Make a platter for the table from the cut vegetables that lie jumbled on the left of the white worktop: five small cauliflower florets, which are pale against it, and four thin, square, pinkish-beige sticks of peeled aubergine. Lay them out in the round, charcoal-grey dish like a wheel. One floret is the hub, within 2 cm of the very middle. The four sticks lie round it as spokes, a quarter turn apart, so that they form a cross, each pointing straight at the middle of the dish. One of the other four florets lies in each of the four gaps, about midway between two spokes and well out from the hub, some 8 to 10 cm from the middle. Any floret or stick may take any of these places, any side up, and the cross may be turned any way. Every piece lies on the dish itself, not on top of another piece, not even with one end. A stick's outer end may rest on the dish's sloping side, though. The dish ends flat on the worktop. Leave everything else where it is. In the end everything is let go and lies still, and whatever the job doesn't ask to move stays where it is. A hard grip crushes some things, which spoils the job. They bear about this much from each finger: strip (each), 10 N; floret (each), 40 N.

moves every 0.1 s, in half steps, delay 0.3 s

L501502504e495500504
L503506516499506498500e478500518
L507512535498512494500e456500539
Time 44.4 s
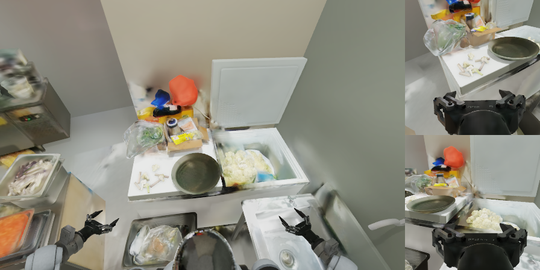C545 R615735343460525588591501541102e590749214 L388734336529557577593504463102e393704195

L507516553498516492500e439500560
L508522563496520493500e429496578
L510528575494522494500e422490597
L510532583491524497500e421482612
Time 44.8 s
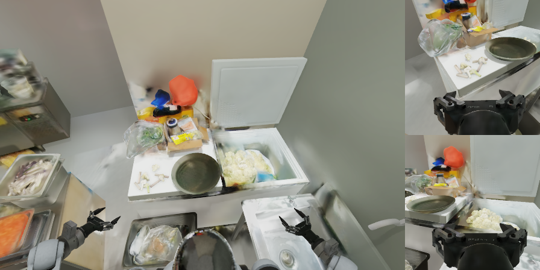C545 R615735343460525588591501541102e590749214 L390736342536557574590500456102e386703203

L511534585487524500500e425472625
L509534587487524504500e434462635
L506532589486524509500e446452639
L499526587485522513500e459442639
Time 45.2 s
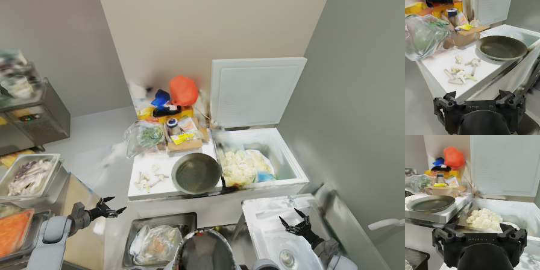C545 R615735343460525588591501541102e590749214 L394742359550561562580495440102e371699225

L490518581486518515500e476436632
L484512575487516519500e490434623
L480506568490514520500e500436609
L480496561492510520500e507440594
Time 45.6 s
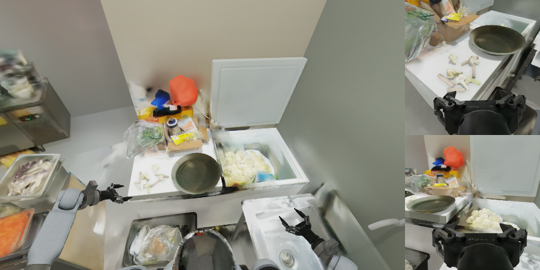C545 R615735343460525588591501541102e590749214 L396747376554571546569495427102e362688252

L474488550494506519500e511444574
L481488538496506514500e511458553
L486494521498502507500e508478531
L492496507e503492510
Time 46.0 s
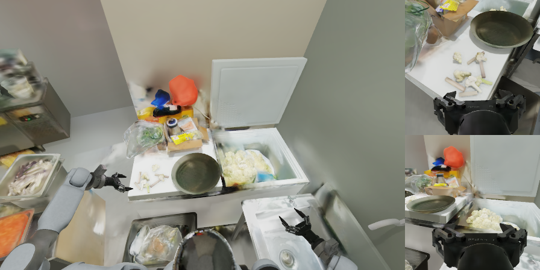C545 R615735343460525588591501541102e590749214 L393747388548580537563498422102e362678271

L496498501
hold
hold
hold
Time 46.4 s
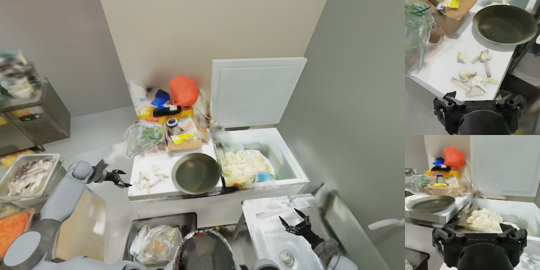C545 R615735343460525588591501541102e590749214 L391746391545582535561500421102e363673277

L503510501495526510460
L506520504489552518460
L499526509487558525460
L487530506490556526460
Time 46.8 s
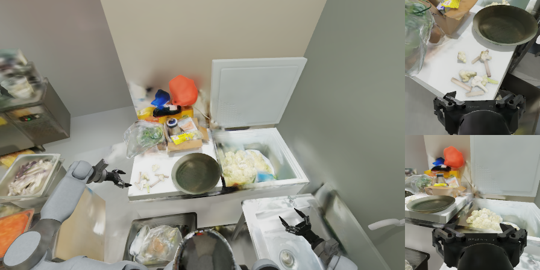C545 R615735343460525588591501541102e590749214 L392746391546584530555500416092e365671282

L494530506493556525466
L496530506496558527478
L497528505500558527492e549472560
L499526504502558527500e545468547
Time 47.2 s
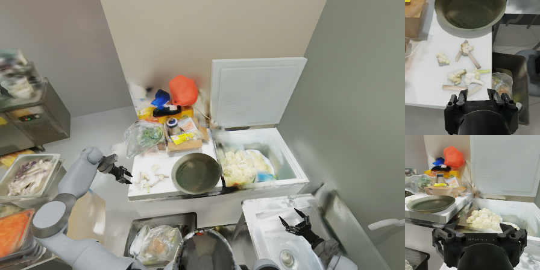C545 R615735343460525588591501541102e590749214 L393751393537593505512501401035e374663301

L497526503504558526500
L506526504507560523500
L509526501509560522500
L511526501511560522500e510474497
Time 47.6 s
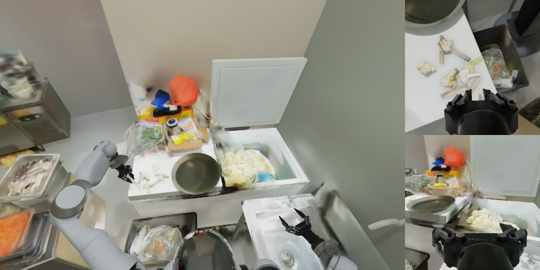C545 R615735343460525588591501541102e590749214 L392757395517598495468501405027e382658312

L515530499509546514500e505484496
L514534498507532508500
L508524498503516503500
L506512492
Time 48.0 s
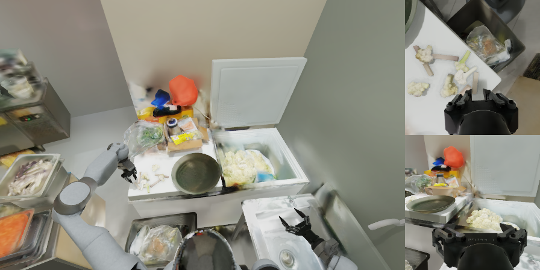C545 R615735343460525588591501541102e590749214 L392761397502600499436500423027e385655313

L501504497
hold
hold
hold
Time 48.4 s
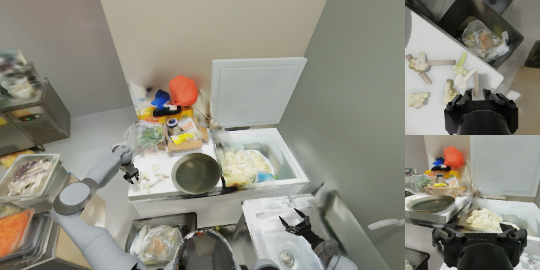C545 R615735343460525588591501541102e590749214 L393764397499600501429500430027e385655313

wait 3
L505516496
L510534492
L505540490
L500538494
L499528498
L497522499
L497510503500498500482
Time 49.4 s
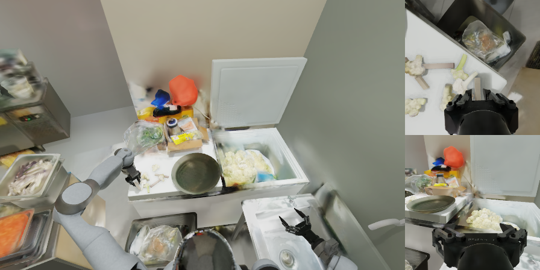C545 R615735343460525588591501541102e590749214 L395772396500600501428501430027e385657314

L496504501500498500482
L497498503501500502487
hold
Le495508497
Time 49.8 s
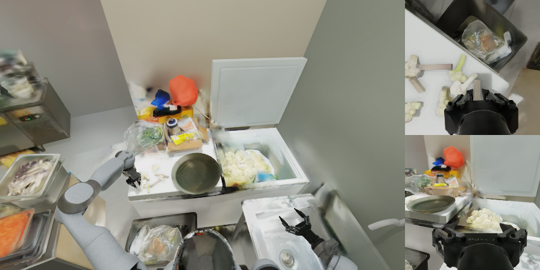C545 R615735343460525588591501541102e590749214 L395775395500600501429500430017e385659315

Le495508497
hold
hold
L500482500
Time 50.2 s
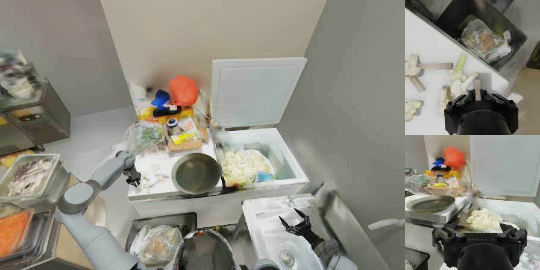C545 R615735343460525588591501541102e590749214 L395774396499600501429500430012e384659314

L500464500
L503438503
L503422501
L501422504
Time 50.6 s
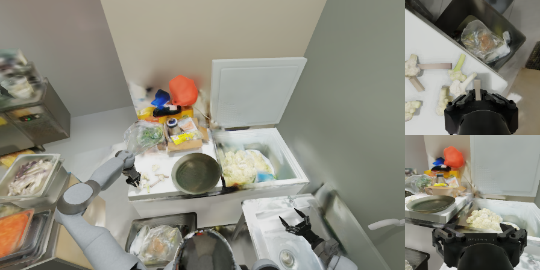C545 R615735343460525588591501541102e590749214 L394771395499600500429500430012e384658313

L501432502
L501462502
L501488502
hold
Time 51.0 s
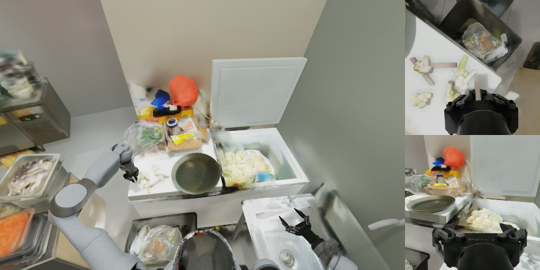C545 R615735343460525588591501541102e590749214 L394758395499600500429500430012e384654311

hold
L523500507499492498500
L549500516497486499500
L585498527497480499500
L603498534499472498500
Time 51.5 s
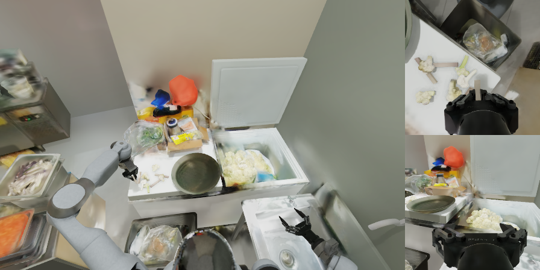C545 R615735343460525588591501541102e590749214 L396755396500600501431501428012e385652312

L613500537499470498500
L613500537497468499500e575486556
L615500538497468499500e581488556
L612498541499468498500
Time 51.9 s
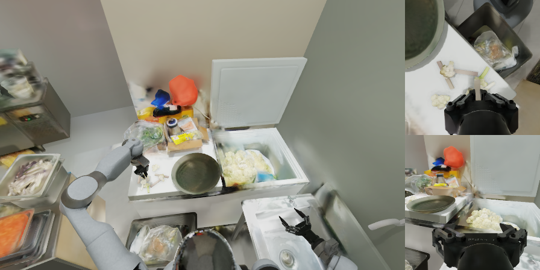C545 R615735343460525588591501541102e590749214 L414755401502600500444501417012e393651319

L614500539499468496500
L614498539499468498500
L614498539501470497500
L612500539501470496500
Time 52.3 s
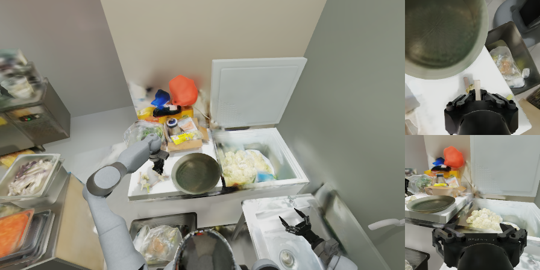C545 R615735343460525588591501541102e590749214 L439755408504600498466500406012e409650330

L596514536501472496500
L583524530501476497500e566528529
L555544522499478498500e547532523
L537556515499480498500
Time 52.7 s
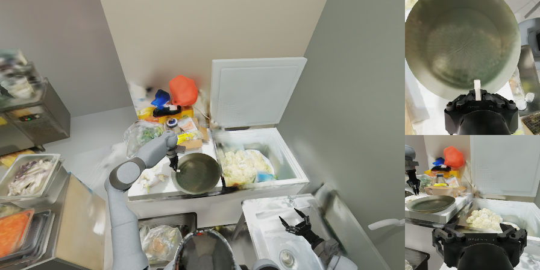C545 R615735343460525588591501541102e590749214 L465756416507600499490500400012e424654339

L513558508499488498500
L508548504
L503534503
L504526501
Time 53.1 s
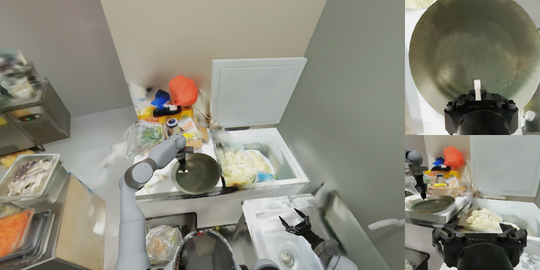C545 R615735343460525588591501541102e590749214 L473767418508600500503500400012e432661343

L504512501
L504504501
L503498501
L503500501
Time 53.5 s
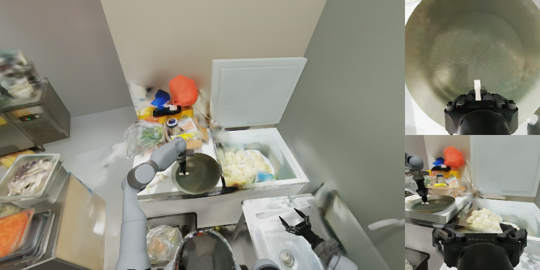C545 R615735343460525588591501541102e590749214 L473772419508600500503500400012e433664344

L504500501
hold
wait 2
L500500500500500500514
L500500500500500500514
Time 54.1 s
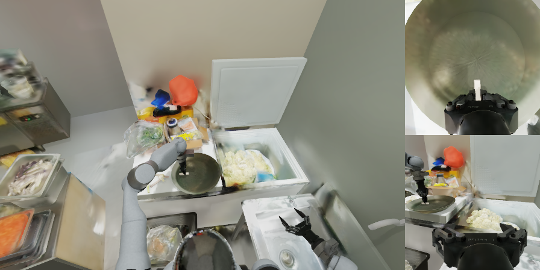C545 R615735343460525588591501541102e590749214 L474772419508600500503500400012e433665344

L500500500500500500510
hold
hold
hold
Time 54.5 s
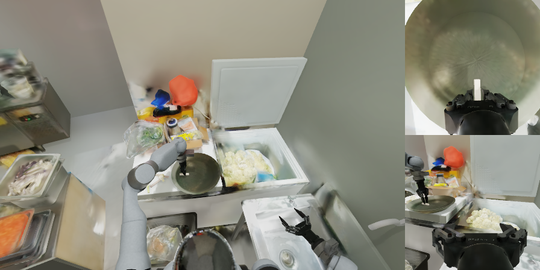C545 R615735343460525588591501541102e590749214 L474772419508600500503500400023e433665344

hold
L498470501
L498442501
L474414498502528508540
L451410491502558514540
L423440483503566516529
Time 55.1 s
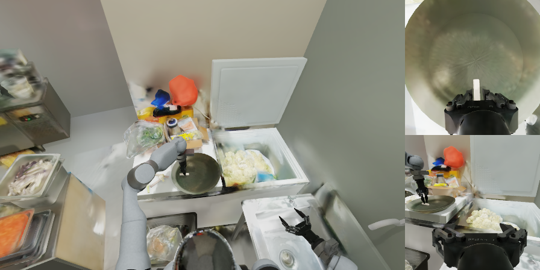C545 R615735343460525588591501541102e590749214 L474769419508600500503499400024e433663343

L402474477505564515510
L391498468505564515500
L397502466507566515500
L403516468508566512500
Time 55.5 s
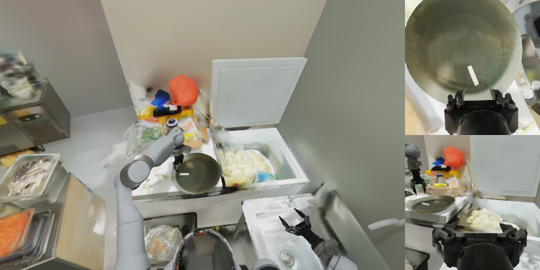C545 R615735343460525588591501541102e590749214 L462754418499600502464501407063e429652339

L406530470508566512500
L435544475504546507500
L469550483503524501500
L491532492501510502500
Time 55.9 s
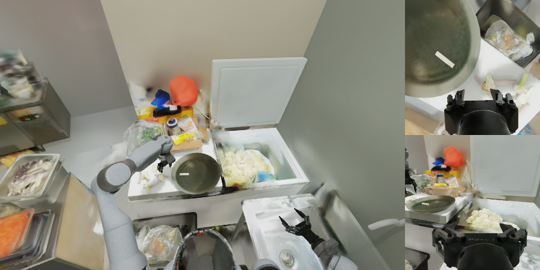C545 R615735343460525588591501541102e590749214 L436756414490599514420500441063e414645330

L497514490
hold
hold
hold
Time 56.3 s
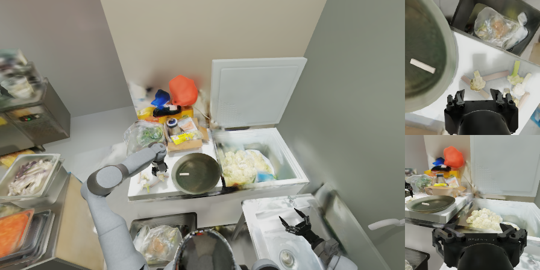C545 R615735343460525588591501541102e590749214 L433762413491598516414500449063e408645328

L496516499505500490500
L494532500511500482500
L491538497505498490500
L501538496
L503526503
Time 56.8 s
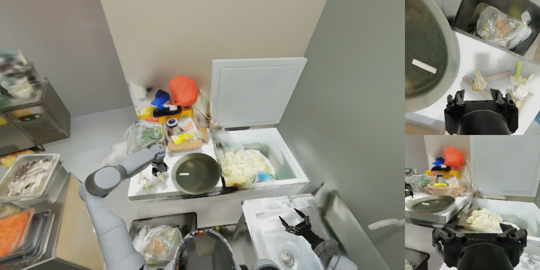C545 R615735343460525588591501541102e590749214 L433764413495598519414506450063e407646327

L498518507
L498510507502500499465
L499506503502500499465
L499500503500500500475
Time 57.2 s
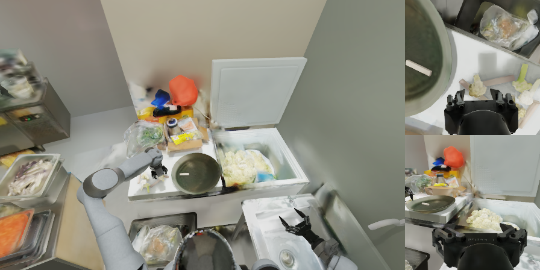C545 R615735343460525588591501541102e590749214 L432771413498598520414508449063e404649327

L498500501500500500485
L498484501500500500485
L498470501500500500485
L499448503
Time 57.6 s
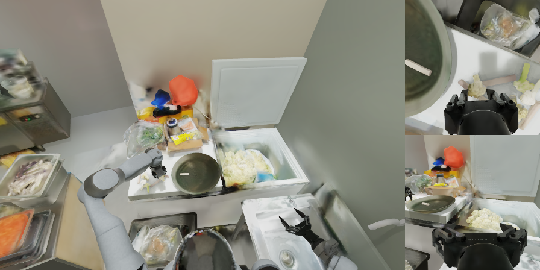C545 R615735343460525588591501541102e590749214 L432771413498598520414509450044e404649327

L501436502
L501432504
L501438502
L500466500
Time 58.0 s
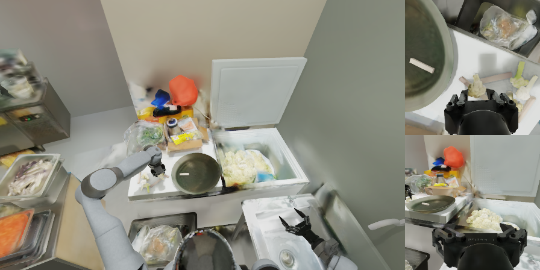C545 R615735343460525588591501541102e590749214 L432764413498598520414508449044e403647325

L503488501
hold
hold
hold
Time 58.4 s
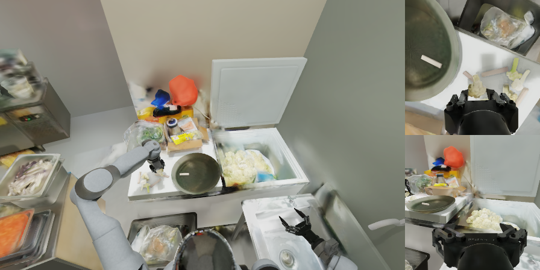C545 R615735343460525588591501541102e590749214 L432755414498598520414509450044e403642323

L527500493497494497490
L553500489492488496490
L590500486489484493490
L608500484489478491490
L617500483488478489490
L616500481488478489490
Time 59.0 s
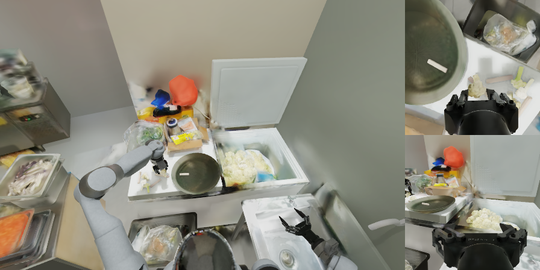C545 R615735343460525588591501541102e590749214 L440755411500599516418509444044e407642325

L601510486488478489490
L591522487491480490490
L561542493493482492490
L542554495493486492490
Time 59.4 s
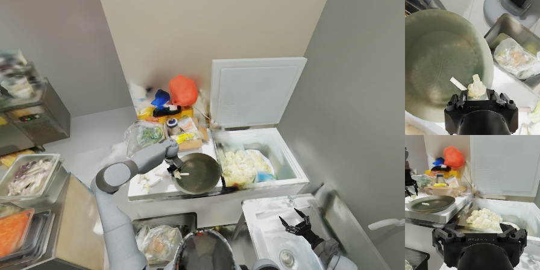C545 R615735343460525588591501541102e590749214 L467756406507600506431509428044e418644332

L516556499496492495490
L508548504
L501536504e497530511
L499530503e494528508
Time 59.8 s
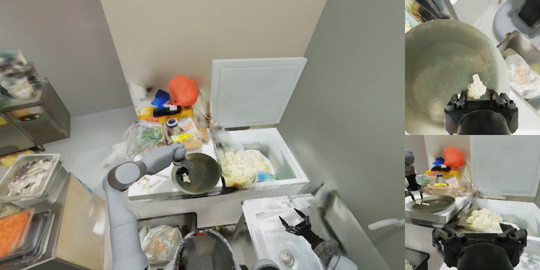C545 R615735343460525588591501541102e590749214 L476764404512599502439509422044e422650336

L501514502
L499502504
L499500504
L499500504
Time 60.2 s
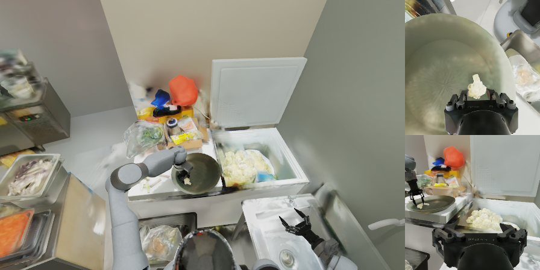C545 R615735343460525588591501541102e590749214 L477772404512599502439509422044e422654338

hold
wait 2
L499500503500500500514
L498500501500500500512
L500500500500500500510
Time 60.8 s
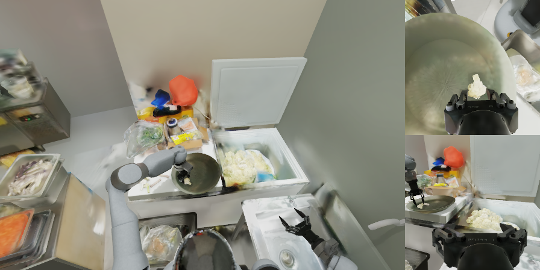C545 R615735343460525588591501541102e590749214 L477772404512599502439509421044e422655338

hold
hold
hold
hold
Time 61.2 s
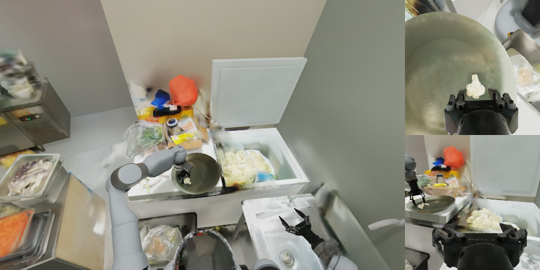C545 R615735343460525588591501541102e590749214 L476772405512599502439509421055e422655338

L499474498
L497448499
L479420499497476497471
L460412494491452492471
L428438492492442488480
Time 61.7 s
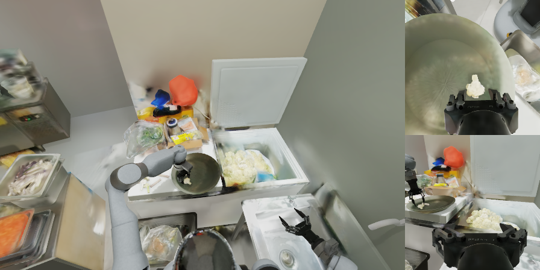C545 R615735343460525588591501541102e590749214 L476769404512599502439509421055e420653337

L410468489492440488495
L397494481491438486500
L399498480495438485500
L396502479495438485500
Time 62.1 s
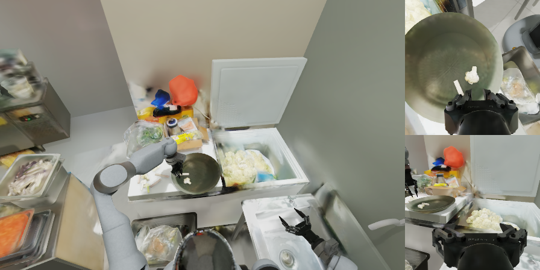C545 R615735343460525588591501541102e590749214 L463754402519598502476506403027e407648328

L401502480497440484500
L401502482499442485500
L401502482501442485500
L415522490503442484500
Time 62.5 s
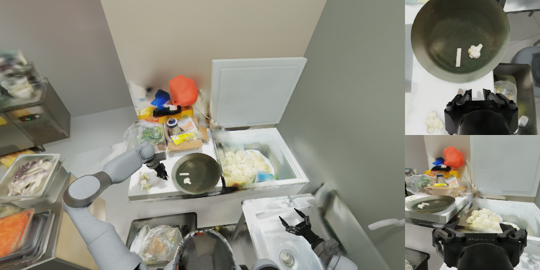C545 R615735343460525588591501541102e590749214 L441754399528596510523504403027e388652314

L425544497504442486500e452530438
L462554500503462491500e484512476
L489552504501480496500
L504528505499492498500
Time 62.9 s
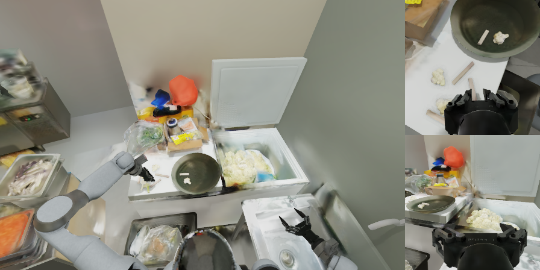C545 R615735343460525588591501541102e590749214 L423759398530592526564501423027e375658301

L502510499
L501496504
hold
hold
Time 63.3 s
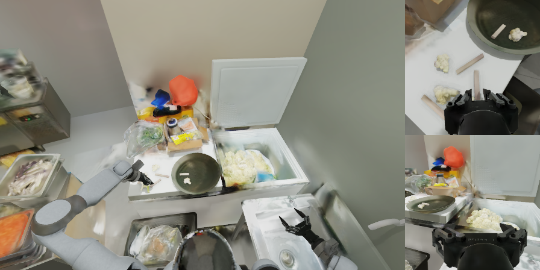C545 R615735343460525588591501541102e590749214 L421765398530591529570500429027e373660299

L504516507
L510532511
L511540509
L509534510e525484532
L508526510e526476529
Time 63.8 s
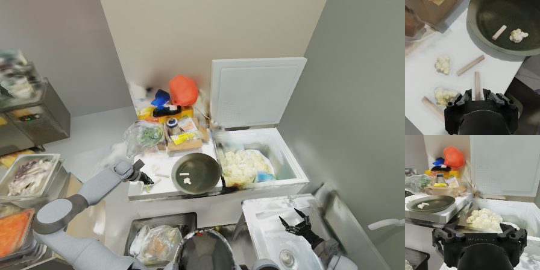C545 R615735343460525588591501541102e590749214 L422767399530591529570500429027e374660300

L500520506
L499512504501500502483
L500508500500500500483
L500502500500500500488e511484507
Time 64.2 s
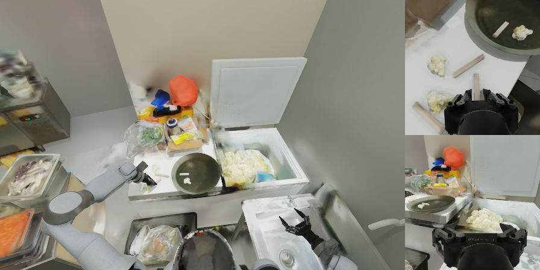C545 R615735343460525588591501541102e590749214 L424773401530591529570500429027e378659306

Le511484507
hold
hold
hold
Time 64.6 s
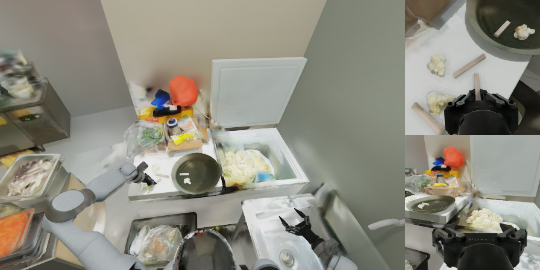C545 R615735343460525588591501541102e590749214 L425774402529591529570500429012e379658307

hold
L499482498
L500464500
L503438501
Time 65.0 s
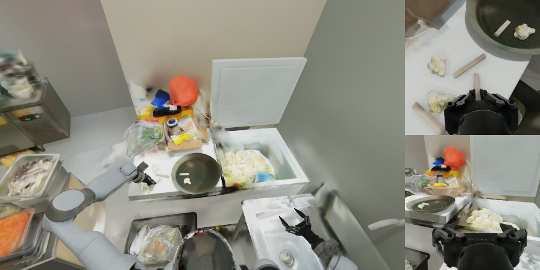C545 R615735343460525588591501541102e590749214 L424774402529591529570500429012e380657307

L502424499e511448482
L503424501e518440486
L503432501
L499464498
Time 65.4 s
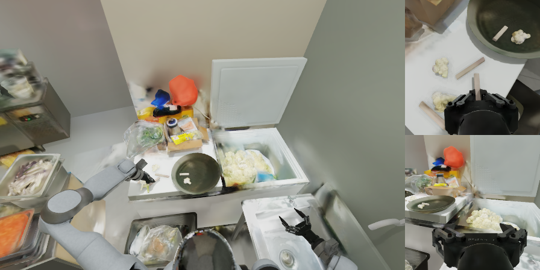C545 R615735343460525588591501541102e590749214 L424764401529591529571500429012e380652304

L502488499
hold
hold
hold
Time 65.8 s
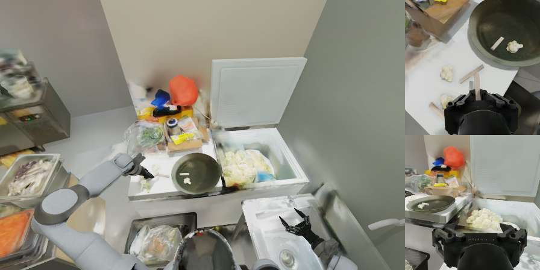C545 R615735343460525588591501541102e590749214 L424755402529591529570500429012e382646302

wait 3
L529500499499492498500
L556500497499482498500
L592502493499476498500e530472520
L614504488497470497500e548462533
L623502485497468499500
L625504485497466499500
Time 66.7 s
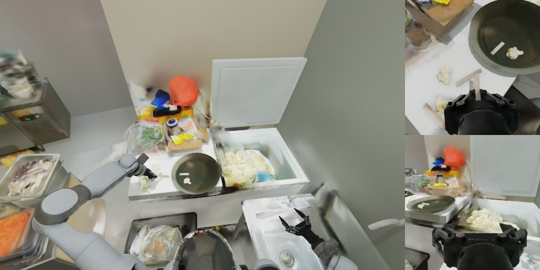C545 R615735343460525588591501541102e590749214 L435755402527591533579499439012e385644305

L631506483497466497500e591456554
L630504485497466497500e603458557
L616504490498466501500
L617506491499466498500
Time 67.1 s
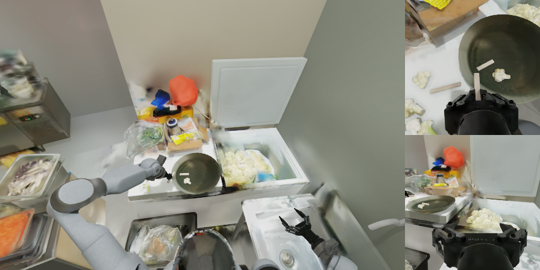C545 R615735343460525588591501541102e590749214 L462755400520591537593495464012e398637313

L604518491499470498500e519576565
L590530494499474498500e477640577
L564550496498474494500
L547558497500478494500
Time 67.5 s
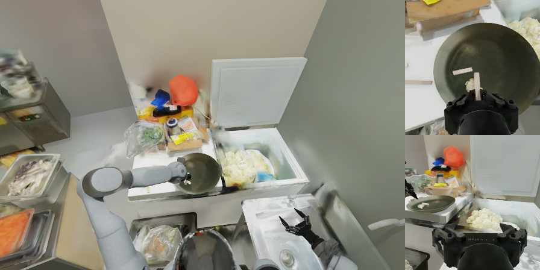C545 R615735343460525588591501541102e590749214 L483755399511591541599495486012e414635323

L517558501499486498500e507568529
L504554499e492570520
L499538503
L499528503
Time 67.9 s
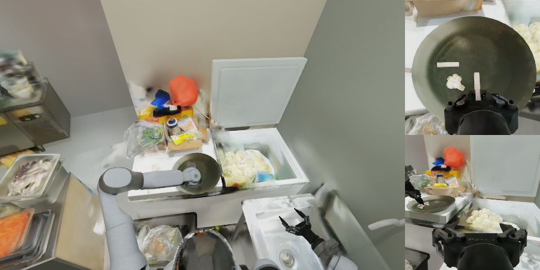C545 R615735343460525588591501541102e590749214 L495765398506591542600493502012e414654335

L497512505e489532504
L498506501e488528502
hold
hold
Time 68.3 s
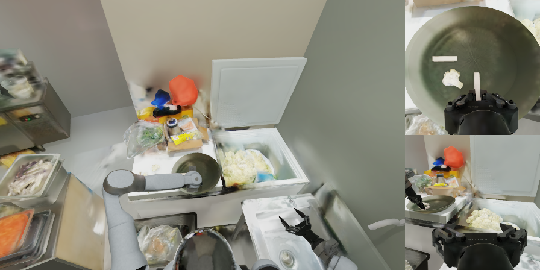C545 R615735343460525588591501541102e590749214 L495773398506591542600493503012e413663337

L496502501
L496502501
L496502501
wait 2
L499500503500500500516
L500500500500500500516
L500500500500500500512
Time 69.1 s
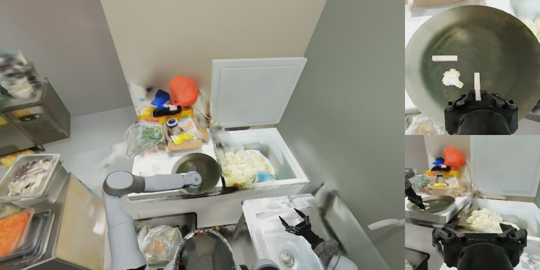C545 R615735343460525588591501541102e590749214 L495773398506591542600492503012e412666337

hold
hold
hold
hold
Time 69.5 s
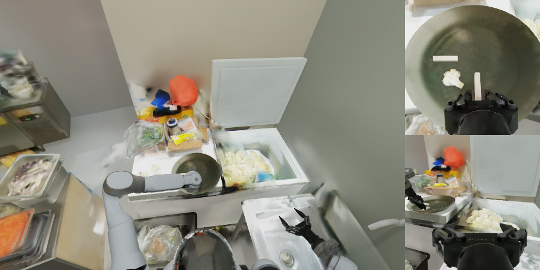C545 R615735343460525588591501541102e590749214 L495773398506591542600492503027e412665337

L500468494
L498438486
L474408479504494501500e451488472
L446400469505488503500e433496461
L411438466503488501500
L386474472503488503500
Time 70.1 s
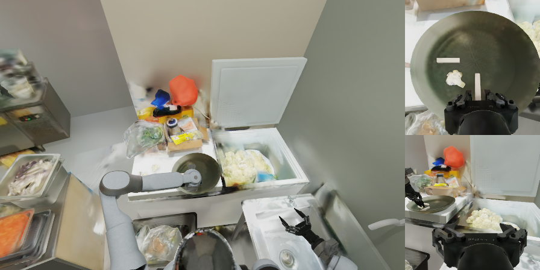C545 R615735343460525588591501541102e590749214 L493765396504591542600493505027e408663335

L364498470502486506500
L369500471503488503500e410526418
L367502472503486503500e414530410
L371504471501486504500
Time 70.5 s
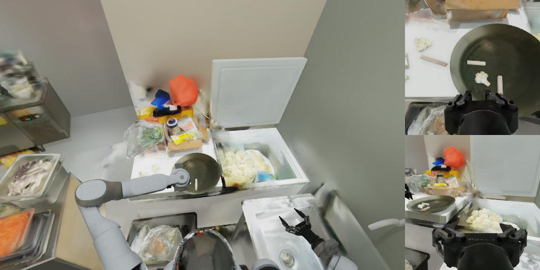C545 R615735343460525588591501541102e590749214 L472754391498590544599495515027e392663323

L369502473502486506500
L366500476504486505500
L381522490503486503500
L394544505501486502500
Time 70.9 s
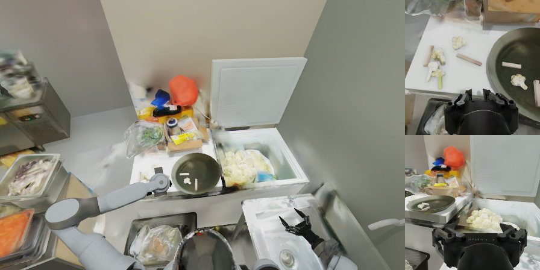C545 R615735343460525588591501541102e590749214 L439754386489588546596498527027e374669303

L427554513499490503500
L456552521501494502500
L485530513
L495510504
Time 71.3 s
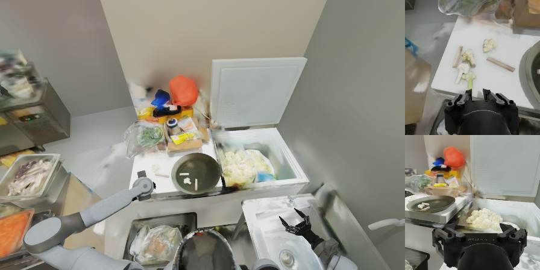C545 R615735343460525588591501541102e590749214 L420760386483587546594500535027e367673290

hold
hold
hold
hold
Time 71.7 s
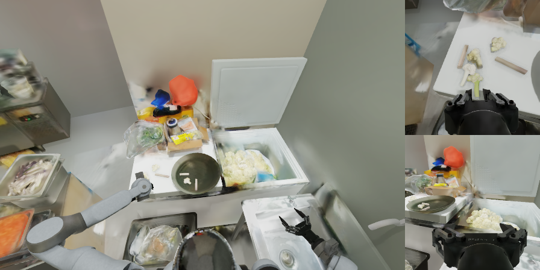C545 R615735343460525588591501541102e590749214 L416765388482587546593500536027e367675291

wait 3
L497516509
L491534518
L486542515
L488538514
L492528513
L492524509
L495514504498498501473
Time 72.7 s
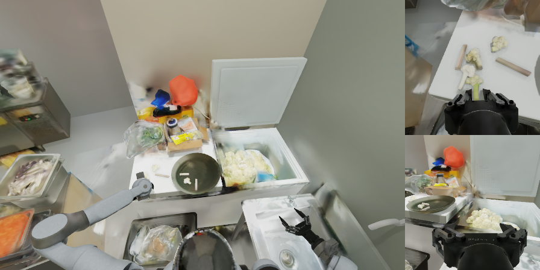C545 R615735343460525588591501541102e590749214 L415771392482587546593500536027e368675294

L496508499498498501473
L497502499500500500483
L499502496500500500487
L502490487500500500487
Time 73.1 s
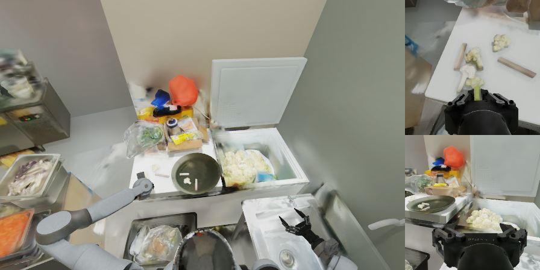C545 R615735343460525588591501541102e590749214 L414774393482587546593500537016e369676296

L507478477498500501487
L508446485
L506420494
L503414501
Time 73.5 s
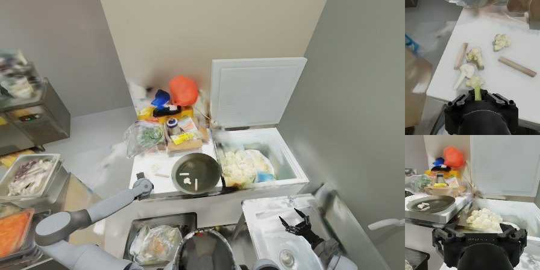C545 R615735343460525588591501541102e590749214 L414773391482587545593500537014e368675295

L503422501
L502456499
L501484502
hold
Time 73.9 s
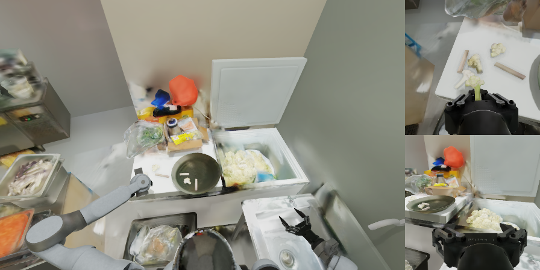C545 R615735343460525588591501541102e590749214 L415757390482588545593501537014e367673291

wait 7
L528500503500508500490
L557500507500514500490
L595500513502522499490
L612502516502526499490
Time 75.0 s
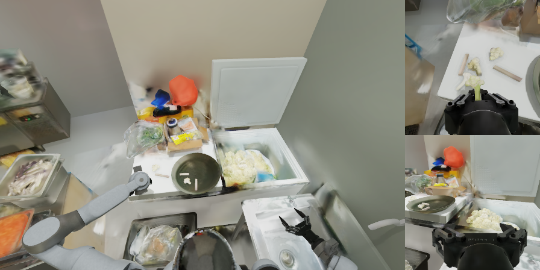C545 R615735343460525588591501541102e590749214 L416755390482587546593500536014e368672292

L623502517500530500490
L626500518500532500490
L628500517500532500490
L626502520500530500490
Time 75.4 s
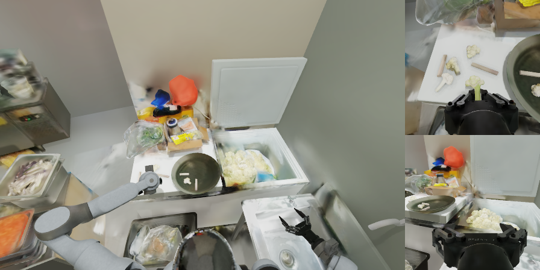C545 R615735343460525588591501541102e590749214 L434755393490587548598500521014e372669301

L624502521500530500490
L623500521500530500490
L623500521500528500490
L625500523502528499490
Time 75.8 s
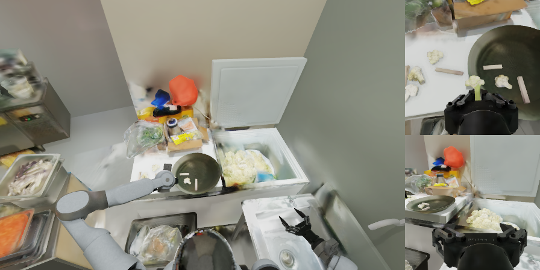C545 R615735343460525588591501541102e590749214 L464755396502587549600500495014e385666317

L623500523501528497490
L621502522499528498490
L604516521500526500490e575490543
L588532518500522500490e571492536
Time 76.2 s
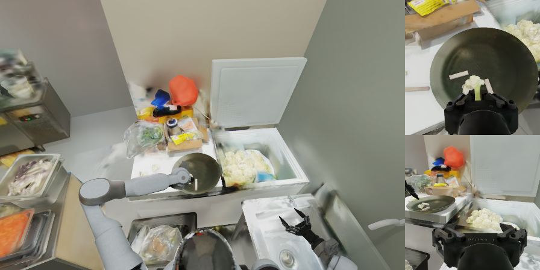C545 R615735343460525588591501541102e590749214 L487755399512587548597500475014e397664328

L551548515501518502490
L533558510500516500490
L514562504498508501490
L507554502e522506510
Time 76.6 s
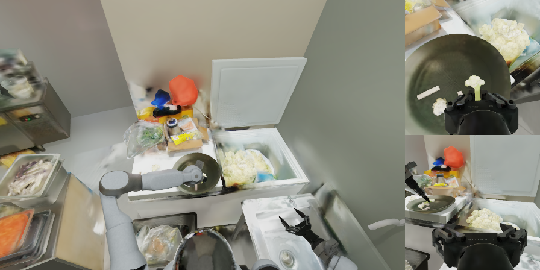C545 R615735343460525588591501541102e590749214 L507759402521587545591500458014e411664336

L504540501e519494506
L499530503
L501512504
L503506501
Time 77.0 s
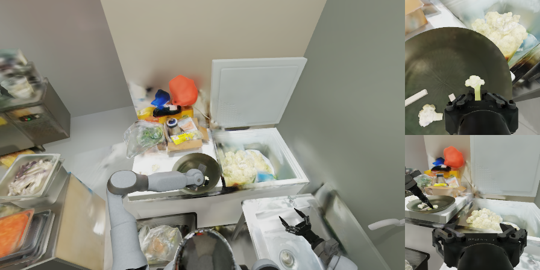C545 R615735343460525588591501541102e590749214 L510771402523587543588500453014e415667339

L504502501
L504502501
L504502501
L504502501
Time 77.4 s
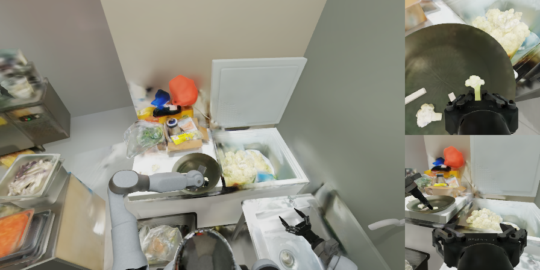C545 R615735343460525588591501541102e590749214 L510773403523587543588501453014e416667340

hold
hold
L502500499500500500515
L500500500500500500515
L500500500500500500512
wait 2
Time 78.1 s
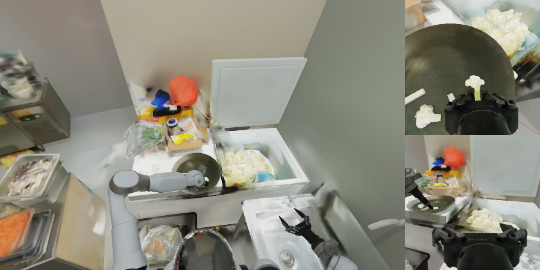C545 R615735343460525588591501541102e590749214 L511773403523587543588500453020e417667340

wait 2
L496470493
L492442488
L473412481
L453402471502498499500
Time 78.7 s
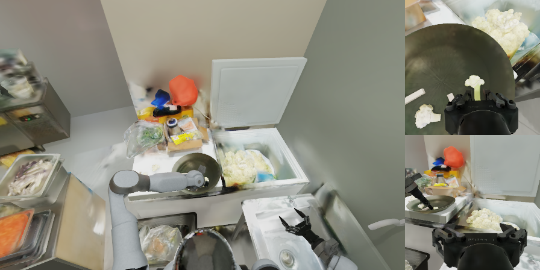C545 R615735343460525588591501541102e590749214 L510772402523588543588500453027e415665338

L416432475e430436439
L393468474e420450429
L366494476499498503500
L369500477
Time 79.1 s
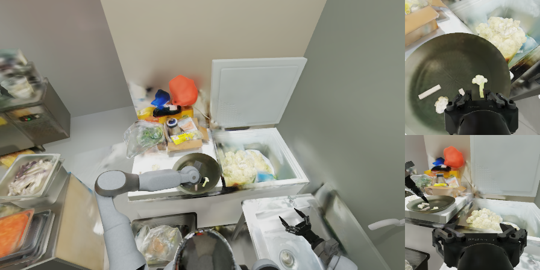C545 R615735343460525588591501541102e590749214 L502756399523587544589500454027e406658332

L373502478498498501500
L375502477500496500500e432488413
L378500481e442482412
L374500482500496500500
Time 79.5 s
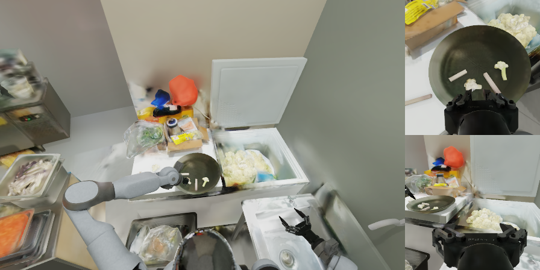C545 R615735343460525588591501541102e590749214 L472754395521587544589501455027e387654314

L370502481
L370502481e451520407
L370500483499496498500e468496416
L368498488500494500500
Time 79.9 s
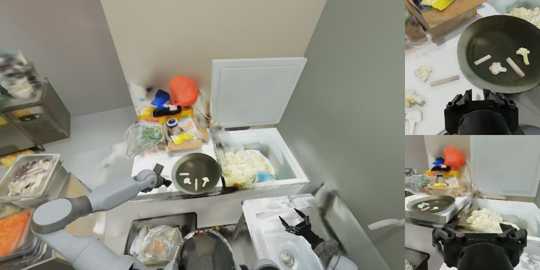C545 R615735343460525588591501541102e590749214 L449754392521587545590501457027e375655298

L368500488
L368500488500494500500e490490438
L380520501500494500500e499486471
L393542514
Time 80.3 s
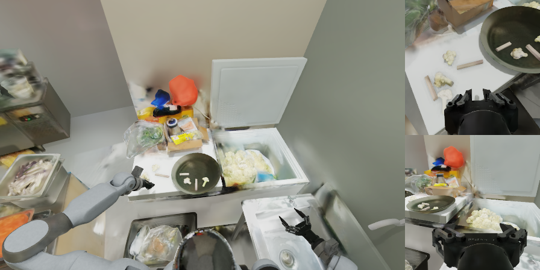C545 R615735343460525588591501541102e590749214 L423754388521587545591500458027e368657281

L435552519
L470552524498494501500e522474554
L494530515e520470542
L490510503
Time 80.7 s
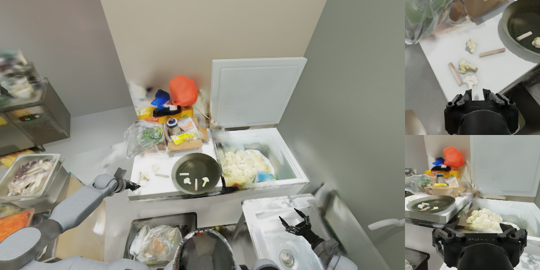C545 R615735343460525588591501541102e590749214 L400762389520587546592500460027e367655276

L496502499
hold
hold
L500518506
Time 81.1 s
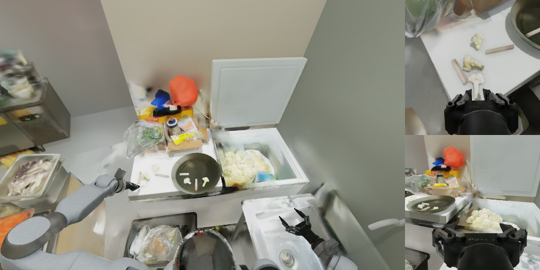C545 R615735343460525588591501541102e590749214 L399765391519587545592500461027e369653282

L504536511
L504538513
L505532515e521484544
L502524514e521482539
L500522506
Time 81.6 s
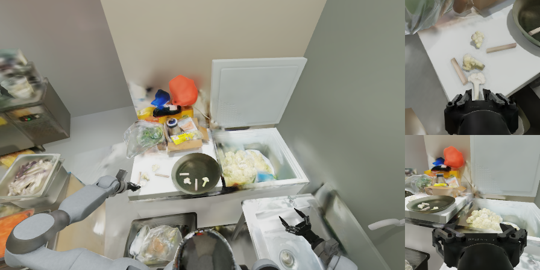C545 R615735343460525588591501541102e590749214 L400771393519587545592500461027e370653286

L499512504500500500473
L501502504500500500473
L501498502500500500483
L500500500500502500487e509488508
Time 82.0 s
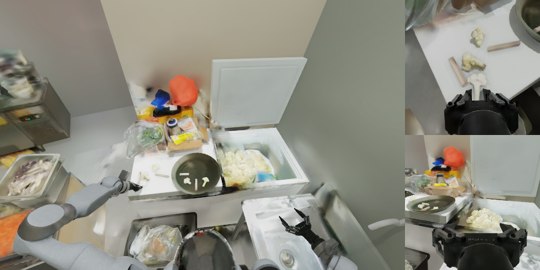C545 R615735343460525588591501541102e590749214 L401774395519587545592500461022e373652291

L500482500500500500487e509480501
L500464500500500500487
L504438501
L504424499
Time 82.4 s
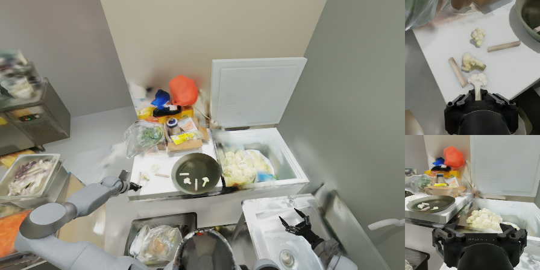C545 R615735343460525588591501541102e590749214 L400774395519587545592500461014e374650292

L503424503e519450481
L504434501e528444489
L501464497
L501490497
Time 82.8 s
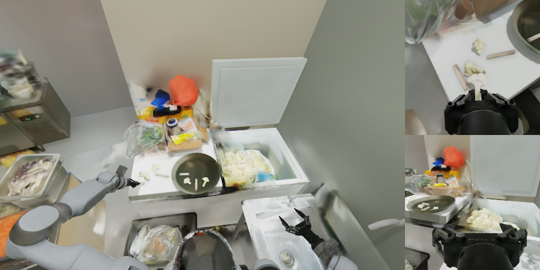C545 R615735343460525588591501541102e590749214 L400762395519587545592500461014e374645287

L503504495
L503500497
L503500497
hold
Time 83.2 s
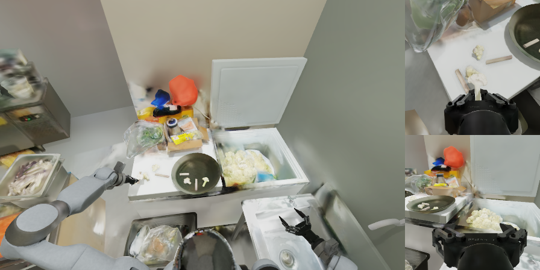C545 R615735343460525588591501541102e590749214 L400755396519587546592500461014e377639286

hold
hold
hold
hold
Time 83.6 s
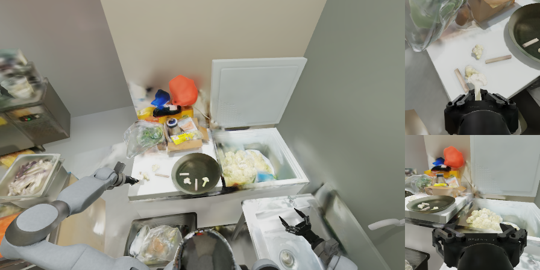C545 R615735343460525588591501541102e590749214 L401755395519587545592500461014e378639287

L525500513500502500490
L550500526500504500490
L581502541501508502490
L598502550501510502490e557478578
L609500557500512500490e568478585
L605502558501510502490
L605504558501510502490
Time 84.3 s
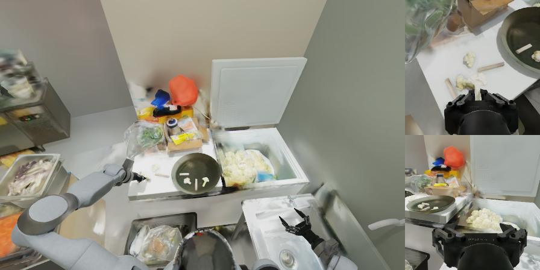C545 R615735343460525588591501541102e590749214 L417755403522587544590499456014e384637297

L610502559500510500490
L608500562500510500490
L609500563501510502490e584506570
L606500562503510501490e586508565
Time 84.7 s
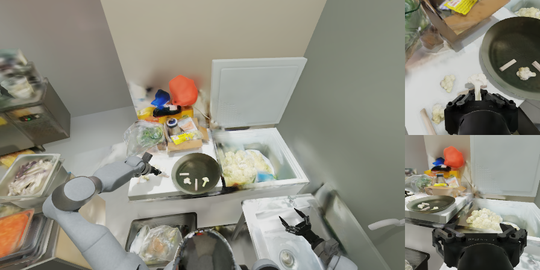C545 R615735343460525588591501541102e590749214 L437755413525587542587499450014e397635311

L603500559503510501490
L589514553500508500490
L581526549500508500490
L552548536500506500490
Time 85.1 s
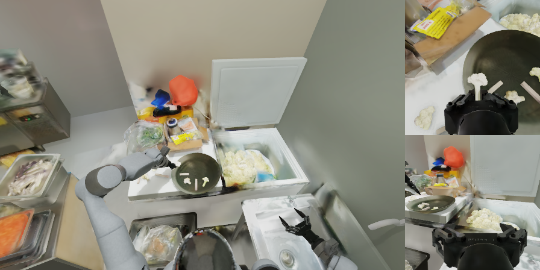C545 R615735343460525588591501541102e590749214 L461755424528587540582500443014e413637325

L531560526502504499490
L509560514
L502552506
L497536505
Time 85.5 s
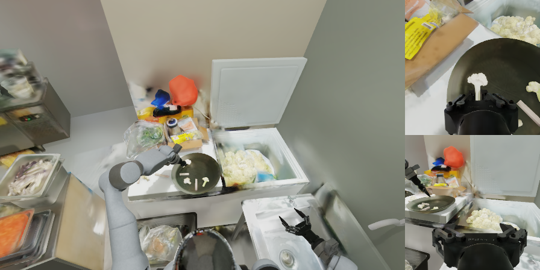C545 R615735343460525588591501541102e590749214 L476762432530587539579500439014e424644334

L497528503
L497514505
L497506503
L497500503
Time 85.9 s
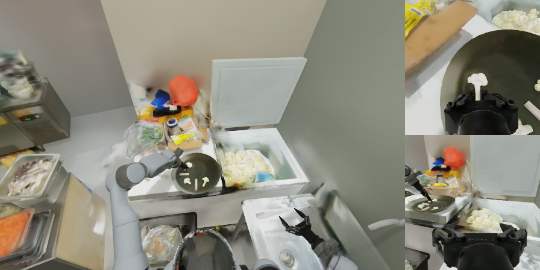C545 R615735343460525588591501541102e590749214 L477772433531587539579500438014e425651338

L497500503
hold
hold
hold
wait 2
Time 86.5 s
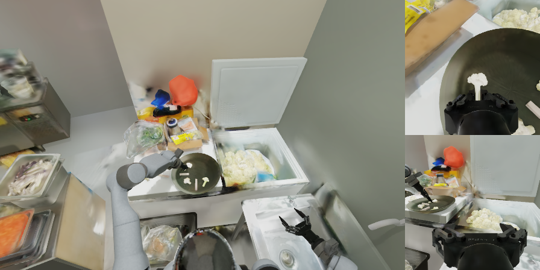C545 R615735343460525588591501541102e590749214 L477773433531587539579500438014e426652338

L500502500500500500514
L500500500500500500513
L500500500500500500510
hold
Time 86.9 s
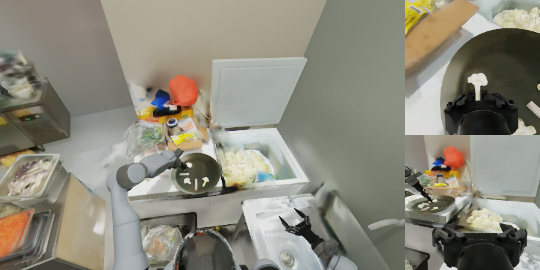C545 R615735343460525588591501541102e590749214 L476773433530587539579500439015e426652338

hold
hold
hold
L496470493
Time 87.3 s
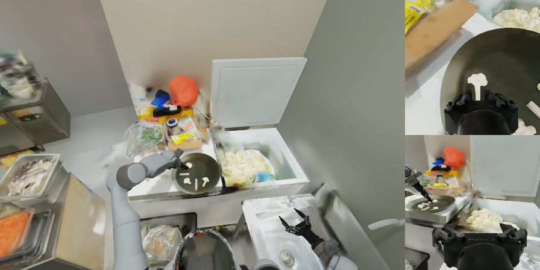C545 R615735343460525588591501541102e590749214 L477773433530587539579500438025e425650337

L489440487
L464412480497522505540
L443406466494542508540
L398434476497542509536
L376468479497542511518
L360496476495542512507
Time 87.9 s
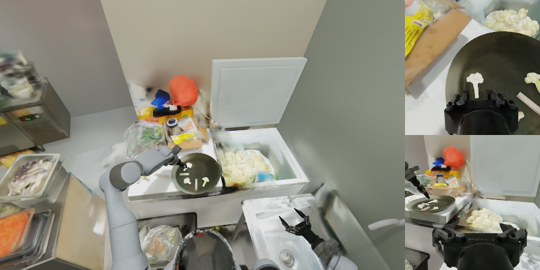C545 R615735343460525588591501541102e590749214 L472761429533588533570501429045e422644334

L364494481499544511500
L362500482500544513500
L363500479500544513500
L364498481502544512500e458540499
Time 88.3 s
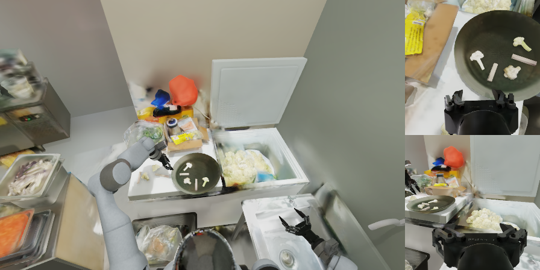C545 R615735343460525588591501541102e590749214 L444754422535592518538504407072e415643330

L362498482504544511500e455544498
L377510483505544509500
L383524483506542511500
L427542488502526508500
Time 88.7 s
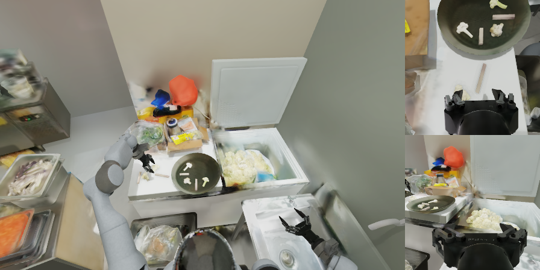C545 R615735343460525588591501541102e590749214 L415755417530595507503506400072e409650330

L469552495501514504500
L495534497501508502500
L499510498
hold
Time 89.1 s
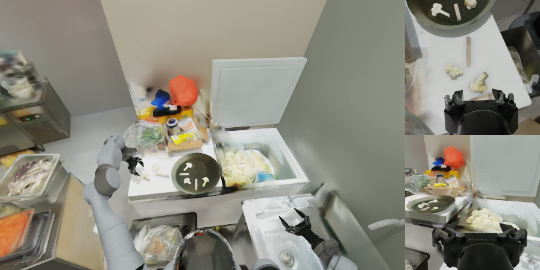C545 R615735343460525588591501541102e590749214 L400761415527596503482508402072e405658331

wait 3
L506518500
L509536501
L510544497
L507540496
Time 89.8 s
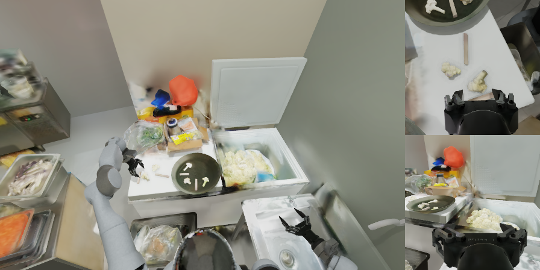C545 R615735343460525588591501541102e590749214 L400764415526596504480509403072e405660332

L506528498
L504524499
L502514499500500500471e491512497
L500508500500500500471e488508495
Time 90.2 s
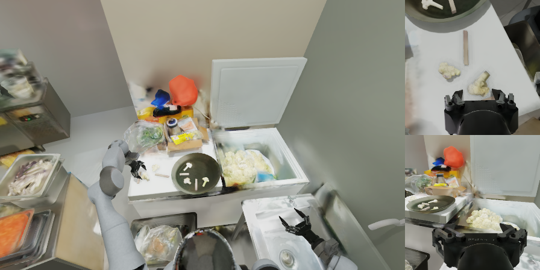C545 R615735343460525588591501541102e590749214 L402772415526596503479509403072e406663333

L503500501501498497479
L499502498500498500488
L497486497500500500488
L497468499500500500488
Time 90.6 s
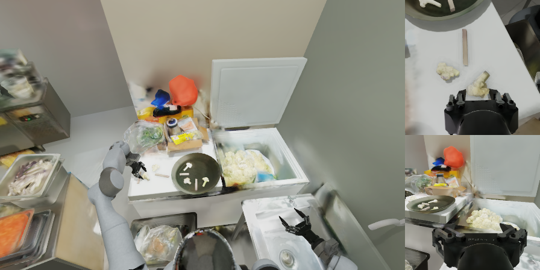C545 R615735343460525588591501541102e590749214 L402773415526596503479509403056e405664333

L498442501
L500430500
L500430500
L500436500
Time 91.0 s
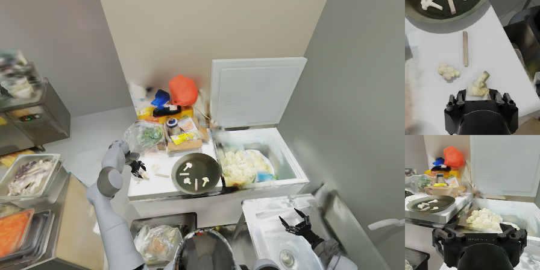C545 R615735343460525588591501541102e590749214 L402769415526597503479509403056e405662332

L500464500e491492492
L501488502e492504496
hold
hold
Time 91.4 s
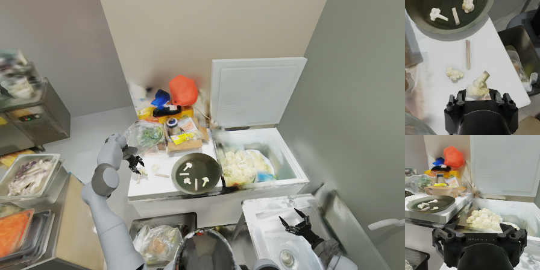C545 R615735343460525588591501541102e590749214 L402755415526597503479509403056e404656330

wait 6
L529500505499498498490
L559500512499496498490
L602498524503496497490
L622496528503494497490
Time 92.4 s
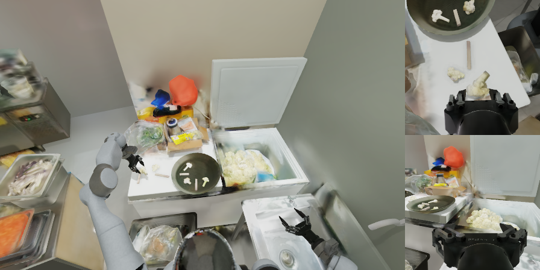C545 R615735343460525588591501541102e590749214 L403755415526596503480509402056e404655330

L636498525503492495490
L639500526503492495490
L635498526501492496490
L633498526503492497490
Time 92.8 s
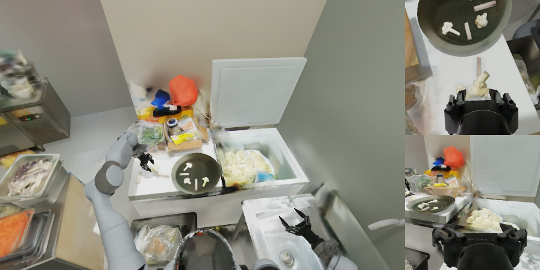C545 R615735343460525588591501541102e590749214 L422755420528596506486510401056e410652332

L633500526503492497490
L636500523501494497490
L636500530503492497490e552518523
L634498532505490496490e549526522
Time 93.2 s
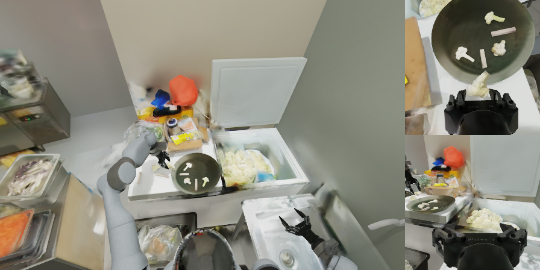C545 R615735343460525588591501541102e590749214 L453755426530595510495512401056e422651336

L634496532504492494490
L634496530503492495490
L615504530503492497490
L600512531506492498490
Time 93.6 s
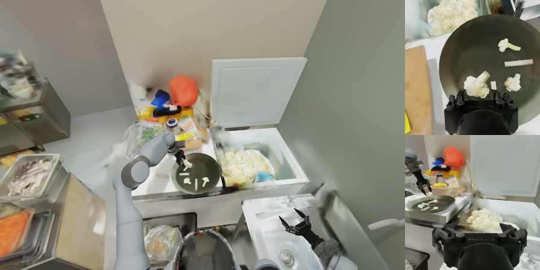C545 R615735343460525588591501541102e590749214 L478756431531594513501514401056e432654340

L573534525506492498490e535550516
L556550516503494497490e519558515
L530554507
L515548506
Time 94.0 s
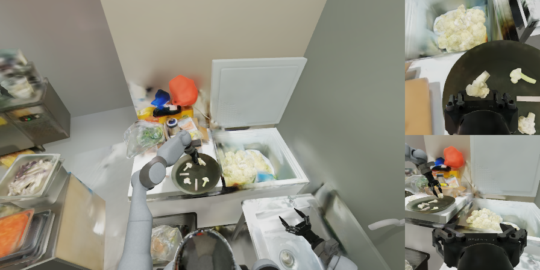C545 R615735343460525588591501541102e590749214 L502759436531593518507516402056e445662344

L504536507
L503530503
L501514504e492518502
L499504504e492512501
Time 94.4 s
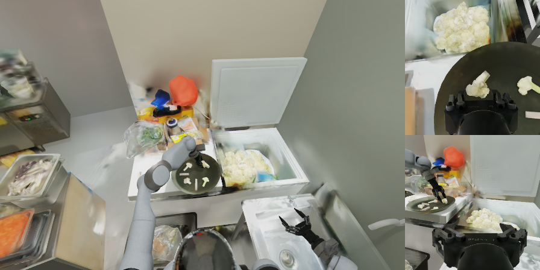C545 R615735343460525588591501541102e590749214 L506769437533593518509516402056e448669346

L503498503
hold
hold
hold
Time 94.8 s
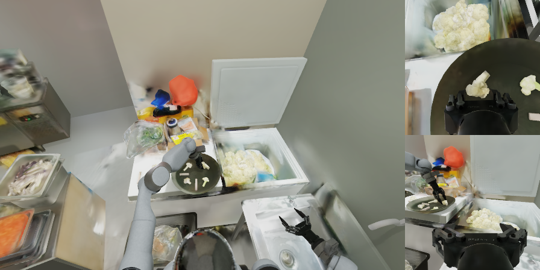C545 R615735343460525588591501541102e590749214 L506772437532593518509516402056e447673347

L502498499500500500514
L502498499500500500513
L502498499500500500510
hold
hold
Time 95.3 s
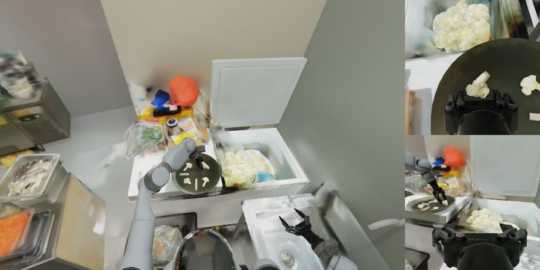C545 R615735343460525588591501541102e590749214 L506772437532593518509516402061e447673347

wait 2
L495470497
L489438493
L455414490500504500460
L426412478498510501460
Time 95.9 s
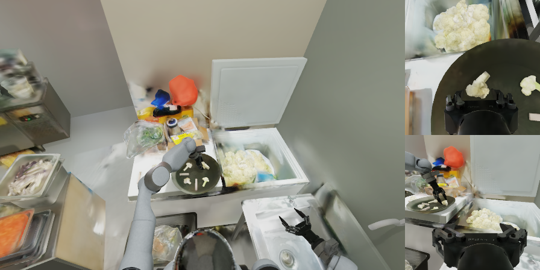C545 R615735343460525588591501541102e590749214 L506771437532593518509516402067e446671346

L390448471498512501470e404460476
L373484465496514501489e395482475
L369506458494512500500
L374502463496512499500
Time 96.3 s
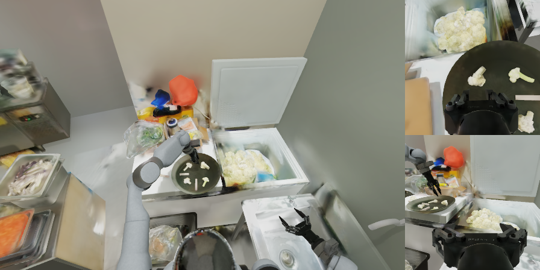C545 R615735343460525588591501541102e590749214 L495755434533593516504516401033e437661343

L368502463496512499500
L365504466496512501500
L365502466498512501500
L366502468498512501500
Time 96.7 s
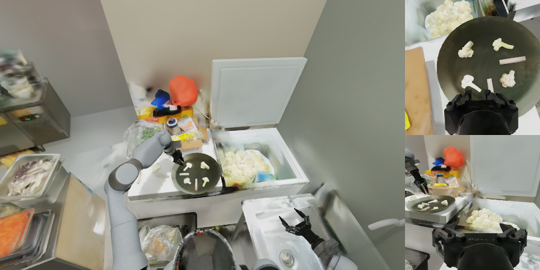C545 R615735343460525588591501541102e590749214 L468754427534593510495513401028e417658337

L374518467496510501500
L386534472498510501500
L431554480498506501500
L472562490499502503500
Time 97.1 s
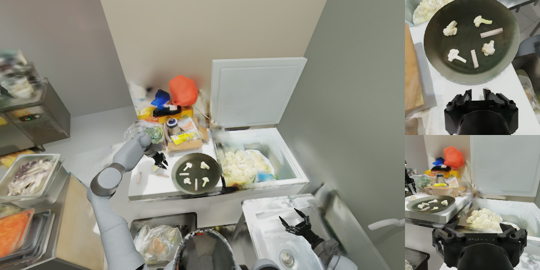C545 R615735343460525588591501541102e590749214 L438755419535594504484511402028e404659331

L499538498
L499514498
hold
hold
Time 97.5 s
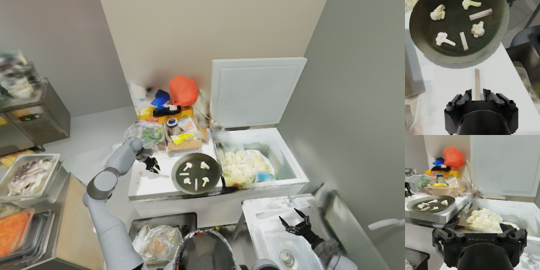C545 R615735343460525588591501541102e590749214 L429764416534594503481510402028e400663330

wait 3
L504518501
L511534501
L512540498
L510536499
L508528499
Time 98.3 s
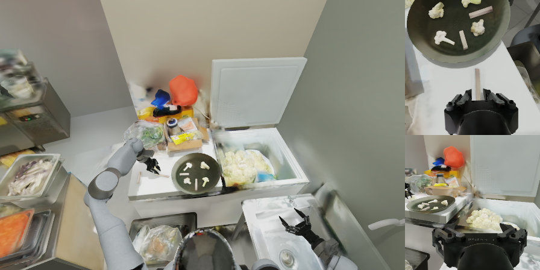C545 R615735343460525588591501541102e590749214 L430767417534594503480510402028e401664331

L506520498
L502510499500500500481
L502506499498500501481
L502502499498500501488
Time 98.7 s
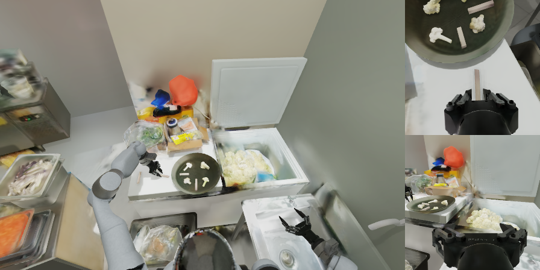C545 R615735343460525588591501541102e590749214 L432773417534594503480510402028e402667332

hold
hold
hold
L499482498
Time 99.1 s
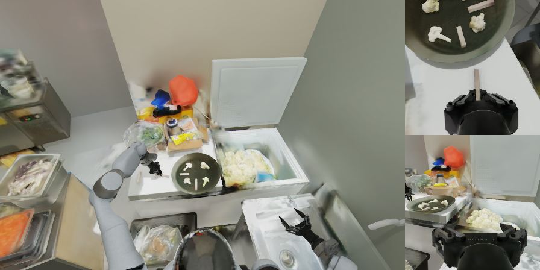C545 R615735343460525588591501541102e590749214 L432774417534594502480509402010e403668333

L500464500
L501438502
L501426502
L501424502
L503432501
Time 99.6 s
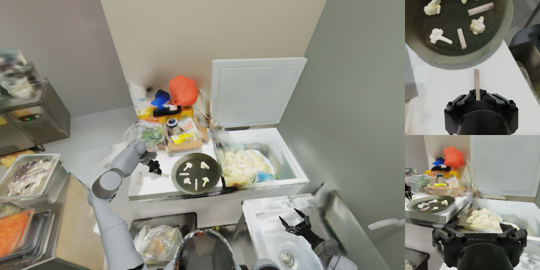C545 R615735343460525588591501541102e590749214 L432768416534594501480509402010e402665332

L502462499
L502488499
hold
hold
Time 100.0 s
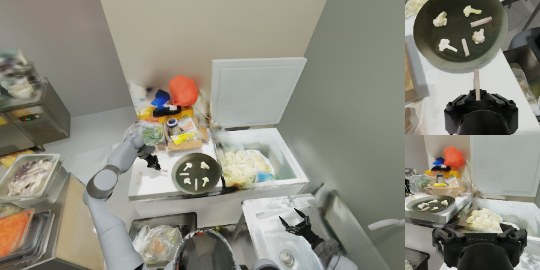C545 R615735343460525588591501541102e590749214 L432755417534594502480509402010e402660330

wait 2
L530500501499496498500
L562500503499494498500
L607498505501494496500
L632496505501492496500
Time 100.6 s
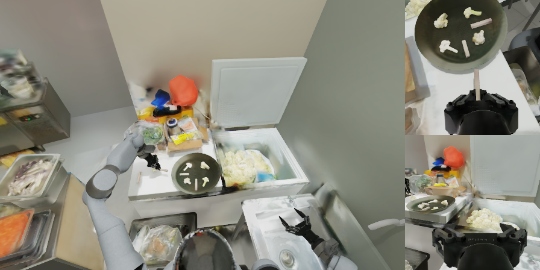C545 R615735343460525588591501541102e590749214 L433755417534594502481509402010e402659330

L640498503499492496500
L642500502499492496500
L640500503499490496500
L639504501499490496500
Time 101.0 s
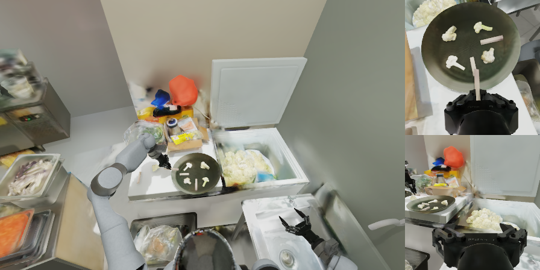C545 R615735343460525588591501541102e590749214 L454755418536593504489509401010e407657332

L638502504499492496500
L637502502499492496500
L624508506501490496500
L612516508501490496500
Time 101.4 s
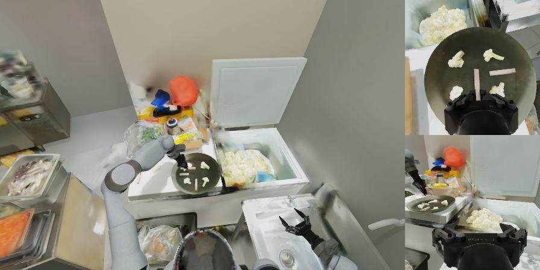C545 R615735343460525588591501541102e590749214 L483755419538592507497508400010e419656337

L584540506499492498500
L563556505499494498500
L528562503e511548513
L511556503e499544509
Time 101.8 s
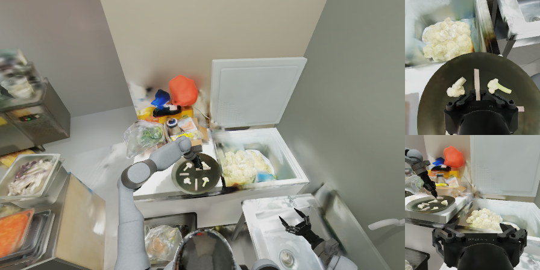C545 R615735343460525588591501541102e590749214 L510759420540591509505508400010e431661342

L503540503
L499530504
L501514504
L501506504
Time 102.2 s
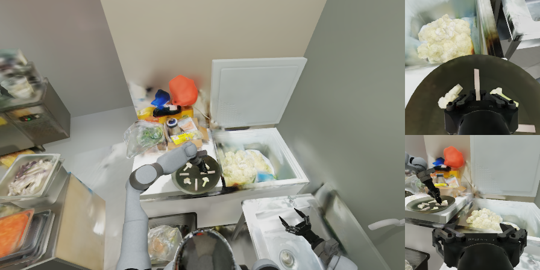C545 R615735343460525588591501541102e590749214 L514770420541591509507507400010e435668345

L501500504
hold
hold
L503502501502498499516
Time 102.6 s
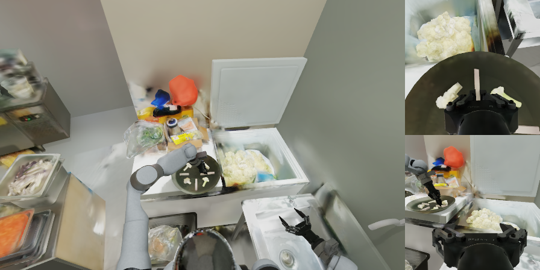C545 R615735343460525588591501541102e590749214 L514772420541591510507507401010e435670345

L503502501502498499516
L501500496499500498512
hold
hold
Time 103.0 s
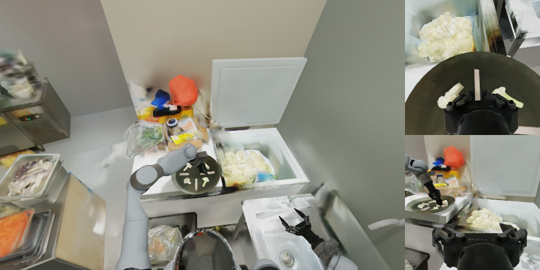C545 R615735343460525588591501541102e590749214 L514772421541591511507508401018e435670345

hold
hold
L494470500
L487440498
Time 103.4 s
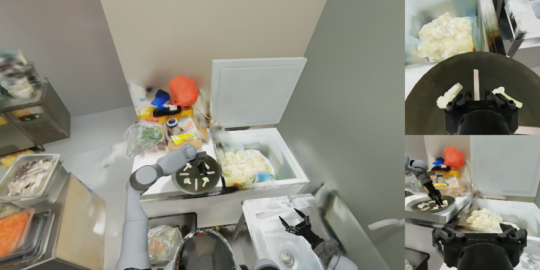C545 R615735343460525588591501541102e590749214 L514772420541591510507508401025e434670345

L459412497500482500500
L434406490499462498500
L401440480499458498500
L386476467499460496500
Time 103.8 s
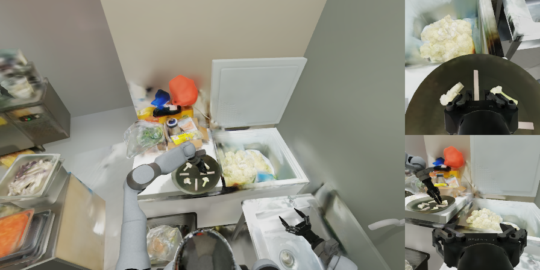C545 R615735343460525588591501541102e590749214 L510762420541591512514507401025e427665342

L373500464497456497500e397468437
L373500465497456497500e411464432
L370500469500458500500
L371504471499456498500
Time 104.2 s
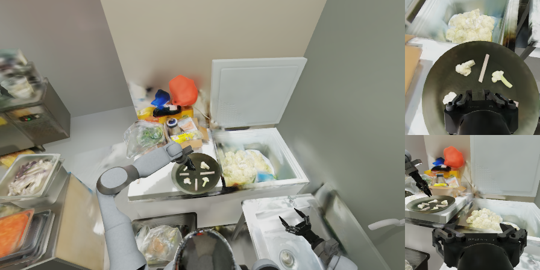C545 R615735343460525588591501541102e590749214 L486754416537589525547505412025e406658331

L374502469499458496500e437474428
L371500472499458498500e442480426
L370500475501456497500
L372502474501456497500
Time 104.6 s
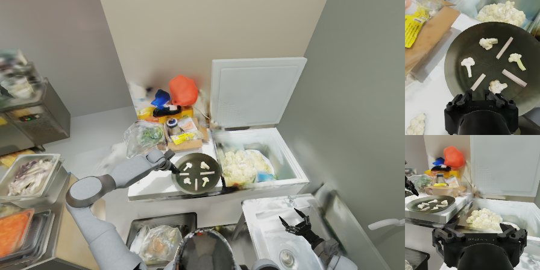C545 R615735343460525588591501541102e590749214 L458754411529589536574504432025e389653316

L369502473499454498500e456494428
L368498476501454497500e467488431
L367496478503454497500
L368504476501454497500
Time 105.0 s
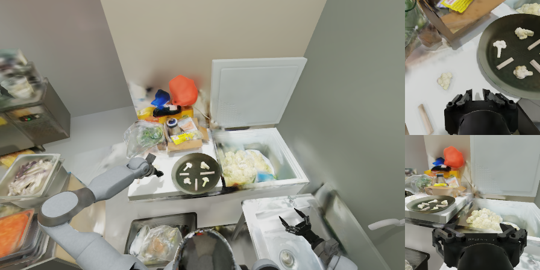C545 R615735343460525588591501541102e590749214 L431755406516589543592502461025e377654301

L384522493503458497500e489498472
L396540511504460499500e507486502
L425550520501472502500
L460550526501482502500
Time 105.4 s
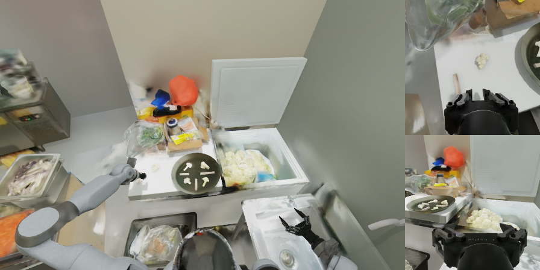C545 R615735343460525588591501541102e590749214 L405756403504587549600499494025e372654291

L485528518500492500500
L492504507e508492510
L496494506e506490504
L497496503
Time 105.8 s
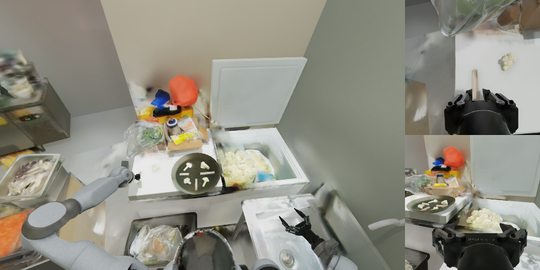C545 R615735343460525588591501541102e590749214 L395765406496587549600500508025e373654294

L497496503
L499496504
L499496503
hold
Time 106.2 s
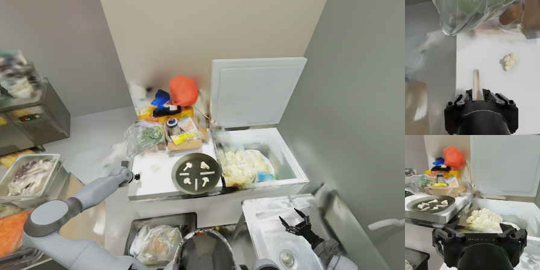C545 R615735343460525588591501541102e590749214 L395765407496587549600500509025e374653295

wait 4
L499516511
L498534520
L496540520
L495534518
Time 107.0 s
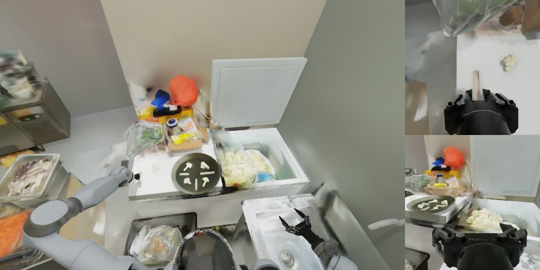C545 R615735343460525588591501541102e590749214 L395766407496587549600500509025e375653296

L497526516e521496531
L495522512e519494527
L494512506501500502487
L496508499500500500487
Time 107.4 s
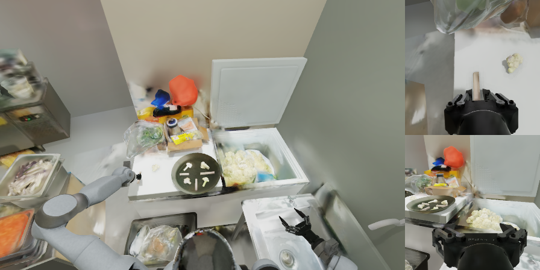C545 R615735343460525588591501541102e590749214 L395773412496587549600499509025e377654302

L499504498498500501490
L497504497
L497504497
L497504499
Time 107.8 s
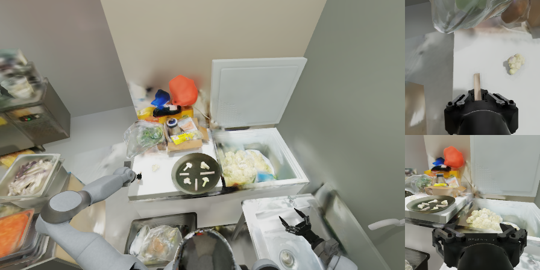C545 R615735343460525588591501541102e590749214 L394774413496587549600500508014e379654305

L497504499
hold
hold
L499484498
L499466498
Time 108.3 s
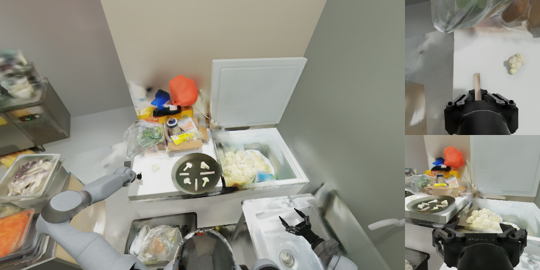C545 R615735343460525588591501541102e590749214 L394774413496587549600500508014e379653304

L503436501
L505420503
L506420504
L505430503e515454482
L503462501e515464493
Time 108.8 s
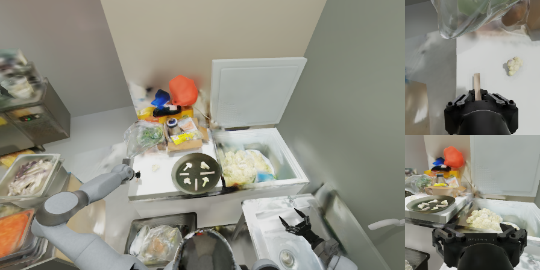C545 R615735343460525588591501541102e590749214 L394764412495588548600501509014e379649301

L503484503
hold
L504498501
L504498501
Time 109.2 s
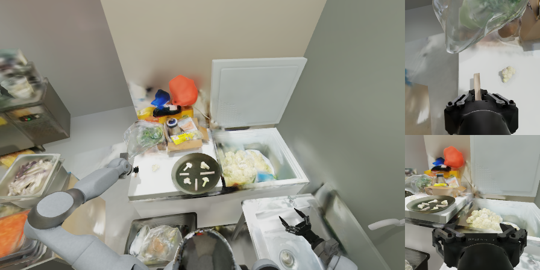C545 R615735343460525588591501541102e590749214 L394755413495587549600501509014e380644299

L504496501
L503496501
hold
hold
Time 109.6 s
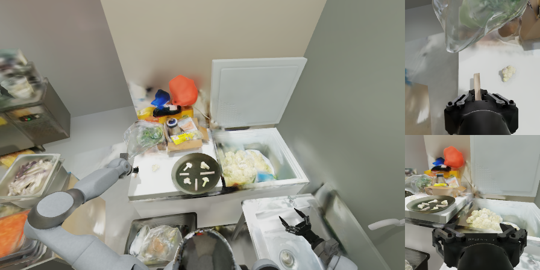C545 R615735343460525588591501541102e590749214 L394755412495587549600500509014e381644299

hold
L530500509
L558500517
L595502526501504497500
L610504529
L624504531e563482564
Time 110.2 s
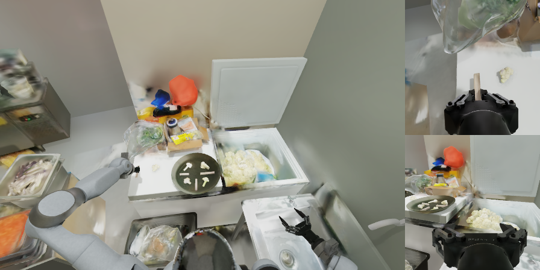C545 R615735343460525588591501541102e590749214 L400755414496587549600500509014e384643302

L631502533499504498500e565490565
L629502534
L624502538
L624500540502502499500e550526557
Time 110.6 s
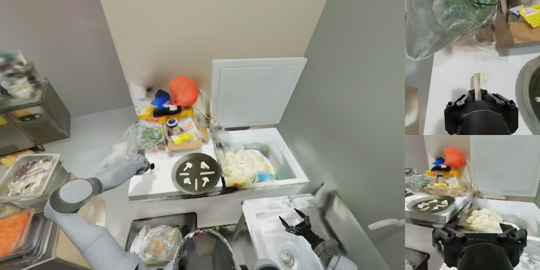C545 R615735343460525588591501541102e590749214 L425755421499587549600497507014e394641313

L620500539501504497500e541540554
L622502538
L629498540501502497500
L627498541e561546552
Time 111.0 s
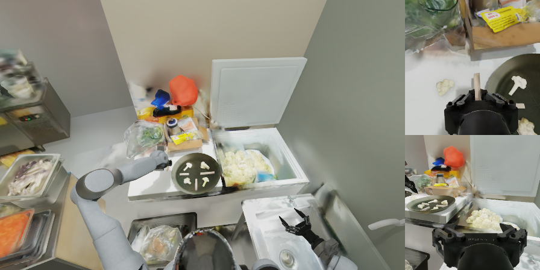C545 R615735343460525588591501541102e590749214 L451755428501587549600496506014e407644325

L619498541501500497500e554560550
L608512536
L595520534501502497500
L562544524e538566532
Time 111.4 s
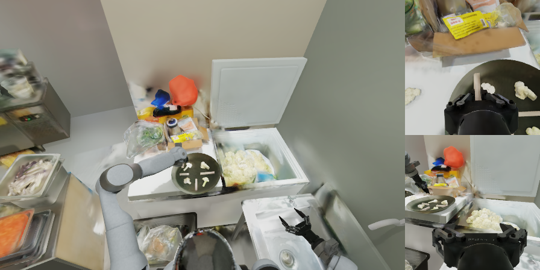C545 R615735343460525588591501541102e590749214 L477755435503587549600495504014e419651335

L542560518501500497500e515580527
L519566506
L508554504
L501538504
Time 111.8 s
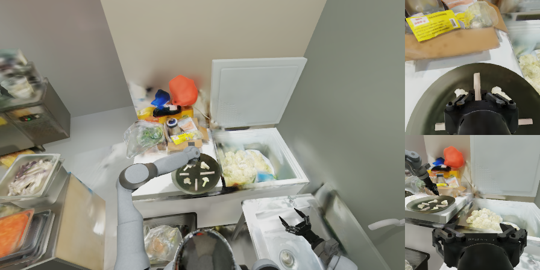C545 R615735343460525588591501541102e590749214 L492761440504586550600493502014e428660342

L498534501e487556504
L499518503e484546503
L499510498
hold
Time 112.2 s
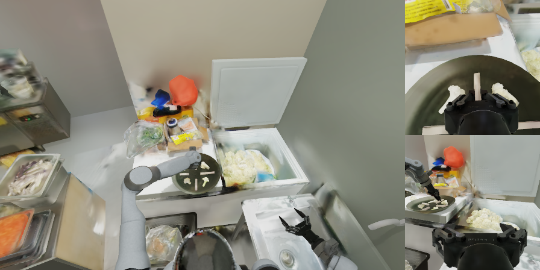C545 R615735343460525588591501541102e590749214 L494771440505586550600493502014e429669344

hold
hold
L498500501500498500514
L500502500500500500514
L500502500500500500510
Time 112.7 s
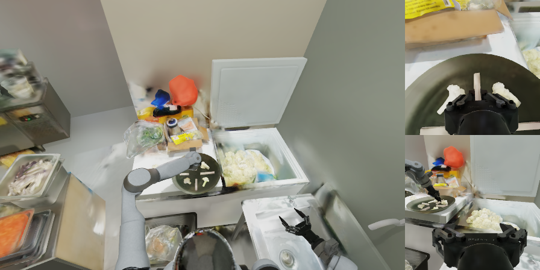C545 R615735343460525588591501541102e590749214 L494773440505587550600492503014e428674344

hold
hold
hold
hold
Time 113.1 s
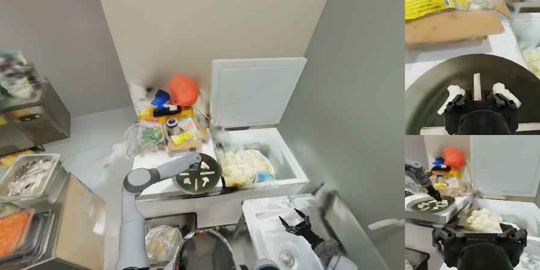C545 R615735343460525588591501541102e590749214 L494773440505586550600492503026e427674344

L499470492
L499440484
L478406478498518501535
L452398467492534502535e416456462
L403432479493536504525e401470454
L385472483494536502508
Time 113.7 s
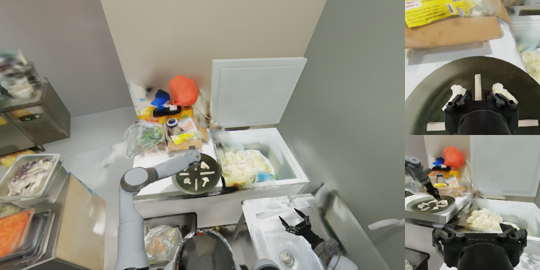C545 R615735343460525588591501541102e590749214 L492765438506587549600493501031e424670342

L366498482493536504500
L359496487494536506500e519376460
L345496489495538510500e513418468
L329496492495538512500e490464476
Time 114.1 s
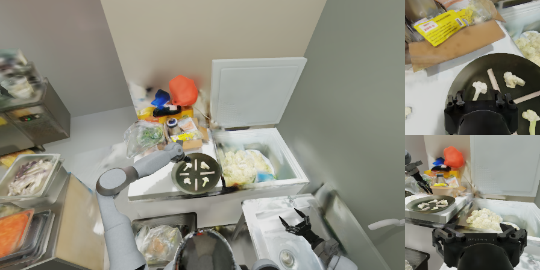C545 R615735343460525588591501541102e590749214 L473755433517589541597494475061e409659334

L338496492495536510500
L351494496496532508500
L370508500498532507500
L375526503498530507500e506538523
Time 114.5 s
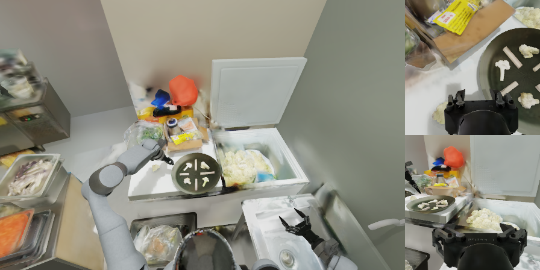C545 R615735343460525588591501541102e590749214 L444755430522592531585497447061e409646328

L423544508497520505500e516544530
L461550517500510506500
L497530511501506502500
L499508504
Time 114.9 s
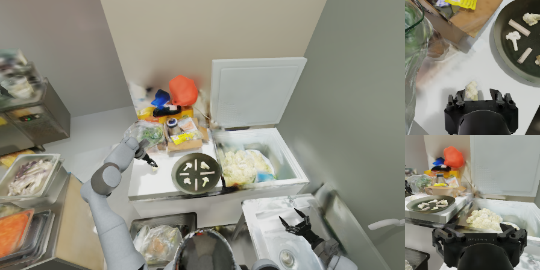C545 R615735343460525588591501541102e590749214 L419759429525594524571499429061e407651330

L501494504
L503496501
hold
hold
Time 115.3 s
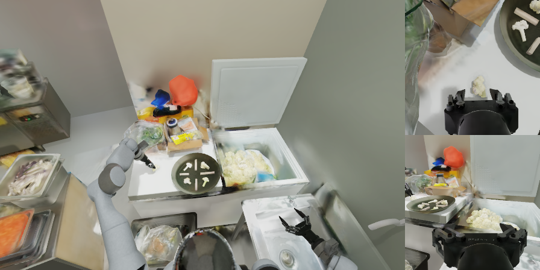C545 R615735343460525588591501541102e590749214 L416764431524594523568500427061e408656333

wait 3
L503516497
L506534494500498500500
L510544492
L509544495
L505532503
L504524505
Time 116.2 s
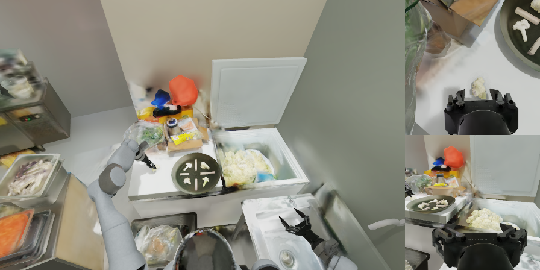C545 R615735343460525588591501541102e590749214 L417768431524594523568501427061e409658334

L501512504500498500460
L501506502500498500460
L500502500500500500470
L499502498500500500485
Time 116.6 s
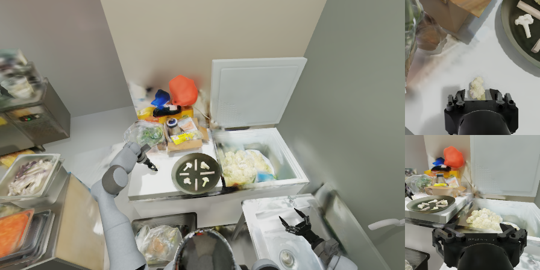C545 R615735343460525588591501541102e590749214 L419773431524594523568500427050e409661335

L499486498500500500485
L499470498500500500485
L498444501
L497432499
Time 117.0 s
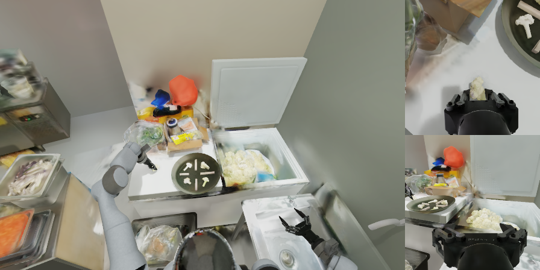C545 R615735343460525588591501541102e590749214 L419773431524594523568500427036e409660335

L497430499
L497438499
L499468496e511478496
L499492498e511490501
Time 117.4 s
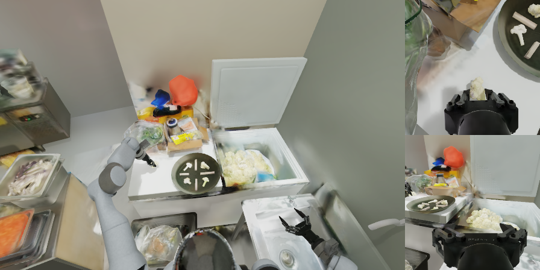C545 R615735343460525588591501541102e590749214 L419759431524594524569500427036e410654333

L497504497
hold
hold
hold
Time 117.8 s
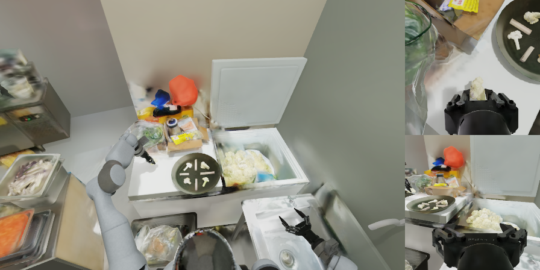C545 R615735343460525588591501541102e590749214 L419755431524594523569500427036e411650332

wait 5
L530500495
L558500490
L599498482501502497490
L617498479503502495490
L634502471
L636502471501504497490e544464498
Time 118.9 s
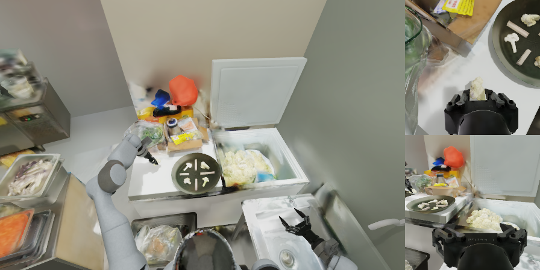C545 R615735343460525588591501541102e590749214 L428755430524594525569501428036e413647331

L637500470501504497490e549466501
L627502469501504497490
L625504472
L624502473501502497490
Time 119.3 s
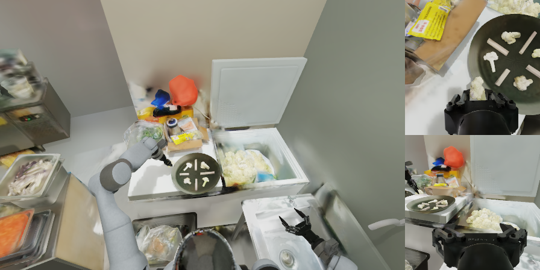C545 R615735343460525588591501541102e590749214 L452755427527593526569500427036e418641330

L615508478
L598520479502504499490e544500511
L570544483
L546560485501502497490
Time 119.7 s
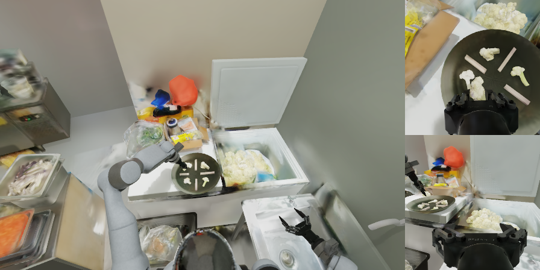C545 R615735343460525588591501541102e590749214 L481755422529592527568500427036e427639332

L520562491
L510554492
L504538499
L501526502
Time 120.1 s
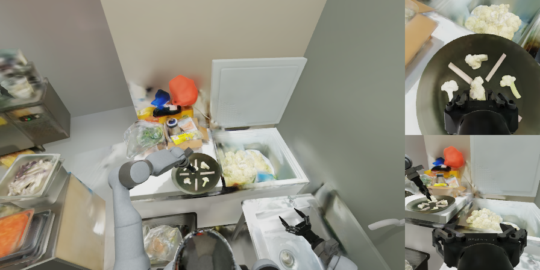C545 R615735343460525588591501541102e590749214 L491764420531591528567500426036e432642335

L499512504e489516506
L499504503e488510502
hold
hold
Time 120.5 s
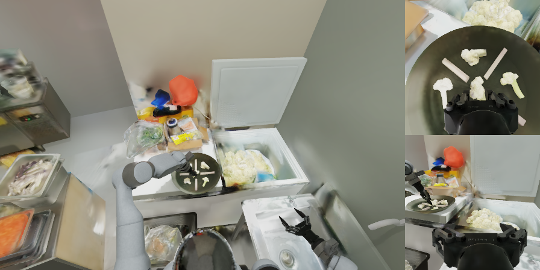C545 R615735343460525588591501541102e590749214 L492772419531591528566500425036e433646337

hold
L498500501501500502514
L498500501501500502513
L499500498500500500510
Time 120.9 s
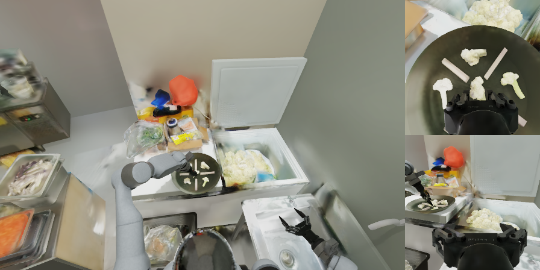C545 R615735343460525588591501541102e590749214 L492772419531591528567500425036e432647338

hold
hold
hold
hold
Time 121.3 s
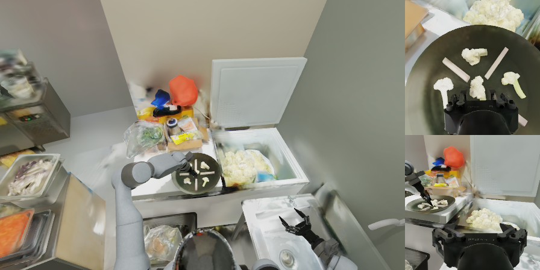C545 R615735343460525588591501541102e590749214 L492772419531591528567500426047e432647337

L495468497
L489438493
L474404479504500494512
L464392459508500491512
L442400439509500489508
L432416421509502489500
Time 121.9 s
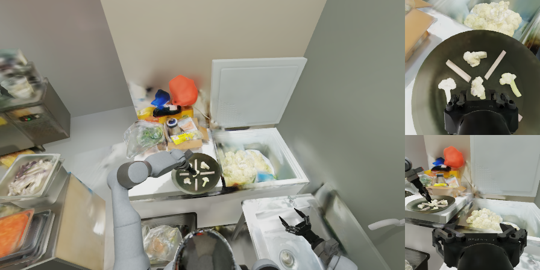C545 R615735343460525588591501541102e590749214 L490763418531590529567500426049e428641333

L424434415505500490500
L433438417505502490500
L447452433504502492500e446470412
L462466449e472474433
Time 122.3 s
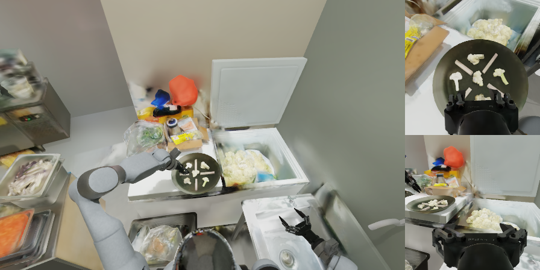C545 R615735343460525588591501541102e590749214 L475741405539585536567501426058e409627314

L483484472
L495498491
L501504496
hold
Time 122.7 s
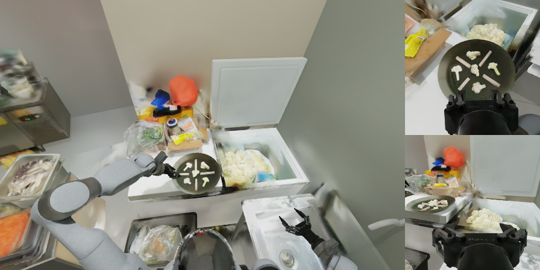C545 R615735343460525588591501541102e590749214 L466733396542583538567500426058e399623300

hold
hold
hold
hold
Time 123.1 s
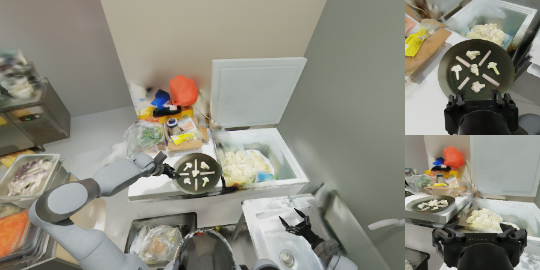C545 R615735343460525588591501541102e590749214 L467733395542583538567500425058e399623299

hold
hold
hold
hold
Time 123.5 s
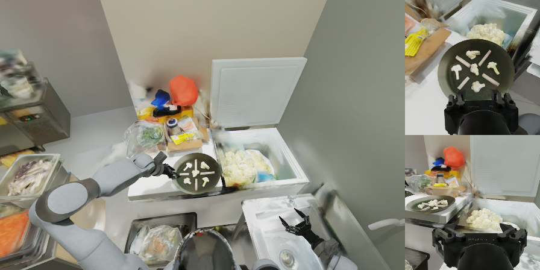C545 R615735343460525588591501541102e590749214 L466733395542583537567500425058e399623299

hold
hold
hold
hold
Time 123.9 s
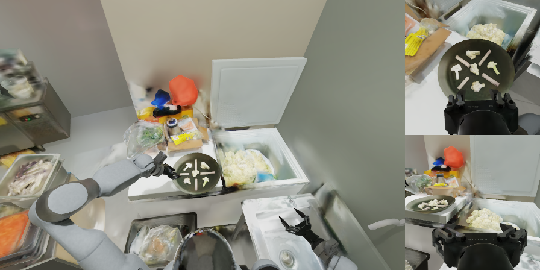C545 R615735343460525588591501541102e590749214 L466733395542583537567500425058e399623299

done
